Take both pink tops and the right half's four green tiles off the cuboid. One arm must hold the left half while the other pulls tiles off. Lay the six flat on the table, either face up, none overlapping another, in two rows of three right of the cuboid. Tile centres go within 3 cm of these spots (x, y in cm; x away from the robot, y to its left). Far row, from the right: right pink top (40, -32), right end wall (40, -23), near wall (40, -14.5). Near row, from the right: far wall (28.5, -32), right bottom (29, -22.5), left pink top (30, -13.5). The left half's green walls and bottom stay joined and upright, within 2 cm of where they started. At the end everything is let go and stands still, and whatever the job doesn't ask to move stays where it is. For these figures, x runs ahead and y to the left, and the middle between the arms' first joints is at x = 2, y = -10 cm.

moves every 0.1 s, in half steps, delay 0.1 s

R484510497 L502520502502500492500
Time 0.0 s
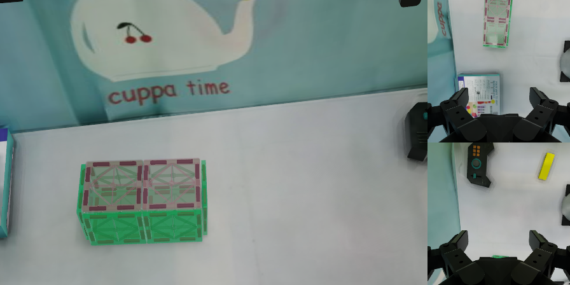C554 R549617366502600500515499401085e567533249 L437619349500600497513497401085e453532234

R466520495 L504540503501502484500
R447532491500502500500 L503562505503502476500
R438538491500504500500 L504566509503502474500
R446532493 L506556509505504476500
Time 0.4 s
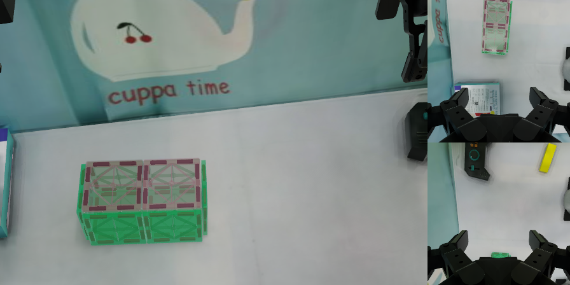C554 R542622365502600499514499401085e567532250 L438628349512599498512497401085e450531237

R446532493502504500500 L507554507503504476500
R444532493 L507556507503502476500
R441538490 L505560507503502476500
R438538491500502502500 L505562507505502476500
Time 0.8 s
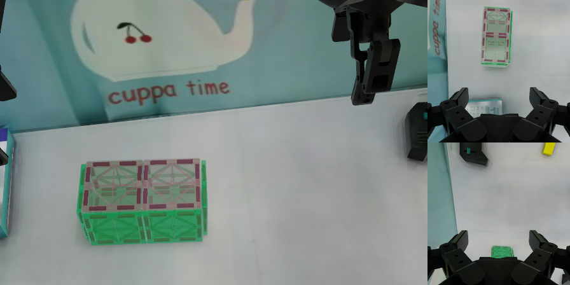C554 R530628363502600500512500401085e566531253 L439639350529596500509497400085e445528245

R440536494500504502500 L509558508505502475500
R442534492 L504558509503502476500
R441536490500504500500 L504560509503502476500
R438536491 L504558511503502476500
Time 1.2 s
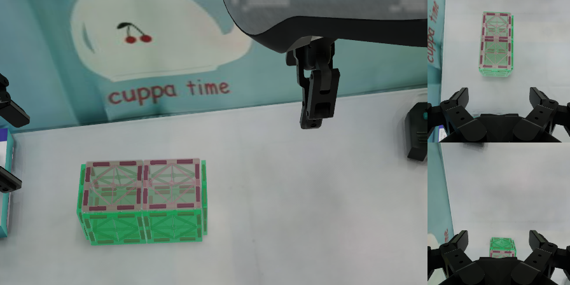C554 R518636361501600500510500400085e564529260 L440652351545589501508498400085e440526257

R440536492 L504556509505502476500
R440536492500504502500 L508558510505502476500
R440534492 L516560509503502476500
R440534492 L518562510502504478500
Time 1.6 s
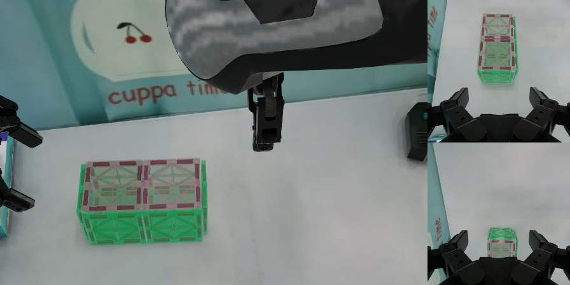C554 R506643358501600500507500400085e560527267 L442663352560580503506499400085e439526276

R438536491500502500500 L516550511502502482500
R438536493502504500500 L516536509503500486500
R440536494 L515530505502500488500
R448538493500502500500 L511518504502500492500
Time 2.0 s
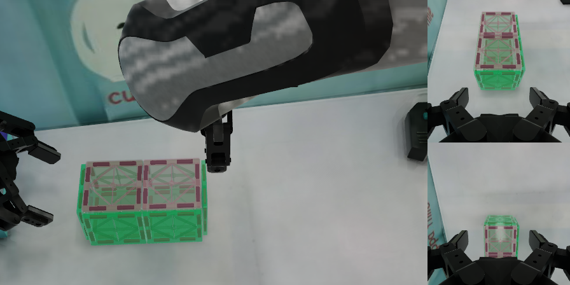C554 R494651356500600500506500400085e555525277 L445673353569572503505499400085e440530294

R458538495 L503508505
R467536499 L497498504
R474528499 L500498500
R484516501
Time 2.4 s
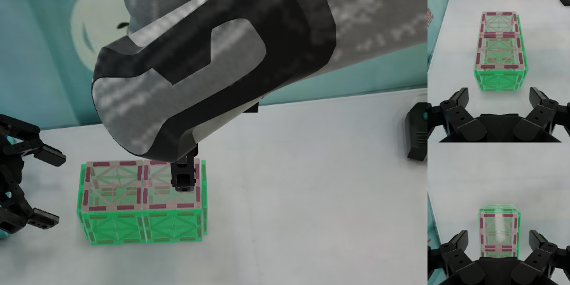C554 R486658355500600499505499400085e551526286 L446675353571571503505500400085e441531298

R487514502
R489516502
R490520500
R492516500
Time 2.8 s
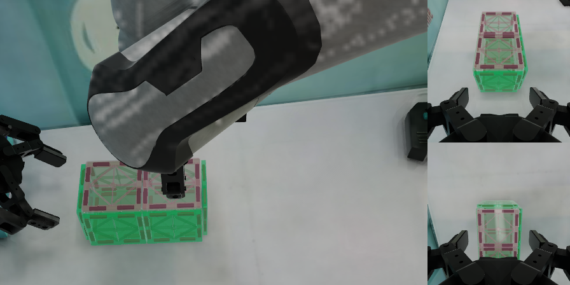C554 R483661355500600500505500400085e549526290 L446675353571571503504500400085e441531298

R493512503
R492512500
R492514500
R496510501
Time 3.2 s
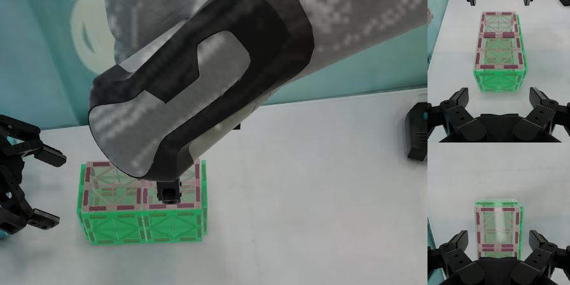C554 R482664354500600500505500400085e548526293 L446675353571571503504500400085e441531298

R497504504
hold
hold
hold
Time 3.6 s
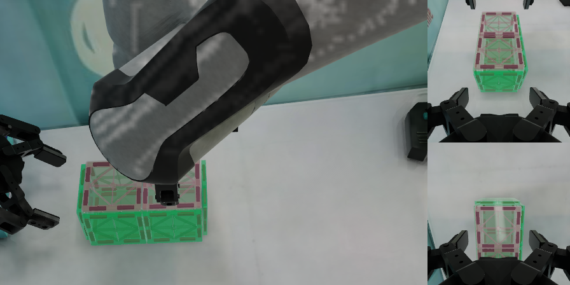C554 R481665355500600500505500400085e547527295 L446675353571571503504500400085e441531298

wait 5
R502514500 L510510500
R502530500 L522520501
R502538502 L526526501
R502532502 L522524502
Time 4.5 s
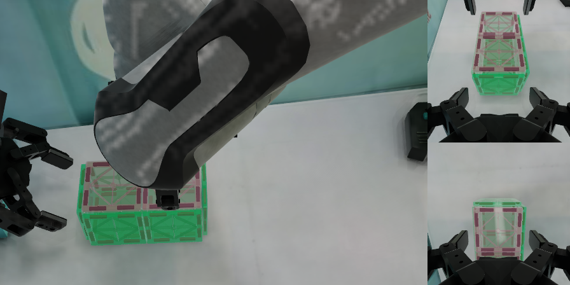C554 R481669355500600499505499400085e546527298 L449677353571570503504499400085e441532300

R502516502 L512512502
R500508500 L506508501
R500504500502502500470 L502504500502500502470
R500502500500502500470 L502504500502502502470
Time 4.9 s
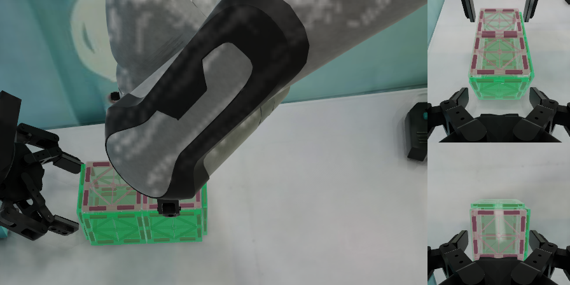C554 R481672355500600500505500400083e545528302 L451680354571570503505500400084e443533303

R502502500500500500473 L502502500500502502473
R502500500500500500482 L500500498500500500482
R502502498500500500484 L500500498500500500484
R502502498500500500484 L500502498500500500484
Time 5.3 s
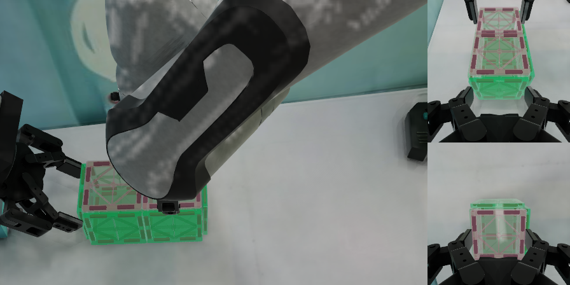C554 R481672355500600500504500400071e545528302 L452680354571571503504500400071e443533303

R502498498500500510484 L500502498500500500484
R502494498500500520490
R502492498499500526490
R502490498499500526490
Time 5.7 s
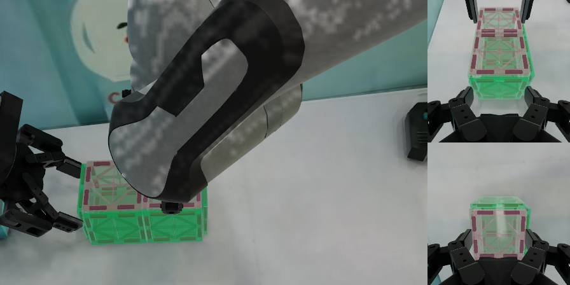C554 R481672355491600500504500400071e546528300 L452680354571571503504500400071e443533303

R504486499498500518490
R508482500500498512490
R506486499
R509488498
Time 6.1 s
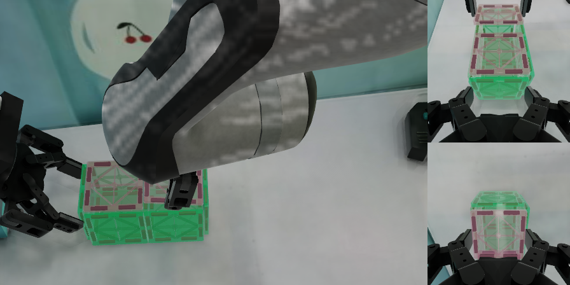C554 R482669355480598499505500400071e547527295 L452680354571570503504500400071e443533303

R505488497
R506484499
R506482499
R506484499
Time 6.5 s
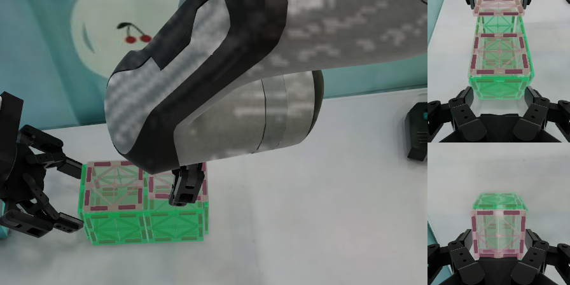C554 R483667355479598499505500400071e548526292 L452680354571570503504500400071e443533303

R504488499
R502492498
R500496498
hold
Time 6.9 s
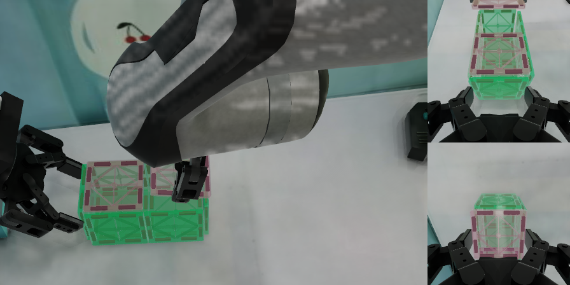C554 R484665355479598499505500400071e549526290 L452680354571570503504500400071e443533303

hold
hold
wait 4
R519498508500500498490
R540498514501498494490
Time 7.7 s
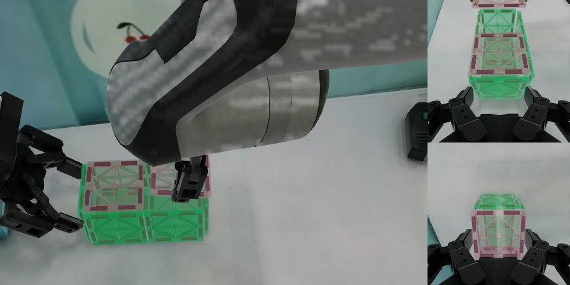C554 R484665355479598499505500400071e549526289 L452680354571570503504500400071e443533303

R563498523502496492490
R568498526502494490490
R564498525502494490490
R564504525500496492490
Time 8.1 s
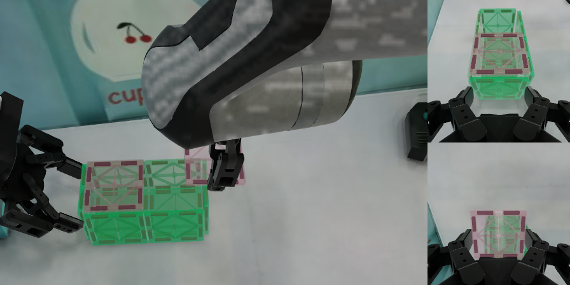C554 R496664360484599500508501400071e551526287 L452680354571570503504500400071e443533303

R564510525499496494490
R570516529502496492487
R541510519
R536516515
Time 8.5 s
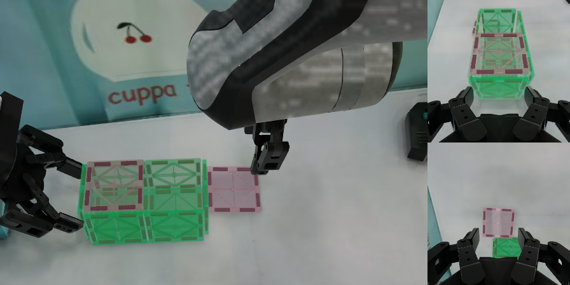C554 R509666365489599499510501401055e553525288 L452680354571570503504500400071e443533303

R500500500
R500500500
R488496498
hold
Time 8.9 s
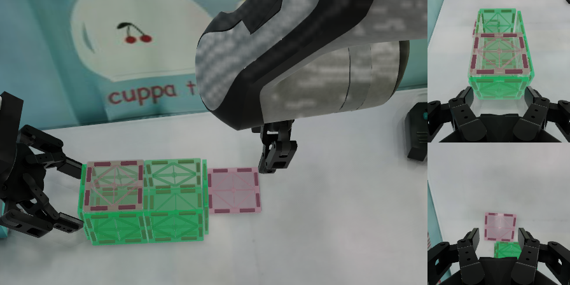C554 R511666365490599500511501401055e553525288 L452680354571570503504500400071e443533303

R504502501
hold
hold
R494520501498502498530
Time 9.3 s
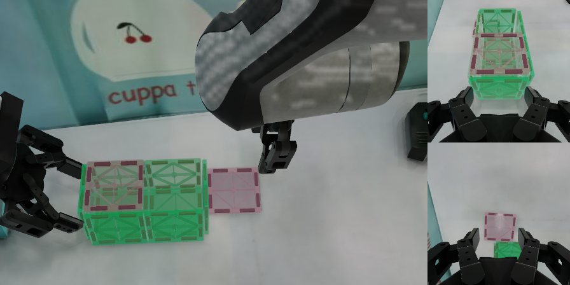C554 R511666365490599500511501401055e552525289 L452680354571570503504500400071e443533303

R488538500499504494530
R482552500500506492527
R484546501502506492519
R489536502501504494510
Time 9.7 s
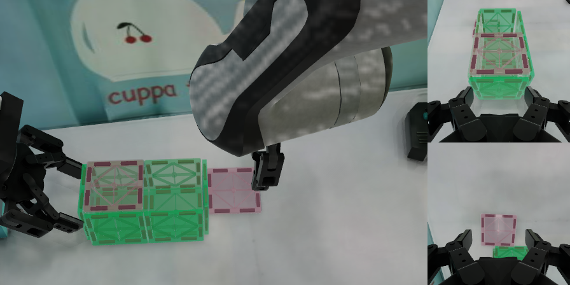C554 R508674364494600499508500400079e551527298 L452680354571570503504500400071e443533303

R491524502501504494500
R493520503
R493516503501502496500
R496516501
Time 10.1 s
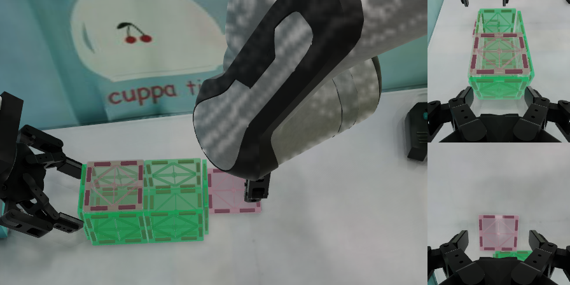C554 R507679364497600499505500400084e550528305 L452680354571570503504500400071e443533303

R494514501
R493512503500502498500
R494514501
R493516503501502496500
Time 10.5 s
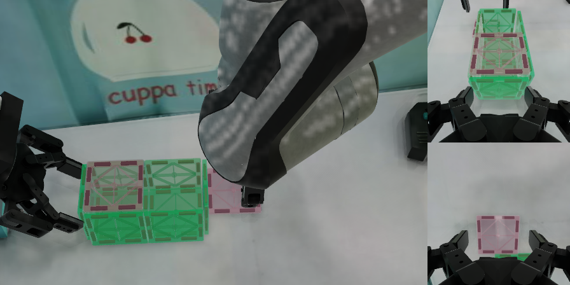C554 R506682364499600499504499400084e549530309 L452680354571570503504500400071e443533303

R496510501
hold
hold
hold
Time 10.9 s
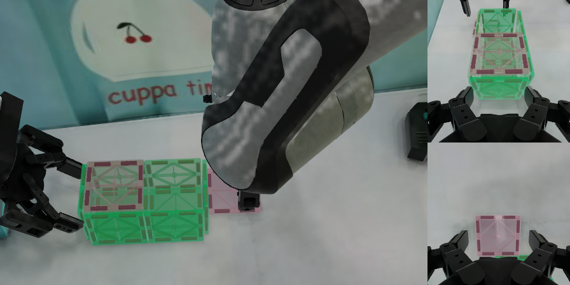C554 R505684364500600499504499400084e549531313 L452680354571570503504500400071e443533303

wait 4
R500514502
R500530502
R498536502
R498530502
R498514502
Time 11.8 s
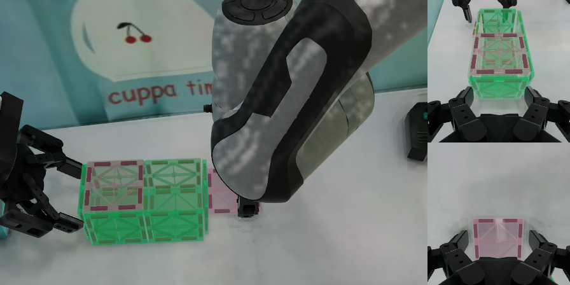C554 R505689364500600499504499400084e547533317 L452680354571570503504500400071e443533303

R498510500
R500508500500500500471
R500504502500500500471
R500502502500500500474
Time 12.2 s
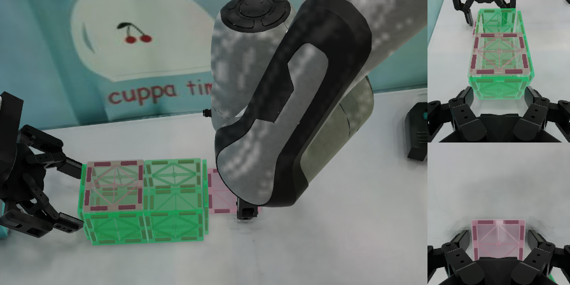C554 R505691364500600500504500400077e547534319 L452680354571570503504500400071e443533303

R498502502500500500483
R498502500500500500484
R498502500500500500484
R502502502500494502484
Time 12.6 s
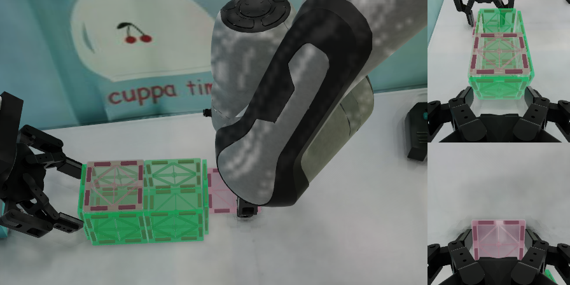C554 R505691364500600500504500400071e547534319 L452680354571570503504500400071e443533303

R503502507500488502490
R509502508500486500490
R509502506498486500490
R518496504498492500490
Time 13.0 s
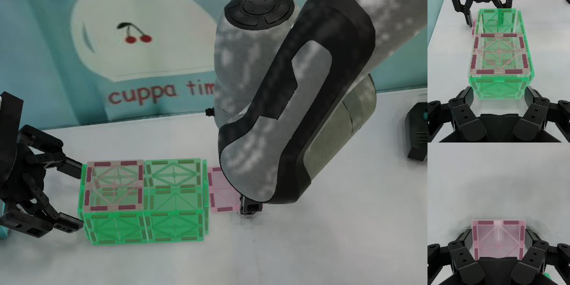C554 R506691365500600500512500401071e548534320 L452680354571570503504500400071e443533303

R524488505
R528478504
R526470503
R516480499
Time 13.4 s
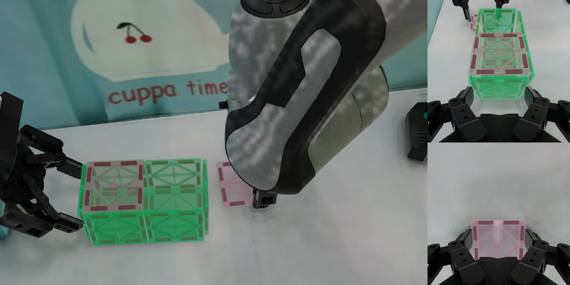C554 R510688367500600500514500401071e550533318 L452680354571570503504500400071e443533303

R509494498
R499502496
hold
hold
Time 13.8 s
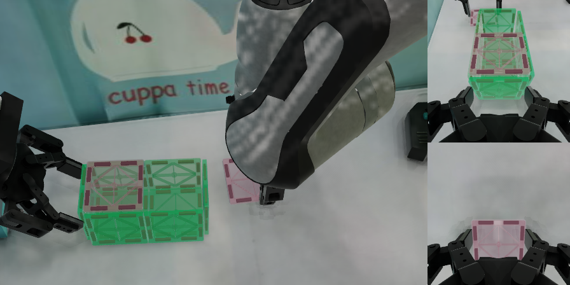C554 R512687367500600499514499401071e551532315 L452680354571570503504500400071e443533303

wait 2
R518498504
R536498512
R560496518
R567494522
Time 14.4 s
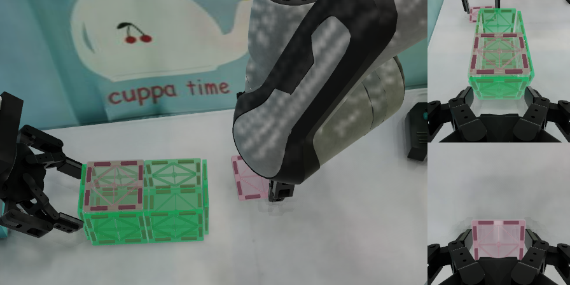C554 R517686368500600499514499401071e552531315 L452680354571570503504500400071e443533303

R554494517
R554496517
R558496518
R565496520
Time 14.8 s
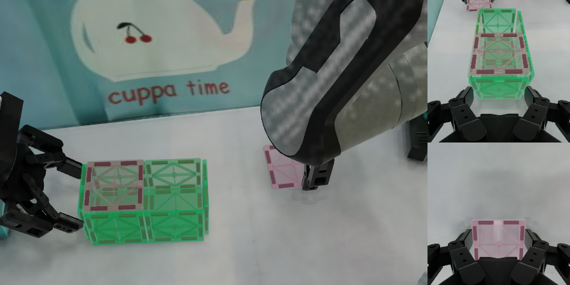C554 R528685372500600499514499401071e556530314 L452680354571570503504500400071e443533303

R565494522
R560494518
R559494520502500498490
R536496514
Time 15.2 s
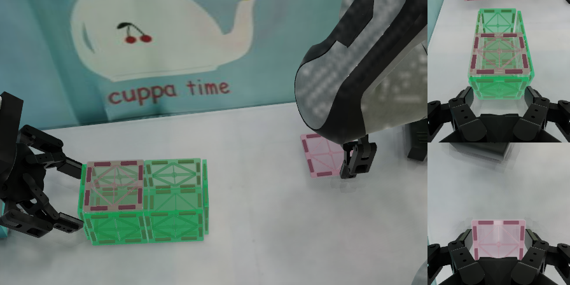C554 R542684377500600500514500401071e559530313 L452680354571570503504500400071e443533303

R523506509
R523510509
R533514511
R528510512
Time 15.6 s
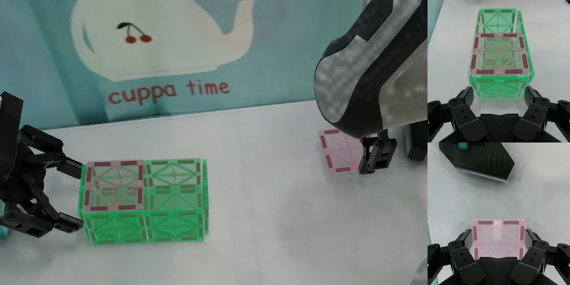C554 R548685379500600500514500401071e561530314 L452680354571570503504500400071e443533303

R513506507
R503508505
R500514500
R500518502
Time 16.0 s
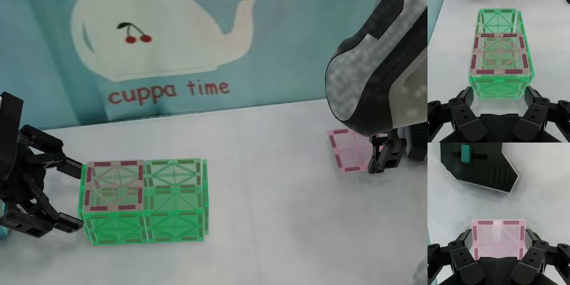C554 R551687380500600500514500401071e562531317 L452680354571570503504500400071e443533303

R500516502
R501510504
R502508502
R502510502
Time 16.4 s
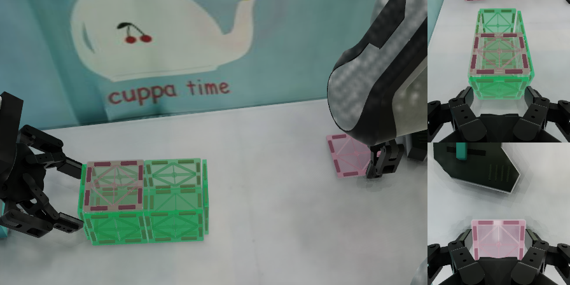C554 R551690380500600500514500401071e563533320 L452680354571570503504500400071e443533303

R500508502500498500514
R500504502500498500514
R500500502500500500514
R500500500500500500507
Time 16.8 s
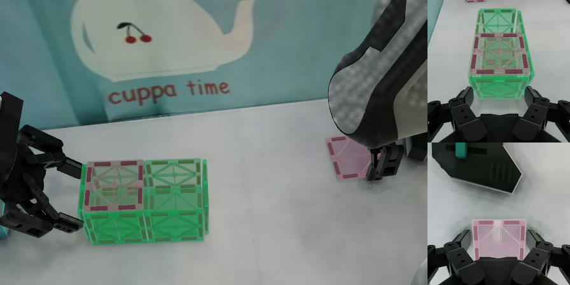C554 R551691380500600500514500401081e563533321 L452680354571570503504500400071e443533303

hold
hold
R498478500499502504500
R494456499498502510500
R468442487497502524500
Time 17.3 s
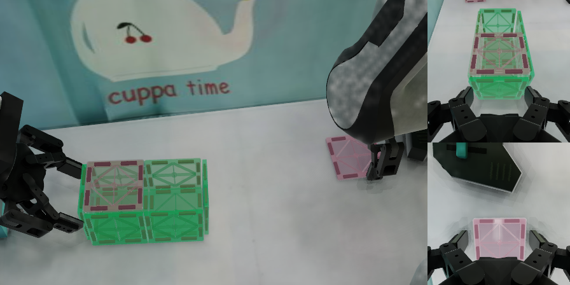C554 R550688380498600500514500401085e563533319 L452680354571570503504500400071e443533303

R442448474497502534500
R422474464496502538500
R420484463497504536500e475492472
R427492467497504532500
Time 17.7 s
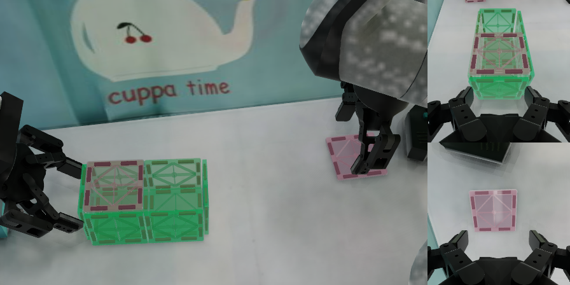C554 R540681375479598497512500401085e560529309 L452680354571570503504500400071e443533303

R434496472500502529500
R440496473499502526500
R442496474499502526500
R442496476499502524500
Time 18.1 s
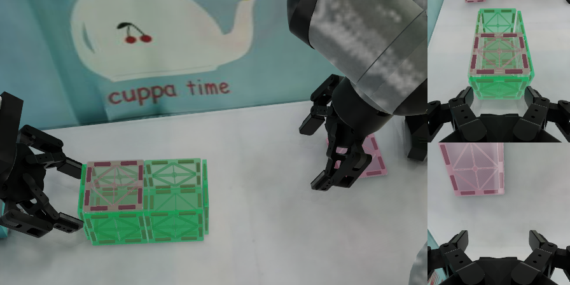C554 R526680369459591496510500400085e557528308 L452680354571570503504500400071e443533303

R438496473499504526500
R442498474499504526500
R446498475499504524500
R450498477498502522500
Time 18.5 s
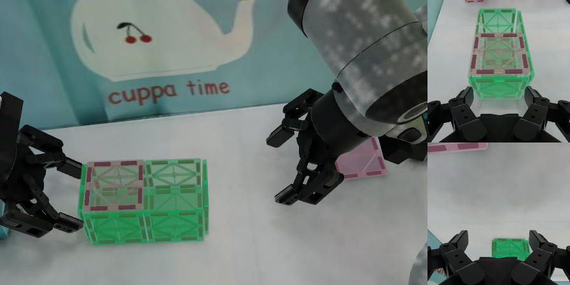C554 R514679363443582496507500400085e556529308 L452680354571570503504500400071e443533303

R453500478498502518500
R464500485499502514500
R481500492500502508500
R485500493498500508500
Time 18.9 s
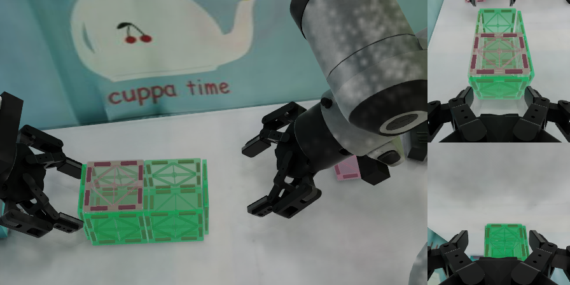C554 R505679359433574496506500400085e557529311 L452680354571570503504500400071e443533303

R483500492498500508500
R479500492500500508500
R484500497501502506500
R485500495499502506500
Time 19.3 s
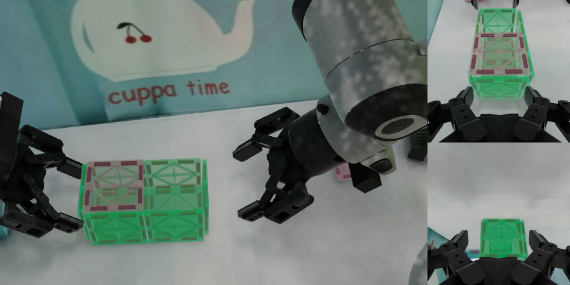C554 R502678358429570496506500400085e557530312 L452680354571570503504500400071e443533303

R487502493499500506500
R487502493501500506500
R488500498
R494500499
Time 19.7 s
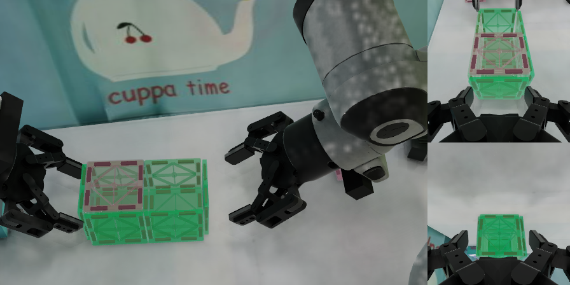C554 R499678357426567496505500400085e558530314 L452680354571570503504500400071e443533303

hold
hold
hold
R488510500
R476522499
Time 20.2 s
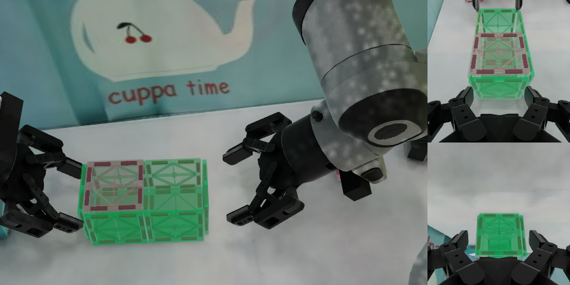C554 R499678356426567496505500400085e558531315 L452680354571570503504500400071e443533303

R472526498
R479522502
R489512504
R492508500
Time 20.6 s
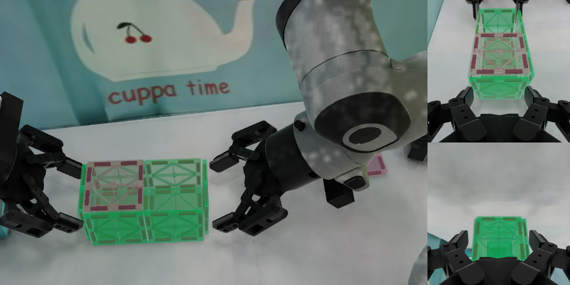C554 R494682356426567496505500400085e559534321 L452680354571570503504500400071e443533303

R496504499500500500471
R500502502500500500471
R500502502500500500474
R500502502500500500483
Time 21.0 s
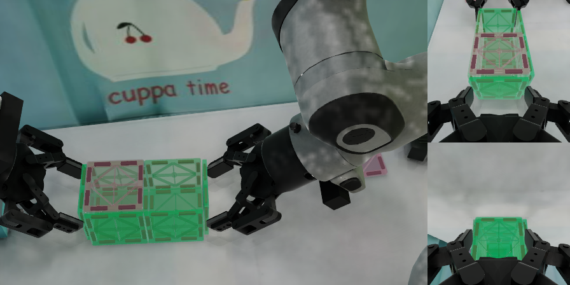C554 R493683356426567496505500400072e559534323 L452680354571570503504500400071e443533303

R500502500500500500484
R500502500500500500484
R502502502500490500484
R505502503500482500490
R507502504500478502490
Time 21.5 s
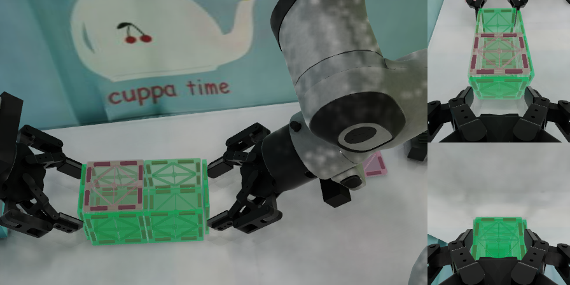C554 R493683356426567493509500400071e559534323 L452680354571570503504500400071e443533303

R508502502498478502490
R518500502498486500490
R524498501
R520498500
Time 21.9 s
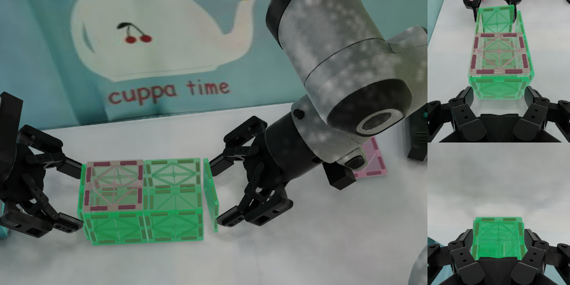C554 R496683357428567484521499402071e561535324 L452680354571570503504500400071e443533303

R522486502
R525474505
R522478504
R511492498
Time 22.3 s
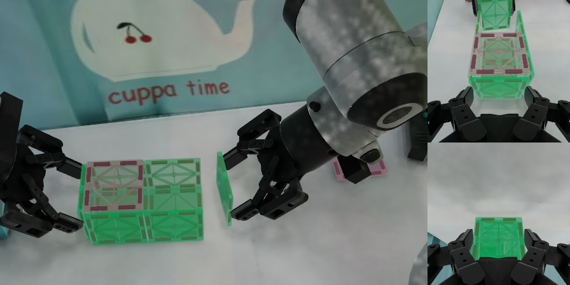C554 R500680358428567485520500402071e561533321 L452680354571570503504500400071e443533303

R499504496
hold
hold
hold
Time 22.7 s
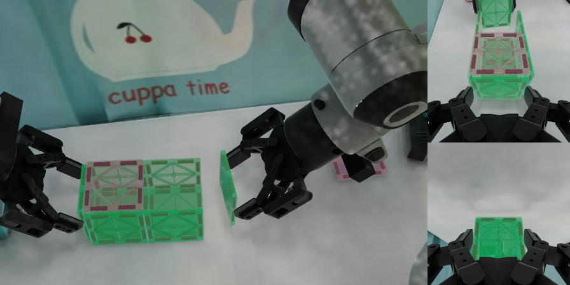C554 R501680358428567484521499402071e561532319 L452680354571570503504500400071e443533303

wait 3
R509498506503500486490
R518496514506500471490 L500500500500498502490
R519490516508500461490
R514488509506502460490
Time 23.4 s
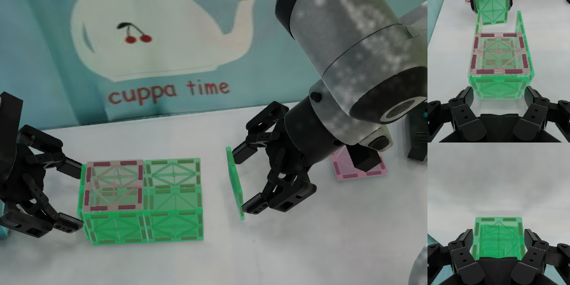C554 R503679360437577486520500402071e558531315 L452680354571571503504500400071e443533303

R522496511506502462490
R525496515508502463490
R523496515508502463490
R522494513508500463490
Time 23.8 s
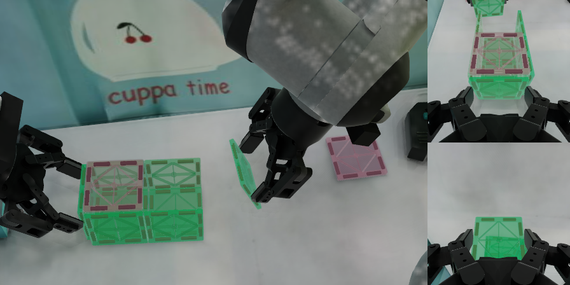C554 R508678363460591492519499402071e552528306 L452680354571571503505500400071e443533302

R522498513506500460490
R525500517506502460490
R525504517506502460490
R527504518508502461490
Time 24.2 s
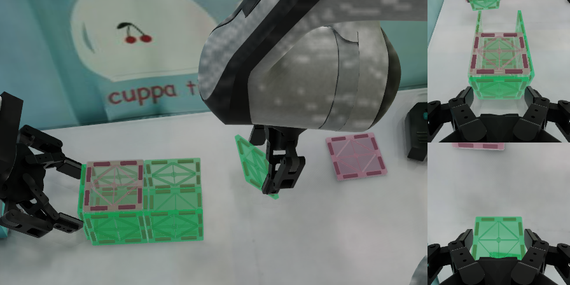C554 R512678366486599496519499402071e551528303 L452680354571571503505500400071e443533302

R525506519508502461490
R526508522508502459490
R526510524509502457490
R524512523509502457490
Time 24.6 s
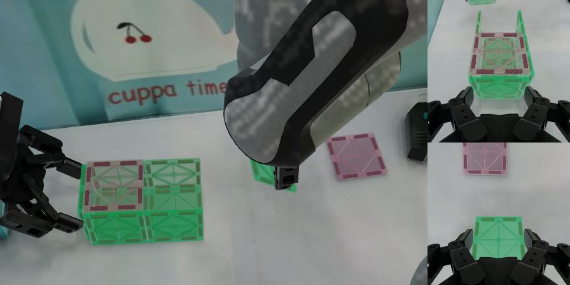C554 R517679368512599500517498402070e552529307 L452680354571571503505500400071e443533302

R518514522510502461490
R517516518508502463490
R521516519508502463490
R518516520508502463490
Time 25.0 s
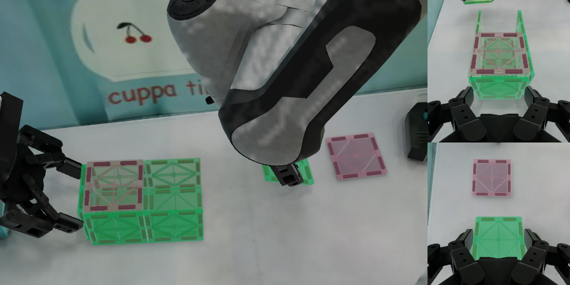C554 R522682372540592506516499401070e551533318 L452680354571571503505500400071e443533302

R516516520507500465490
R513514515506500469490
R508510512504502478490
R506508509504502489490
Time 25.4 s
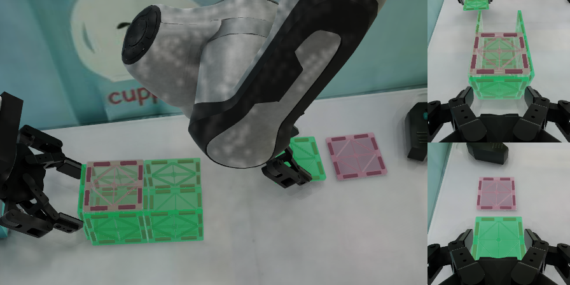C554 R526685375561579509515500401070e547539328 L452680354571571503505500400071e443533302

R505510507502500492490
R504514503502500492490
R499512504502500492490
R497510504
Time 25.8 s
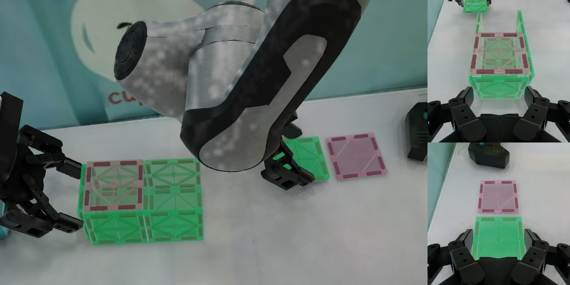C554 R527687376566575510515500401070e544542332 L452680354571571503505500400071e443533302

R500508502
R500506500500500500515
R498504502500500502515
R496500501500500502515
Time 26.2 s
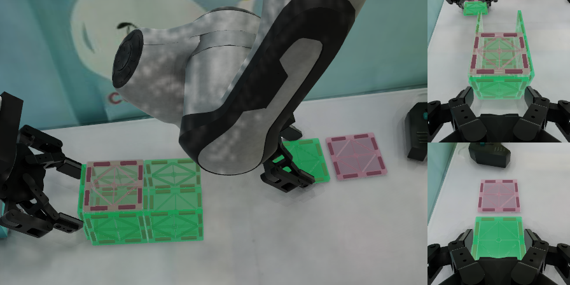C554 R528689376567574510515500401074e544544334 L452680354571571503505500400071e443533302

R496500499500500500507
hold
hold
hold
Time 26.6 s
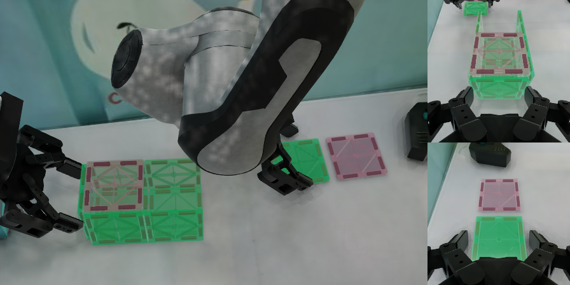C554 R527689376567574511515501401085e544544333 L452680354571571503505500400071e443533302

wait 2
R494480499499502506500
R490460500500502512500
R471440492497502524489
R457440481496502532489
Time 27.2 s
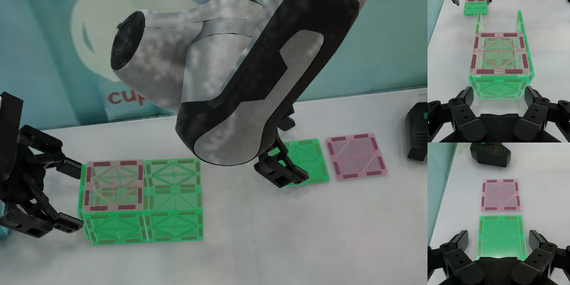C554 R525684377562578509513501401083e545540329 L452680354571571503505500400071e443533302

R442448474495504536478
R442454476495504536486
R438458473495504536472
R440458473497504536481
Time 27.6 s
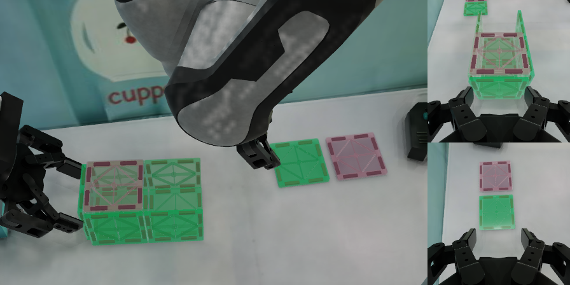C554 R512673373540591505510501401060e549531313 L452680354571571503505500400071e443533302

R440462475495504534476
R440466475496502532485
R457480483496502522488
R456492487498502518491
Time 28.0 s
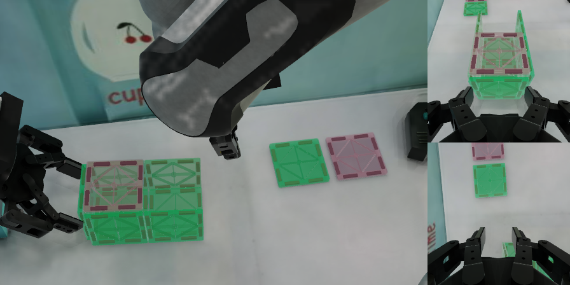C554 R499666369518598502507500400035e548528301 L452680354571571503505500400071e443533302

R451502488499502516500
R447504489499500516500
R461500490498500510500
R476500495499502506500
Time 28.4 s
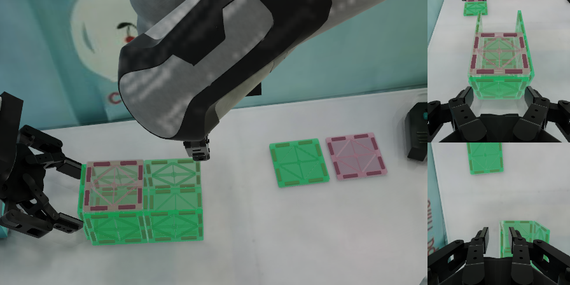C554 R490665366507600501506500400029e548528301 L452680354571571503505500400071e443533302

R478502496499500506500
R480504496
R480502496499500504500
R484502499499502504500
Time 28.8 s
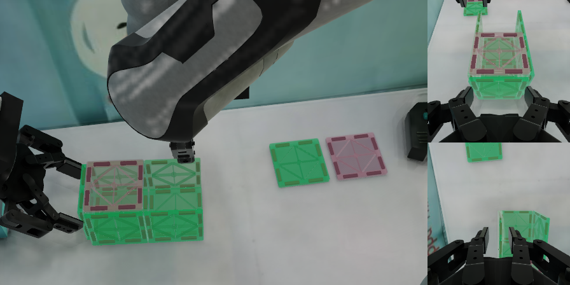C554 R485666366504600500506500400029e547528302 L452680354571571503505500400071e443533302

R484502499
R484504497499500504500
R484502497
R490500498502500502500
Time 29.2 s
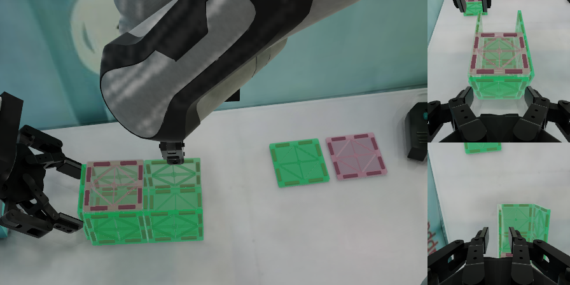C554 R482666365501600499505499400029e547528304 L452680354571571503505500400071e443533302

R496500497
hold
hold
hold
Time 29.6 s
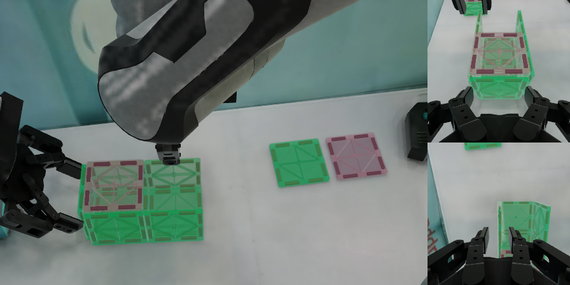C554 R481666365500600500505500400029e547529304 L452680354571571503505500400071e443533302

hold
hold
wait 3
R500518500500500500495
R500536500500500500495
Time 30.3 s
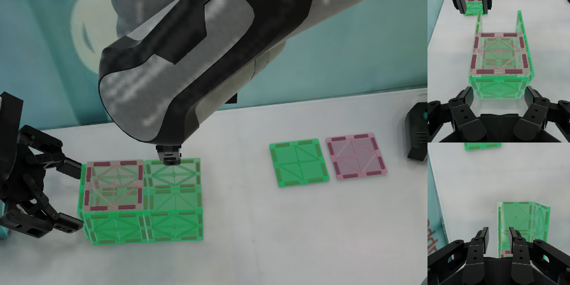C554 R481666365500600500505500400028e547529305 L452680354571571503505500400071e443533302

R500548500500500502493
R499542504
R499524504
R498512502
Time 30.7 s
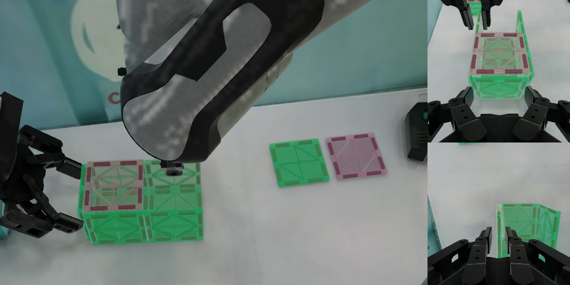C554 R482674365499600500505500400021e547531312 L452680354571571503505500400071e443533302

R498506502500500498479
R499504504500500498479
R500502502498500500483
R500500502498500500491
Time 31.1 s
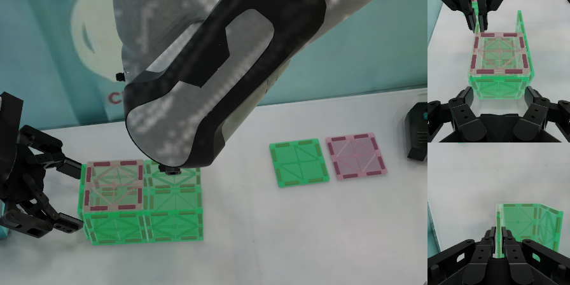C554 R481675365500600500505500400008e547532314 L452680354571571503505500400071e443533302

R500502500498498500493
R500502500500498498493
R499502504500486500493
R498502510500474500493
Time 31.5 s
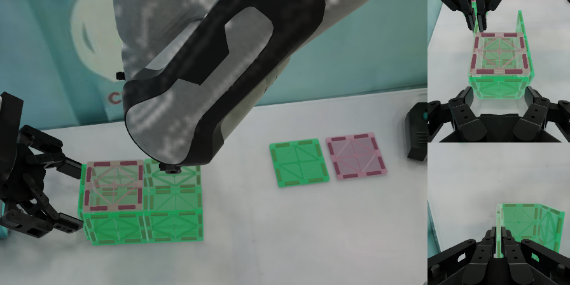C554 R481675365500600500507500400007e547532314 L452680354571571503505500400071e443533302

R500502512498468500494
R500500512500466500494
R500502508500468500494
R503502507500470500493
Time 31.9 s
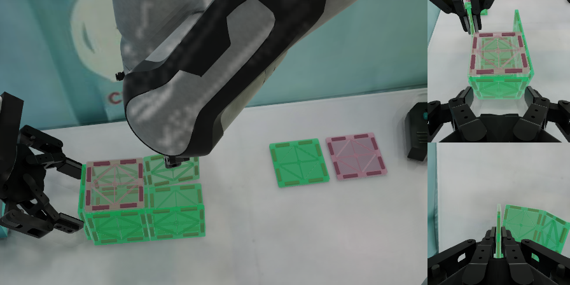C554 R481675368500600500529500404007e547532316 L452680354571571503505500400071e443533302

R513500507498482500493
R521500508
R517500508
R519484506
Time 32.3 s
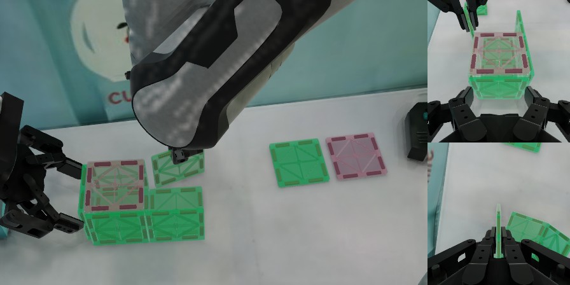C554 R483675369500600499539499408006e549532316 L452680354571571503505500400071e443533302

R523470507
R521474506
R506492501
R497506495
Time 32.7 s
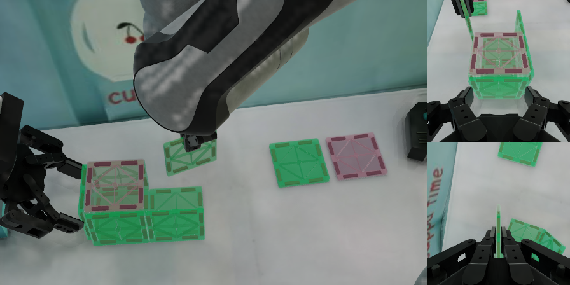C554 R487671371500600500539500408006e549530311 L452680354571571503505500400071e443533302

hold
hold
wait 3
R520498494496490491494 L500500502500496500490
R537496487493478484494
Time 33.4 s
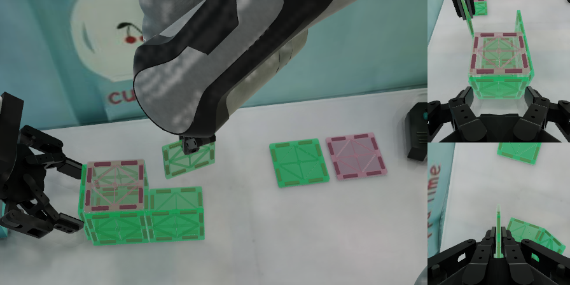C554 R487672370501600499541499409006e549530312 L452680354571571503505500400071e443533302

R550492484490472480494
R550490484488472481494 L500500502500496500490
R553492480486472479494
R554492485488472479494
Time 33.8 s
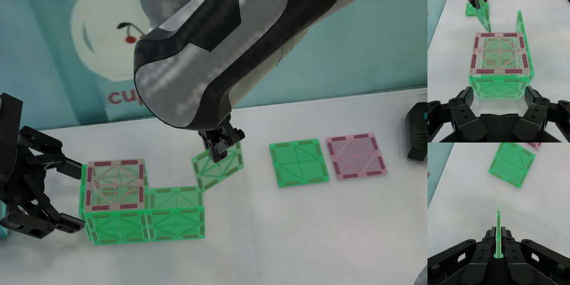C554 R497671367516599493557485419006e549529309 L452680354571570505507500400071e443533302

R551494482488470479494
R551496482488470479494
R553498482490472480494
R553500482490472480494
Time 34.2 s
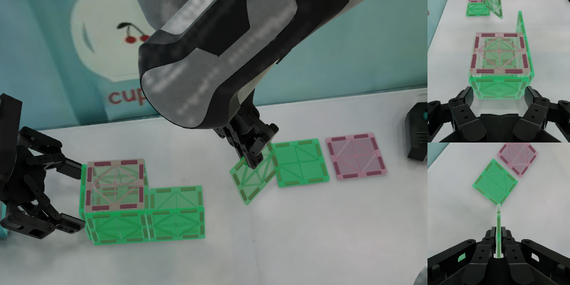C554 R509670363532594490570469435006e549529307 L452680354571570505508500400071e443533302

R553502480488470479494
R551504482488470479494
R551508482488470479494
R551510482488472479494
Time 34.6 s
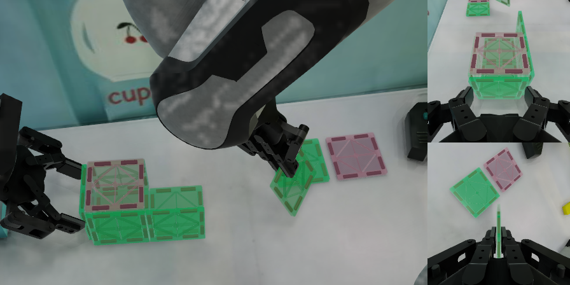C554 R520670360549587491576453455006e549529307 L452680354571570505508500400071e443533302

R551512482488472479494
R550514484488470479494
R551518482490470480494
R551518482490472480494
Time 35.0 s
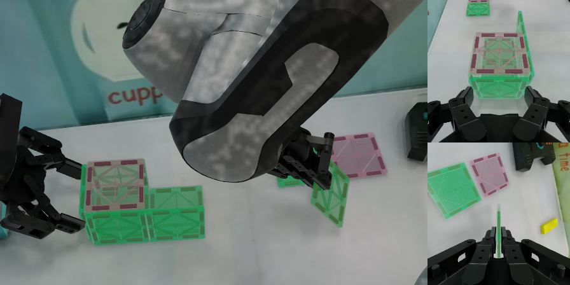C554 R531673356563578496575438477006e549530310 L452680354571570505508500400071e443533302

R552518484488472479494
R552518486488470479494
R550520486490470480494
R550518484490472480494
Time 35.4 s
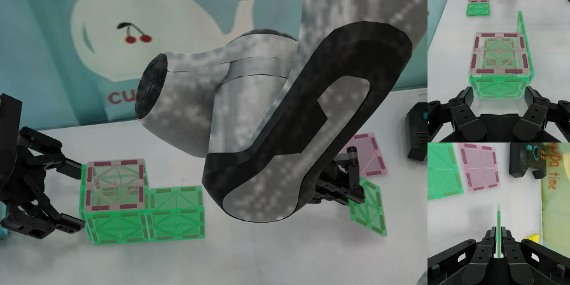C554 R542676352574567505567426499006e549532314 L452680354571570505508500400071e443533302

R529512490494484489494
R509512498497496495494
R502512502498498498494
R502514498498498498514
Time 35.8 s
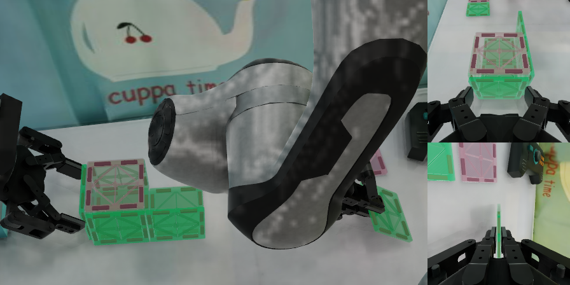C554 R548679351578562511561421508006e548533318 L452680354571570505508500400071e443533302

R498514498500500500507
R492510500500500500513
R488512500500500500505
R488516498500500500505
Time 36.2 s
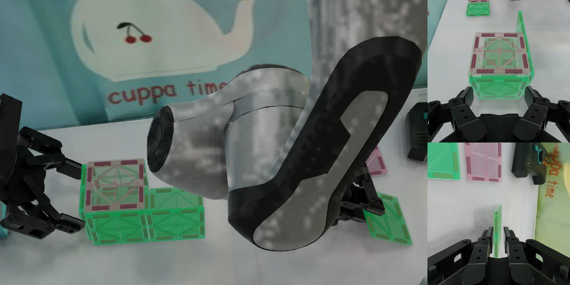C554 R547681350578562511561421509018e548535322 L452680354571570505508500400071e443533302

R488516500
R484512499
R484506499
R486500499
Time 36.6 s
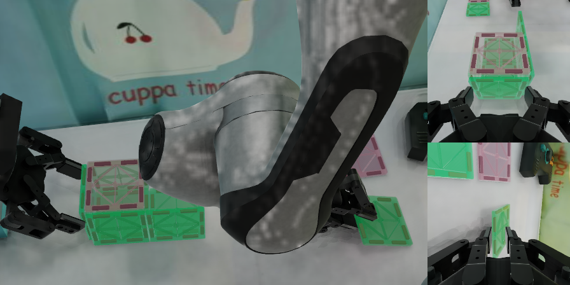C554 R544684350578562511561422509020e547538326 L452680354571570505508500400071e443533302

R486498497
R485500495
R483500494
R489500496
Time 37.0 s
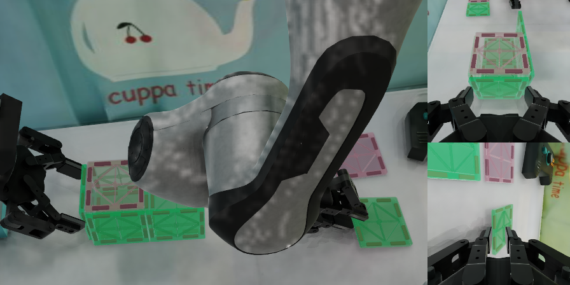C554 R542684350578562511561422509020e546538326 L452680354571570505508500400071e443533302

R494500499
R498500498
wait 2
R487484495505512505500
R475468495510524510500
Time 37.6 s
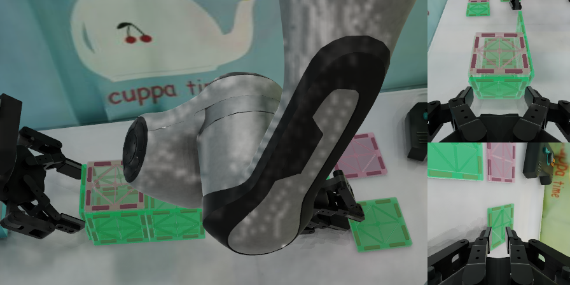C554 R540684349578562510562422507020e546538326 L452680354571570505508500400071e443533302

R464460499511528515500
R462468496511530517500
R460480494512532519500
R462480498513532517500
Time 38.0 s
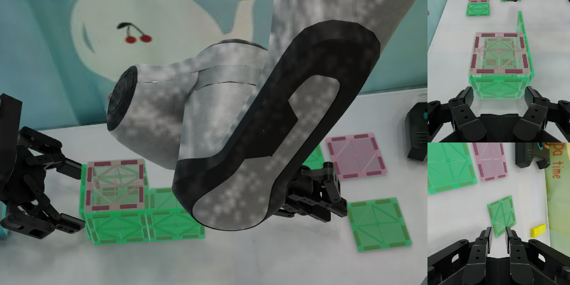C554 R533677349572570500569429486020e547533317 L452680354571570505508500400071e443533302

R462478498513530515500
R460478496513532517500
R460478498513532517500
R464478499513530517500
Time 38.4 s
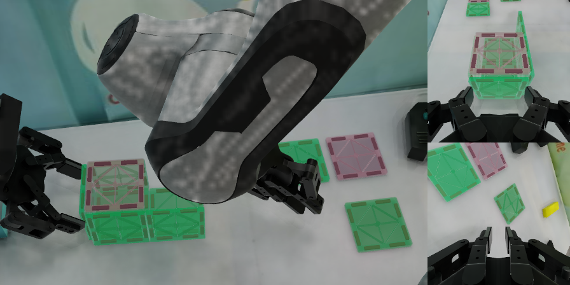C554 R524673349562578492571440463020e547530310 L452680354571570505508500400071e443533302

R462480496513530517500
R460480496513532517500
R462478496513532517500
R460480498513530517500
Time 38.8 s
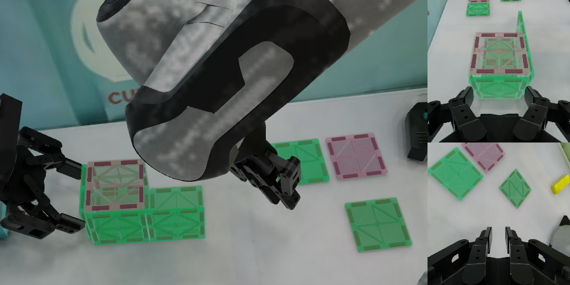C554 R516669348549586487566453441020e547528301 L452680354571570505508500400071e443533302

R462482498513530517500
R462484496513532517500
R460490496513532517500
R456492495515530517500
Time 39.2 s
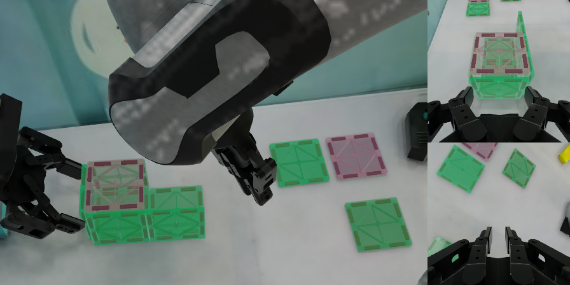C554 R507665348535593485554467423020e547527293 L452680354571570505508500400071e443533302

R455498493515530517500
R455500491513530517500
R455504491513532517505
R452506494513532517505
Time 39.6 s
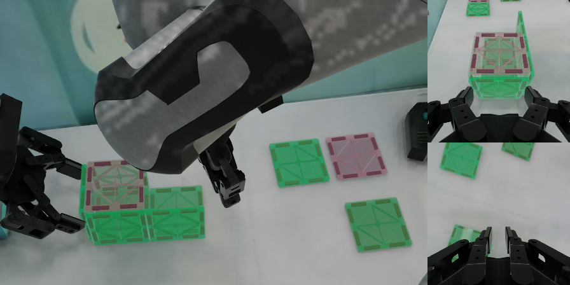C554 R498664347520597488538481409021e546526287 L452680354571570505508500400071e443533302

R472506496508518510500
R476504495509514508500
R474502499510520510500
R470504496510518510500
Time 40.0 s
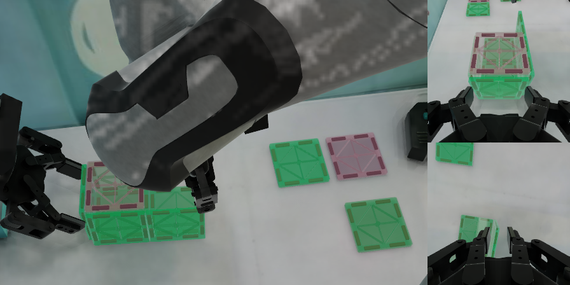C554 R491665347510599492523490403025e546526285 L452680354571570505508500400071e443533302

R487504493505510505500
R488502500503508505500
R486500499505510505500
R484502499505510505500
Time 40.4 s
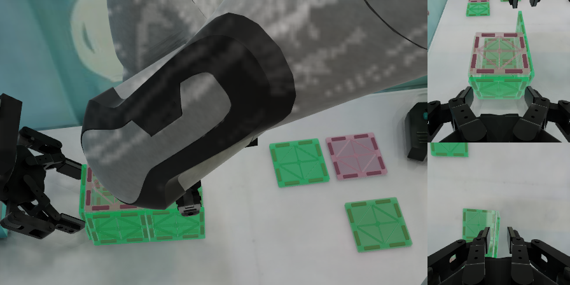C554 R487665346505600496515495401025e546526284 L452680354571570505508500400071e443533302

R485504495505510505500
R486502499505510505500
R486502499505508505500
R490502498503506505500
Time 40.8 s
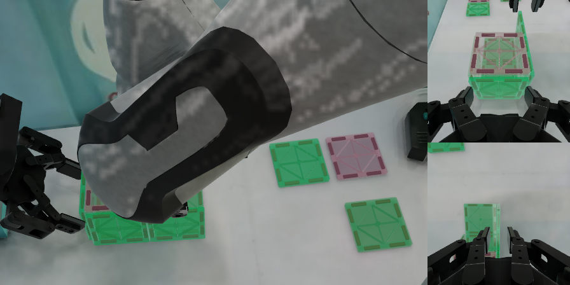C554 R484666345502600499508499400025e545526284 L452680354571570505508500400071e443533302

R496502499
hold
hold
hold
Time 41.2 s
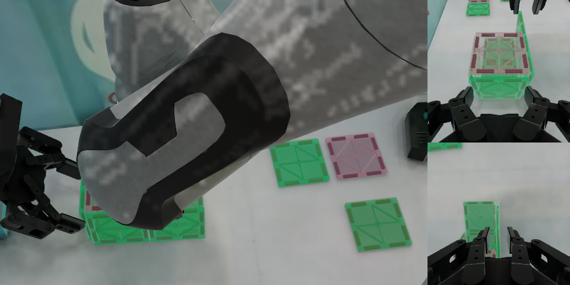C554 R483666345500600500506500400025e545527285 L452680354571570505508500400071e443533302

R500518502
R502536502
R501546504500498500495
R501540506500498500495
R499524504
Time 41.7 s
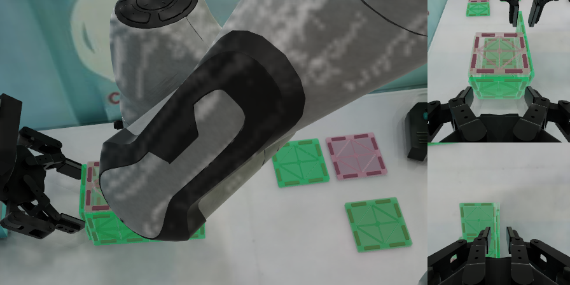C554 R483673345500600499507499400022e545527293 L452680354571570505508500400071e443533302

R500512502
R500502502502500500480
R500500502500500500480
R502500502500500500483
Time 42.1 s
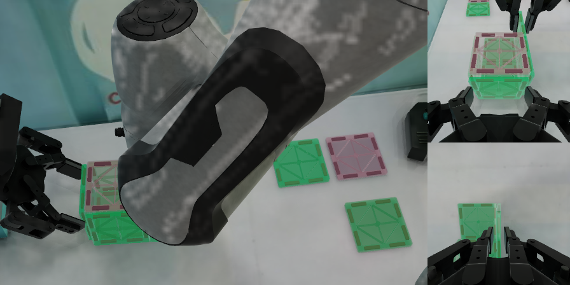C554 R483675345500600499507500400012e546528299 L452680354571570505508500400071e443533302

R502500502500500498492
R502500502500500498494
R502500502500500500494
R501502496500514500494
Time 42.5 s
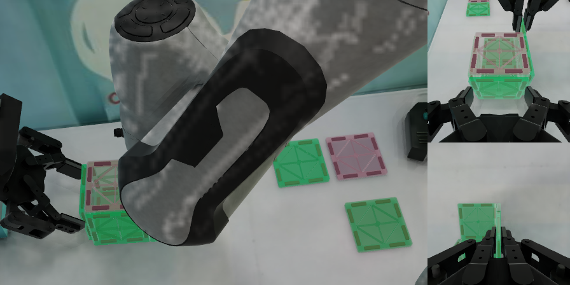C554 R483675345500600500507500400006e546528299 L452680354571570505508500400071e443533302

R502500492500528500494
R500500488500534500494
R500500488500532500493
R502500488502530500493
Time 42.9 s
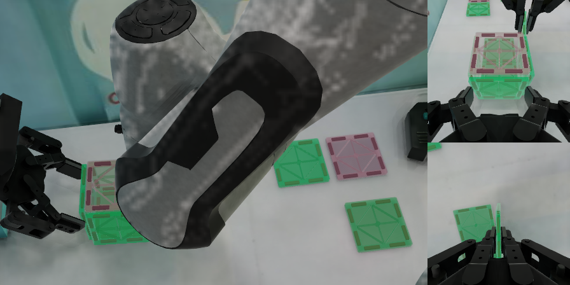C554 R483675344500600499488499401007e545528298 L452680354571570505508500400071e443533302

R504500491502530500493
R516500493502518500493
R526500495
R521498496
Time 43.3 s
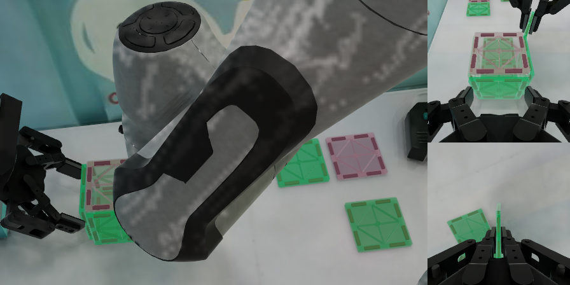C554 R484675342499600499472499404006e545527295 L452680354571570505508500400071e443533302

R518484493
R520470492
R520474494
R506490493
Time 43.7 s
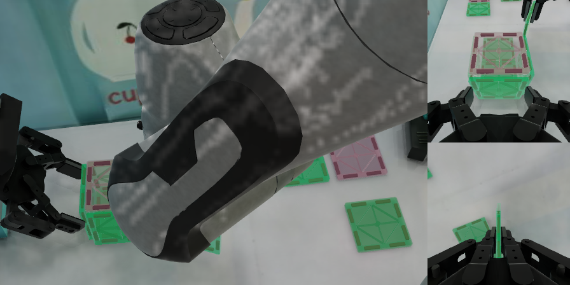C554 R489672341500600500472500404006e545527285 L452680354571570505508500400071e443533302

R498506498
R499502504
hold
hold
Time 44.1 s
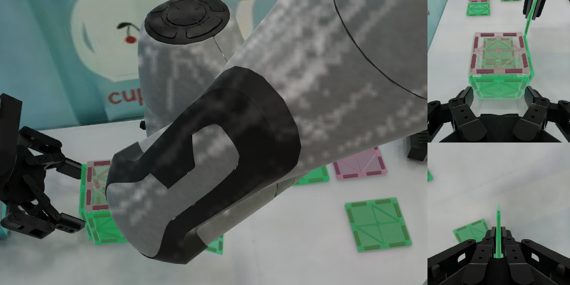C554 R489672341499600500472499404006e545526283 L452680354571570505508500400071e443533302

hold
hold
hold
R508498512493512507493 L500500500
R514496523487524516493
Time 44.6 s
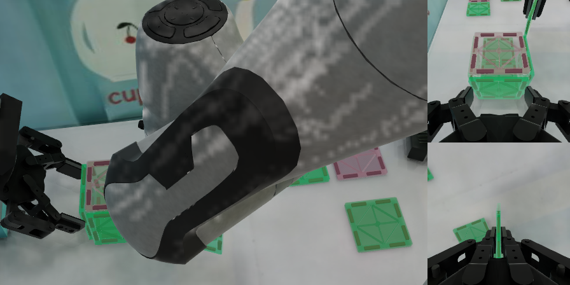C554 R489671341499600499471499404006e545526283 L452680354571570505508500400071e443533302

R518494532481526521493 L500500500500498502490
R512494529481526521493 L500500500500496502490
R509494526481526521493
R512494531483526521493
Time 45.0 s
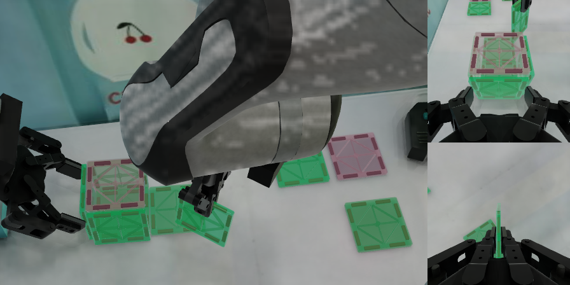C554 R493670347485598489453483413006e547526287 L452680354571571506509500400071e443532302

R514498531483528521493
R514498531483528521493
R514502531483526521493
R514504531483526521493
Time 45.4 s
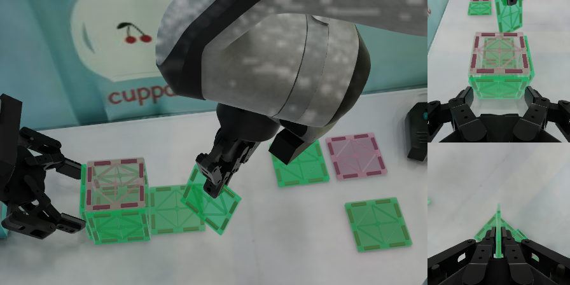C554 R496669353468593482440466428006e549526293 L452680354570571506509500400071e443532302

R514508533483528521493
R514508533483528521493
R514512533483526521493
R516514534483526521493
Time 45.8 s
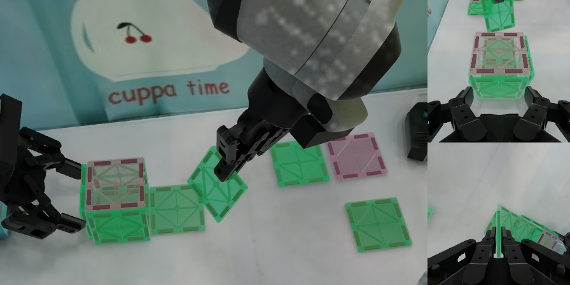C554 R499671360451585479433448447006e552527302 L452680354570571506509500400071e443532302

R516518534483528521493
R516518534484528519493
R516520534486528520493
R516522534486528520493
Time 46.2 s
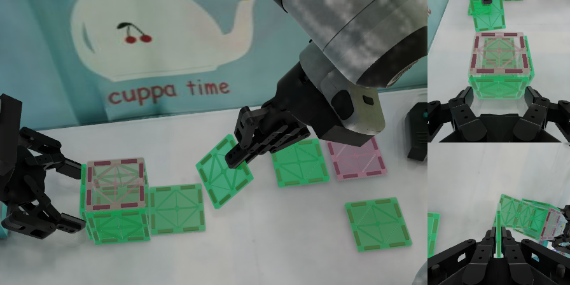C554 R503674366436574481432433469006e556530313 L452680354570571506509500400071e443532302

R516522534485528522493
R516522534483528521493
R509520524491518514493
R506520511497508505493
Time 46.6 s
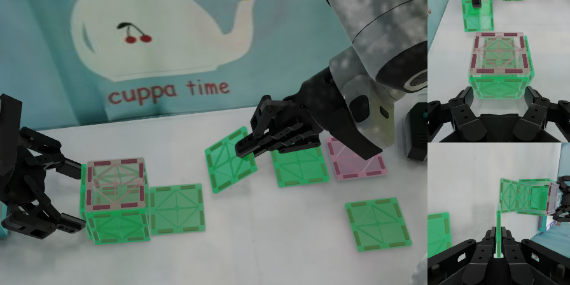C554 R506678373423563487438422490006e562535324 L452680354570571506509500400071e443532302

R500514502500502500514
R502510502500500500507
R505512503500500500513
R511516504500500500505
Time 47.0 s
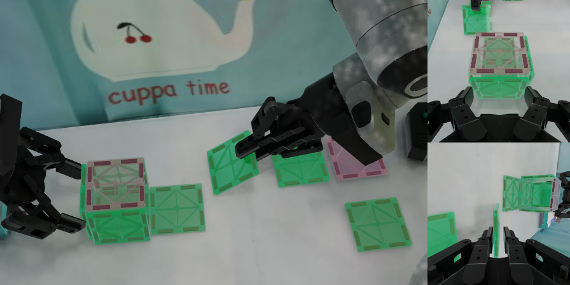C554 R506680373422561488439421492015e563537327 L452680354570571506509500400071e443532302

R515518505
R516520503
R518514504
R518508504
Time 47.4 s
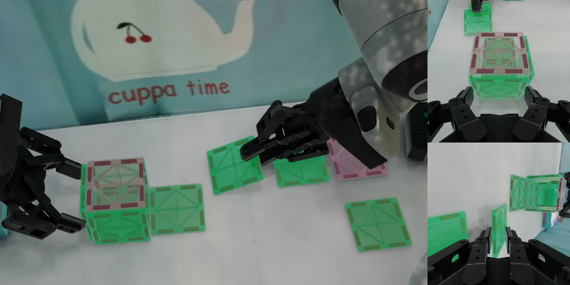C554 R509683374422561488439421492020e565539330 L452680354570571506509500400071e443532302

R518504504
R516502503
R516502503
R516500503
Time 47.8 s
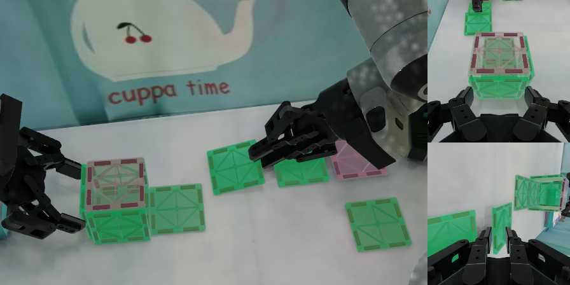C554 R512684374422562488439421491020e566539330 L452680354570571506509500400071e443532302

R512500502
R506502499
R502502500
hold
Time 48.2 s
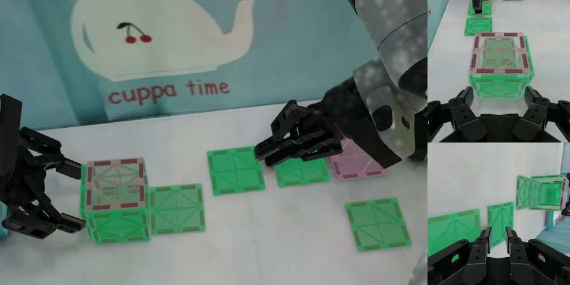C554 R513684374422561488439421491020e566539330 L452680354570571506509500400071e443532302

hold
R506484499507490495500
R511468498512478490500
R498470491515472485508
R481488482515470485508
R474508476517468485513
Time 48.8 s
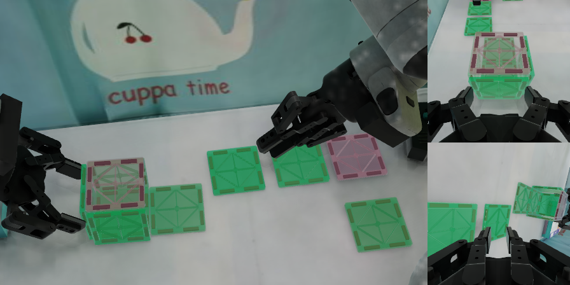C554 R513679374429568482437427474025e563535324 L452680354570571506509500400071e443532302

R479508481517468485507
R483500482517470485513
R480500480517470485507
R478502479517470485513
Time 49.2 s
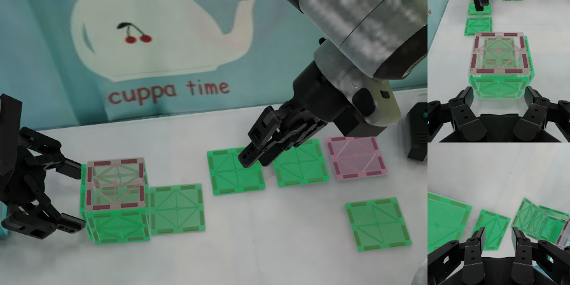C554 R508680369442577476439438450040e558533321 L452680354570571506509500400071e443532302

R479504481517470485507
R481502482519470486513
R481502482519468486507
R479500481517468485513
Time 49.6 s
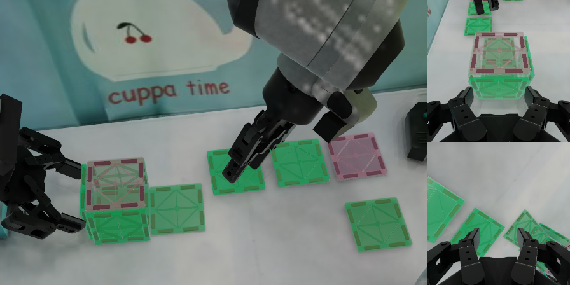C554 R504680365456586475448453429055e554532317 L452680354570571506509500400071e443532302

R479502481517470485507
R481502484517470485513
R481502482517470485507
R479500483517470485512
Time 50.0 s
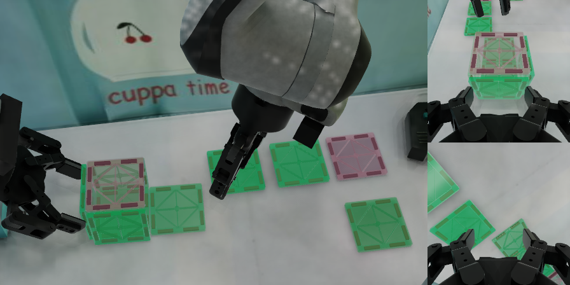C554 R499680362471593477463467413070e550531313 L452680354570571506509500400071e443532302

R479502483519470486507
R477504483520470484510
R474506487520470484500
R473508492517472487500
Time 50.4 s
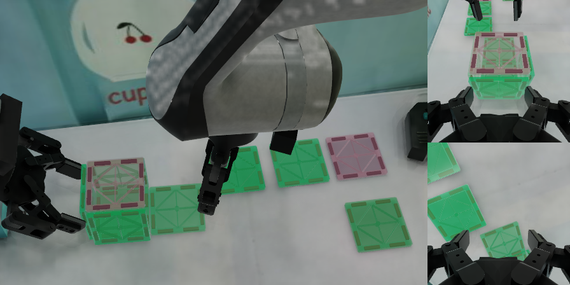C554 R494681358485598485483483403083e547530310 L452680354570571506509500400071e443532302

R476510499515478489500
R481512502510484492500
R487506503505492495500
R489504502505492497500
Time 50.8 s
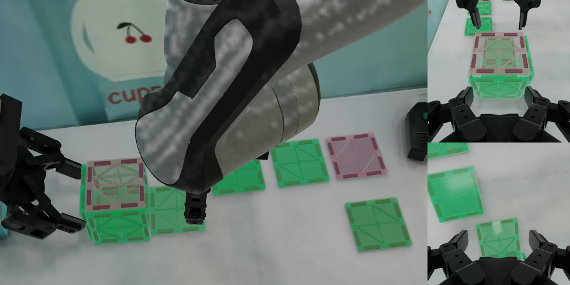C554 R489682357494600493497492400085e544531311 L452680354570571506509500400071e443532302

R489504502507490495500
R484506499507490495500
R486506499507490495500
R487506503507490495500
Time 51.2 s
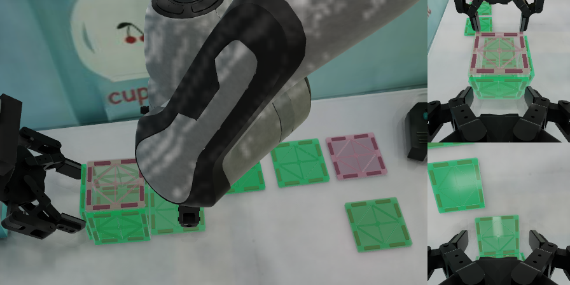C554 R486683357498600496504497400085e543532312 L452680354570571506509500400071e443532302

R487506502505492495500
R492504500
hold
hold
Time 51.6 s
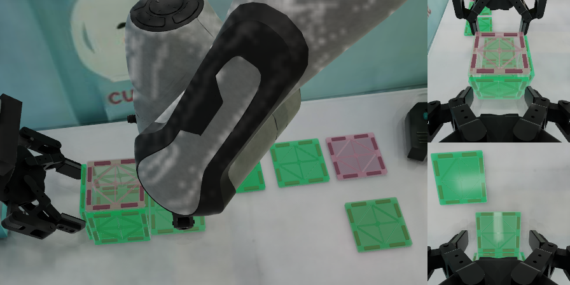C554 R485683357500600499509499400085e541532312 L452680354570571506509500400071e443532302

hold
hold
R500516500
R500532500
R500540500
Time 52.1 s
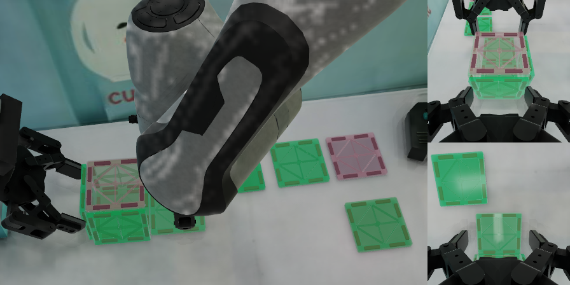C554 R485685357501600499509499400085e541533313 L452680354570571506509500400071e443532302

R498532502
R497516504
R498510502
R498506500502500500470
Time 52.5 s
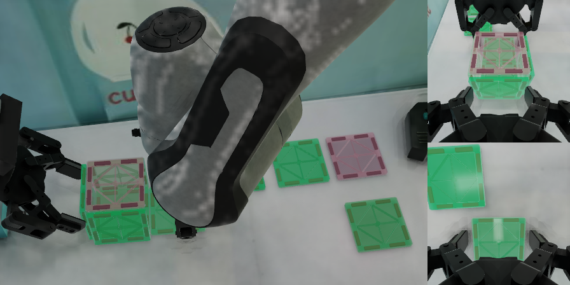C554 R485690357501600499509499400085e538536318 L452680354570571506509500400071e443532302

R498504502502500502470
R498502500500500502474
R500502500500500500483
R500502500500500500484
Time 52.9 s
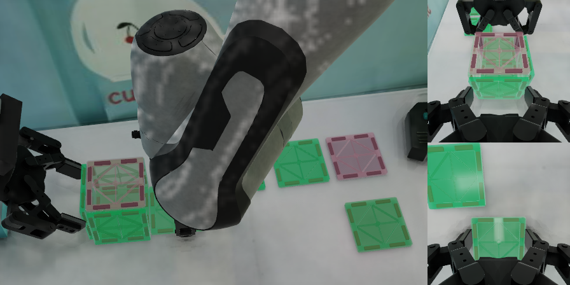C554 R485691357500600500509500400071e538536319 L452680354570571506509500400071e443532302

R500502500500500500484
R504502503500492500484
R507502507500484500490
R508502510500482500490
R510502512500482500490
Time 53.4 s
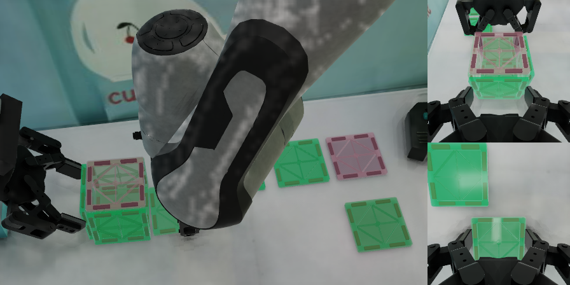C554 R485691357500600500516500401071e538536319 L452680354570571506509500400071e443532302

R517496506498488500490
R523492499
R519490496
R517480487
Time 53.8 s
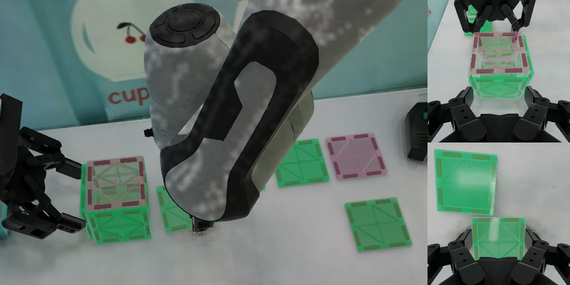C554 R489690358500600499523499403071e540535319 L452680354570571506509500400071e443532302

R522470484
R521476488
R509490496
R496502499
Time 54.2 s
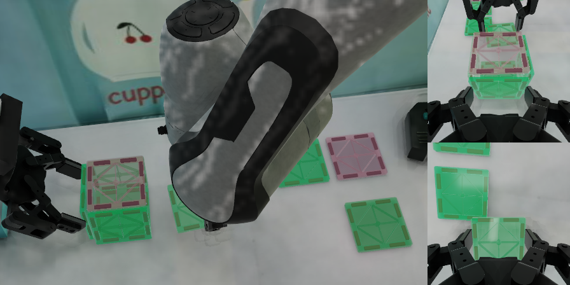C554 R492686356500600499523499403071e543532314 L452680354570571506509500400071e443532302

hold
hold
hold
hold
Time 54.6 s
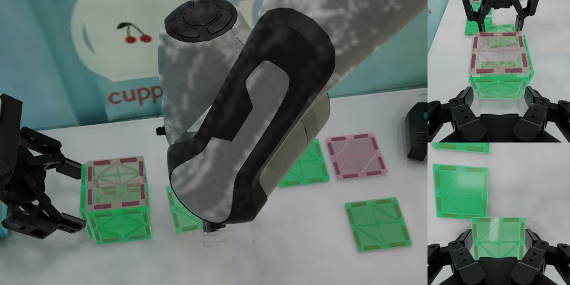C554 R492687356500600499523499403071e543533314 L452680354570571506509500400071e443532302

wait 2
R522498494500502500490
R543496488 L502500500500498500490
R564494485502504500490
R566494485502506500490 L502500500500496500490
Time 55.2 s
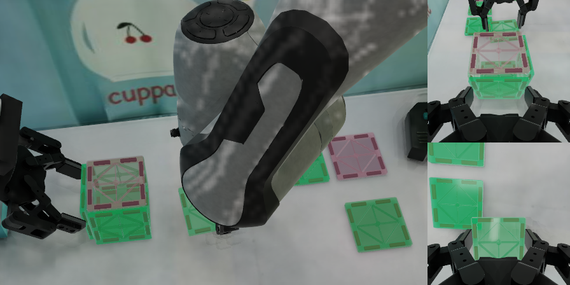C554 R498686355501600499522499402071e545531311 L452680354570571507510500400071e443532302

R567496483
R566494485500504502490
R566494485500506502490 L502500500500498500490
R568494485500506500490
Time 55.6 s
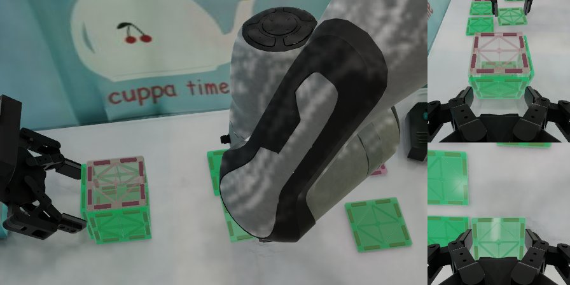C554 R512685352501600499518499402071e549528304 L452680354570571508511500401071e443532301

R543496490
R538500492
R540502492500504502490
R549502492
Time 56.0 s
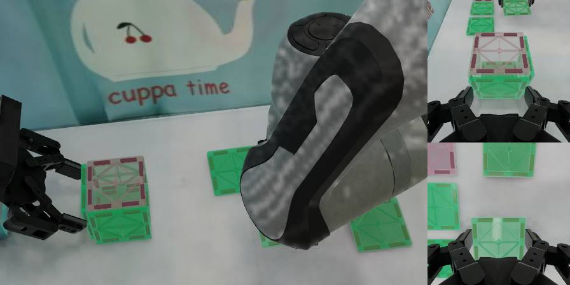C554 R522685349501600499516499401071e551527299 L452680354570571508512500401071e443532301

R538500494
R519500496
R511510498
R502516502
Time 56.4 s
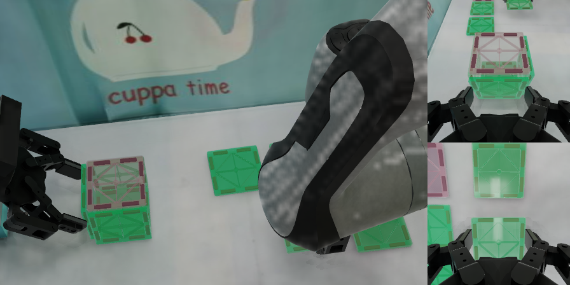C554 R529685348500600499514499401071e552526298 L452680354570571508512500401071e443532301

R500520502
R500518502
R500514502502502500490
R500512502
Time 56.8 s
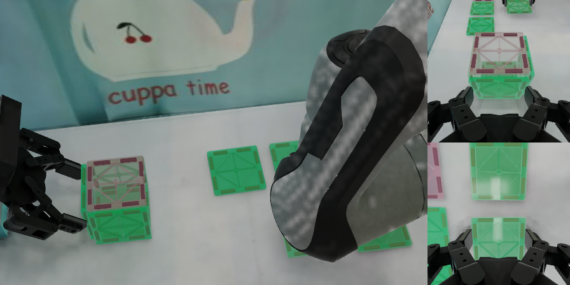C554 R530688348500600499514499401071e552528303 L452680354570571508512500401071e443532301

R500512502
R497512504
R497508504500500500514
R500504502500500500514
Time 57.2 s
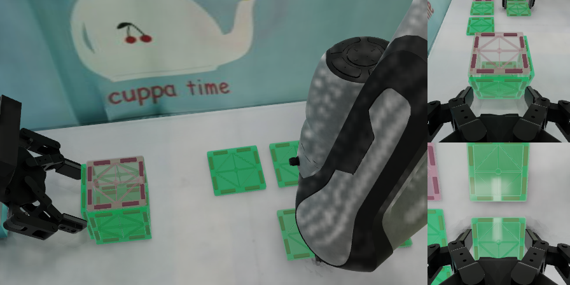C554 R530690348500600500514499401071e553529308 L452680354570571508512500401071e443532301

R500500502500500500514
R500500502500500500507
hold
hold
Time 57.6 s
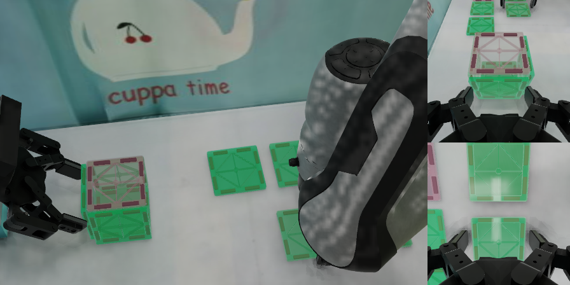C554 R530691348500600500514499401085e553529307 L452680354570571508512500401071e443532301

R496480501
R494460501
R465436501e495478385
R440430502
R427448507
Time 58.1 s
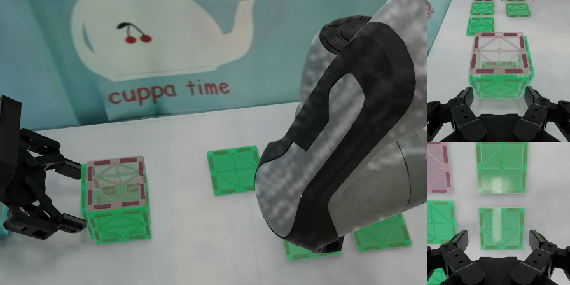C554 R525682349500600500514500401085e552526295 L452680354570571508512500401071e443532301

R436468511
R441478510498504500500
R437474509
R434470511
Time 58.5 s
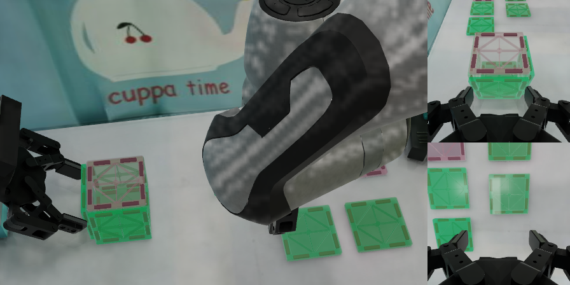C554 R511674351500600499513499401085e552525287 L452680354570571508512500401071e443532301

R436470511
R437474509
R435476509
R434476511
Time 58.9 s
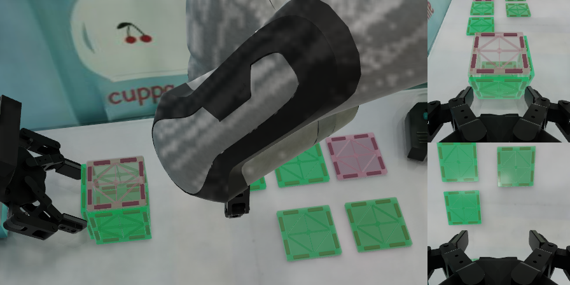C554 R498668353500600499513499401085e551526287 L452680354570571508512500401071e443532301

R432480511
R431486508
R431492506
R434498505
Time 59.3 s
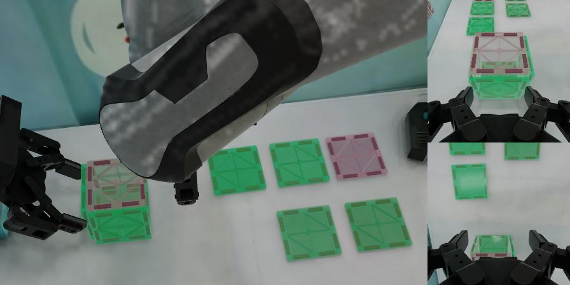C554 R484664354500600499513499401085e548526292 L452680354570571508512500401071e443532301

R440502504
R449506502
R461504502
R475502503
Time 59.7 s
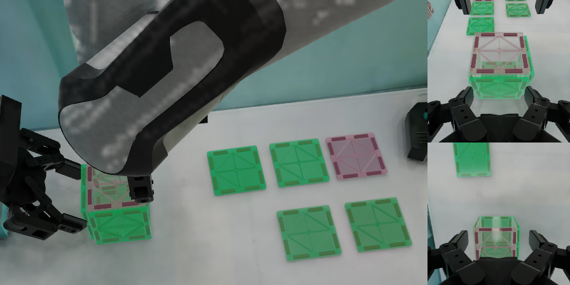C554 R472664355500600499513499401085e545528299 L452680354570571508512500401071e443532301

R479502502
R481504502
R480504500
R482504500
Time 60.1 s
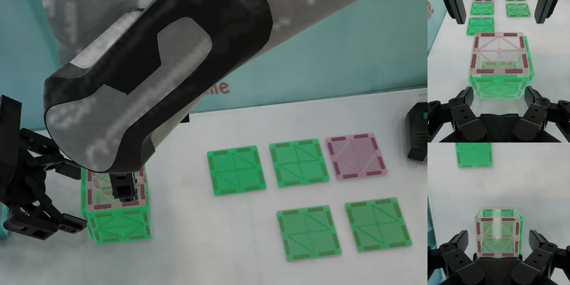C554 R468664355500600499513499401085e543529303 L452680354570571508512500401071e443532301

R485502501
R485502501
R485502501
R487502502
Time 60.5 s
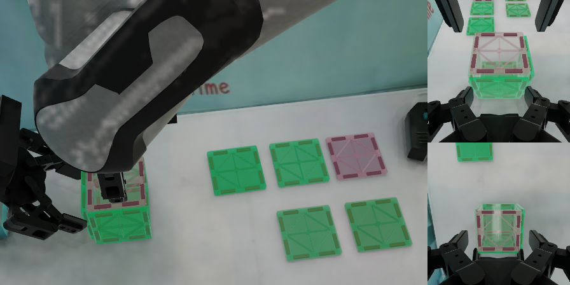C554 R465665355500600499513499401085e542530305 L452680354570571508512500401071e443532301

R496502501
hold
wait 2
R500518502
R500532502
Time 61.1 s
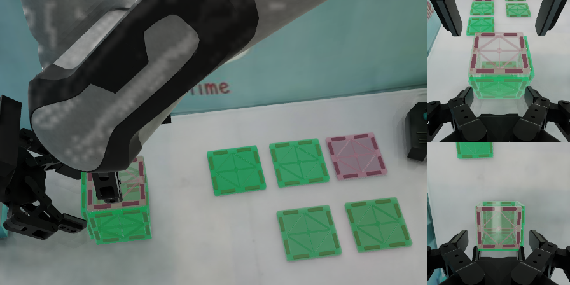C554 R464665355501600499513499401085e542530306 L452680354570571508512500401071e443532301

R498538502
R498530502
R498516502
R498512500
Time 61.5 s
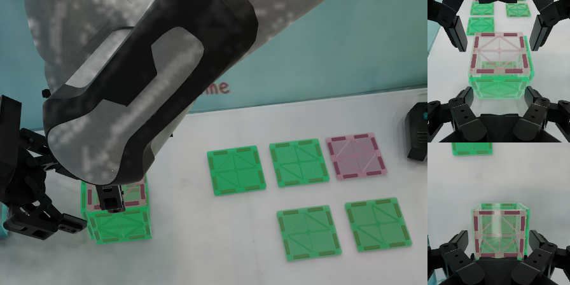C554 R464671355501600499513499401085e540532311 L452680354570571508512500401071e443532301

R500506502502502502470
R500502502502502502470
R500500500500500500474
R500500502500500500483
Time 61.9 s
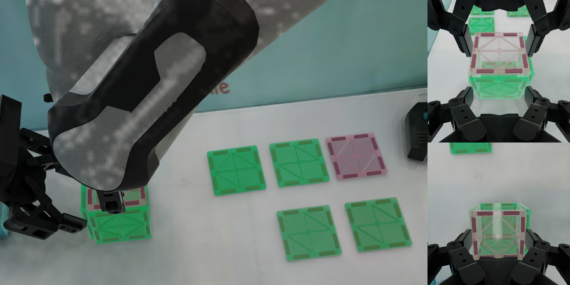C554 R464672355500600499512499401072e539533312 L452680354570571508512500401071e443532301

R500500502500500500484
R500500502500500500484
R500498502500500510484
R500494502498500520490
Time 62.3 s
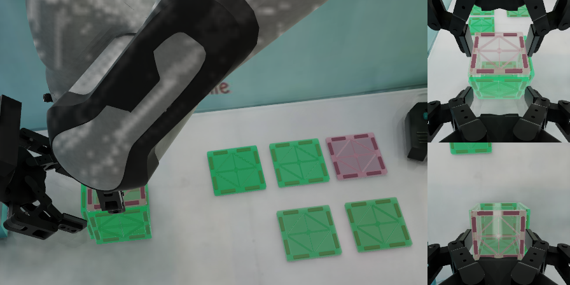C554 R464672355500600499512499401071e540533311 L452680354570571508512500401071e443532301

R500492502496500528490
R502490502497500526490
R504484501498500520490
R508478502500500512490
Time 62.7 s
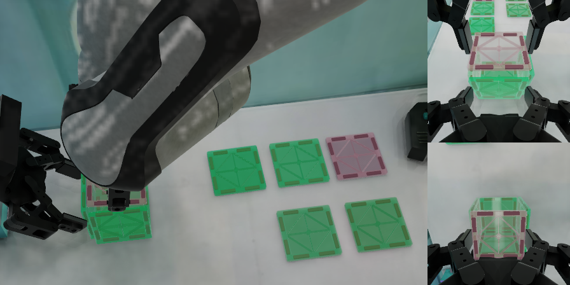C554 R464671355483599497512499401071e543531309 L452680354570571508512500401071e443532301

R514470501
R516464499
R509478496
R503492495
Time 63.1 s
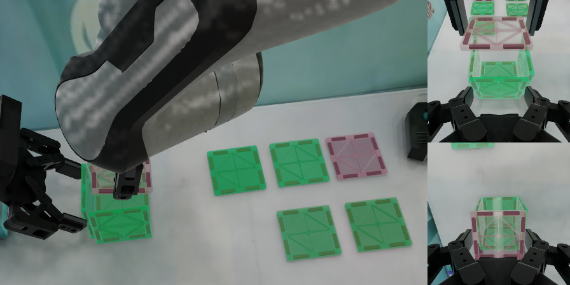C554 R466665356480598497512500401071e545529303 L452680354570571508512500401071e443532301

R501506496
hold
hold
hold
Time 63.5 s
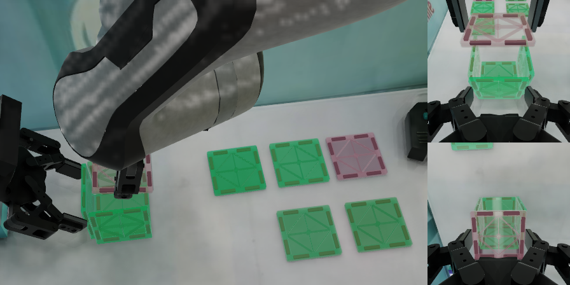C554 R466665356480598497512499401071e545528301 L452680354570571508512500401071e443532301

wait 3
R522500492500500498490 L502500498500498500490
R541498488501500494490
R565496483502500492490
R568494479502498492490 L502500498500498500490
R566498479502498492490
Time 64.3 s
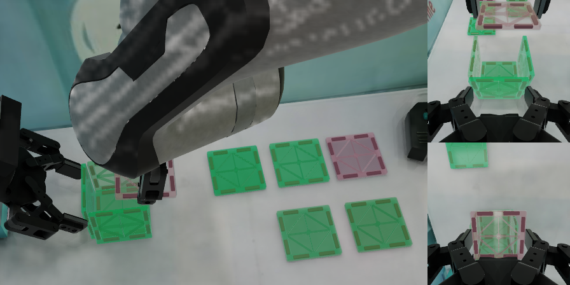C554 R475665353484599497512500401071e546527294 L452680354570571509513500401071e443532301

R563510482502500492490
R561522482502500492490
R565530481502500492490
R556538485501500494490
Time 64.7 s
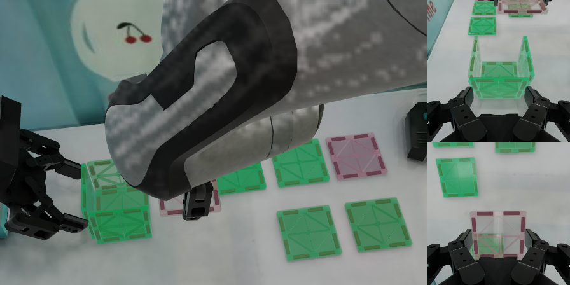C554 R489668349490599498513500401071e547526286 L452680354570571510514500401071e443532301

R546546487501500494490
R543554490501500494490
R527534495
R521530496
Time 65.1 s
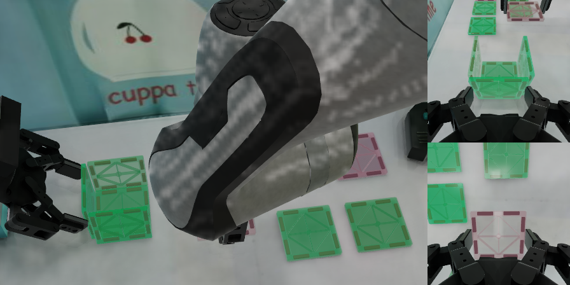C554 R499677347495600499513499401071e547526292 L452680354570571510514500401071e443532301

R517530495500500498490
R526540491
R521534496500500498490
R512518500
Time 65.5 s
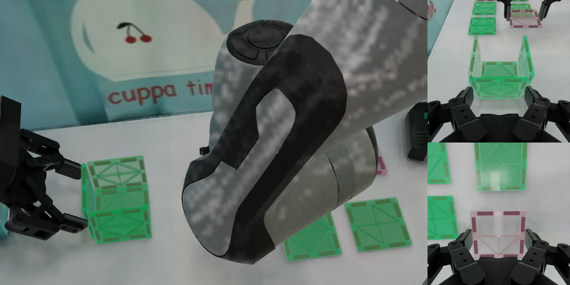C554 R503684345496600499513499401071e547528300 L452680354570571510514500401071e443532301

R506516499
R502518500
R502518500
R500516500
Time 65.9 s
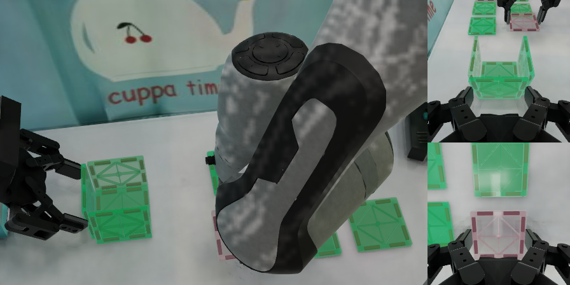C554 R505687345496600499513500401071e548529307 L452680354570571510514500401071e443532301

R500514502
R498510502
R500510502
R501508504
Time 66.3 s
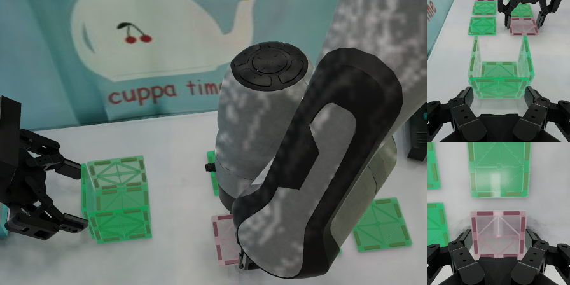C554 R505690345496600499513500401071e547531312 L452680354570571510514500401071e443532301

R500506500500500498514
R498504500500500500514
R500500502500500500514
R502500502500500500507
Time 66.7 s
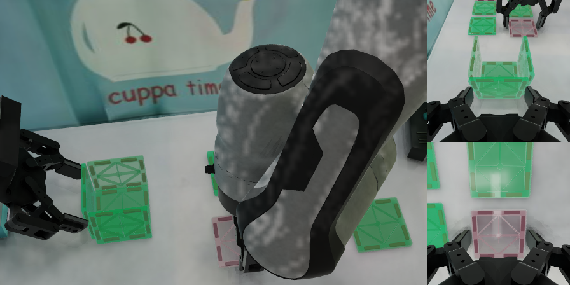C554 R504691345497600499514500401081e547531313 L452680354570571510514500401071e443532301

hold
hold
hold
R500484500 L502500498500500500514
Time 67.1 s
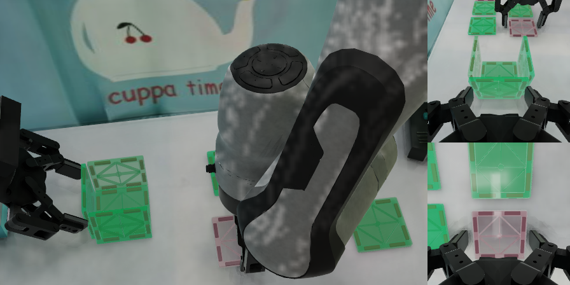C554 R505691345497600499514500401085e547531312 L452680354570571510514500401071e443532301

R500466500 L502500498500500500514
R504442501501500496500 L502500498500500500514
R505430497 L504496503502500498507
R499442496e490484380 L503494507
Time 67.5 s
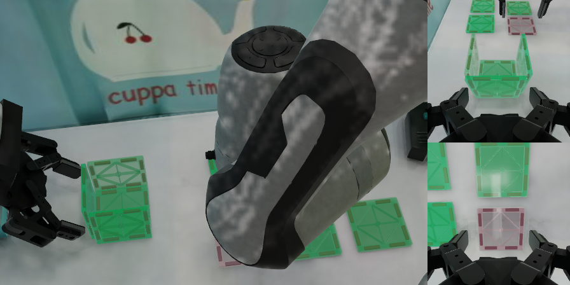C554 R505684346498600499513500401085e548528300 L452681353570571509514499401085e443532301

R498438498500498498500e506492383 L502494502
R500434498 L502496500
R504442501
R500448500 L486484497
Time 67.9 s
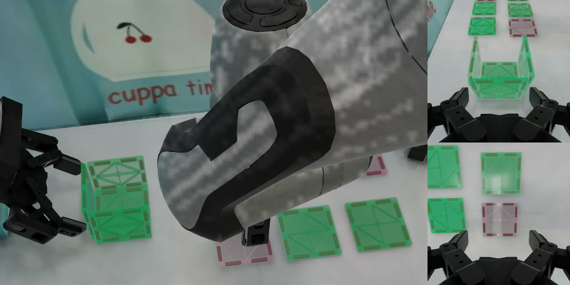C554 R504671345499600500514500401085e548526277 L453680354570571510514500401085e443532300

R502456498498500498500 L474468497
R502470502 L472446496
R502488500 L483444494
R504506499 L491454494
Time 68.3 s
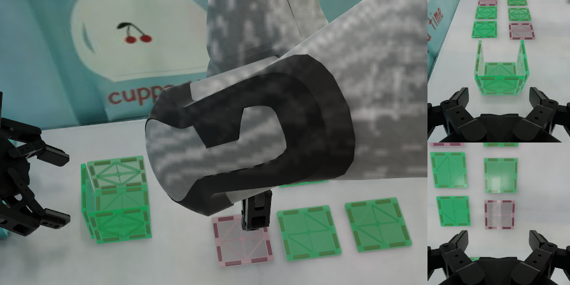C554 R504663345500600499514500401085e551528266 L448673353570571511514501401085e440529293

R504504503 L491466496
L493480496
L496480497
L496482497
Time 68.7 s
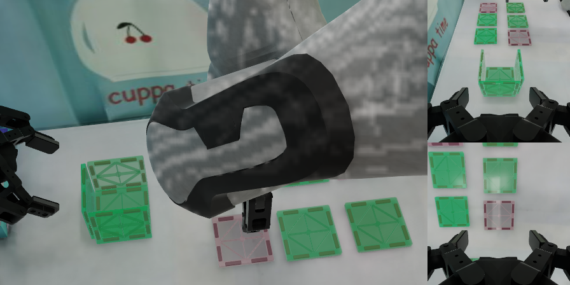C554 R504663345500600499514499401085e551527267 L447666353570571510514500401085e439527284

L496480497
L495484497
L496486497
L496486499
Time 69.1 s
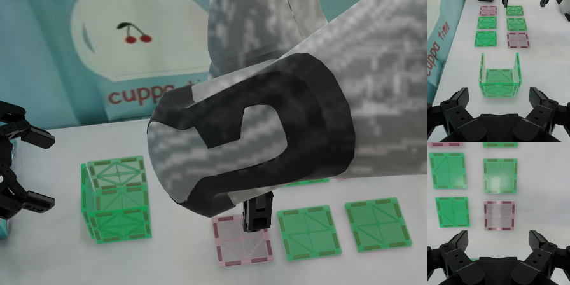C554 R505663345500600499514499401085e551527267 L446663353570571510514500401085e438526279

L496484499
L498490498
L498496498
hold
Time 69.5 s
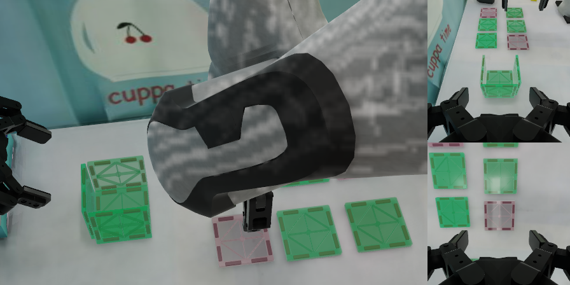C554 R505663345500600499514499401085e551527267 L446660353570571510514500401085e438526277

hold
hold
hold
hold
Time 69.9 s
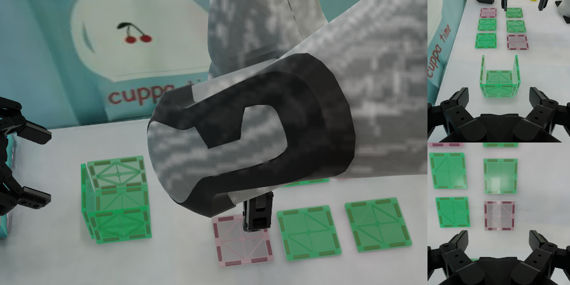C554 R505663345500600499514499401085e551527267 L446660353570571510514500401085e438526276

hold
hold
hold
hold
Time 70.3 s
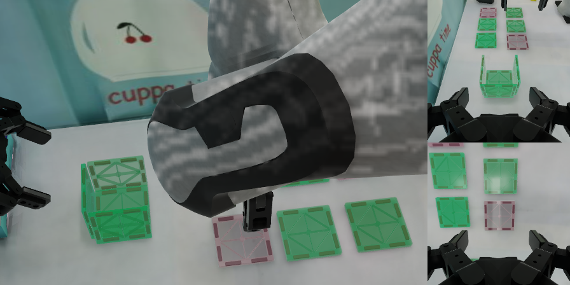C554 R505663345500600499514499401085e551527267 L445660353570571510514500401085e438526276

hold
hold
hold
hold
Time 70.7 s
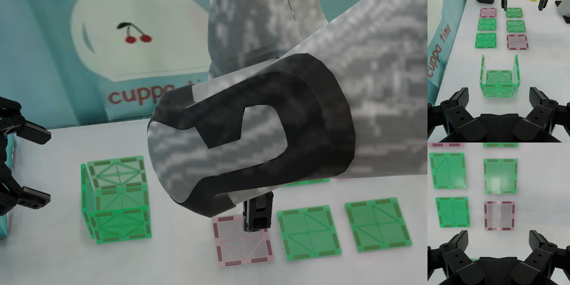C554 R505663345500600499514499401085e551527267 L445660353570571510514500401085e438526276

done
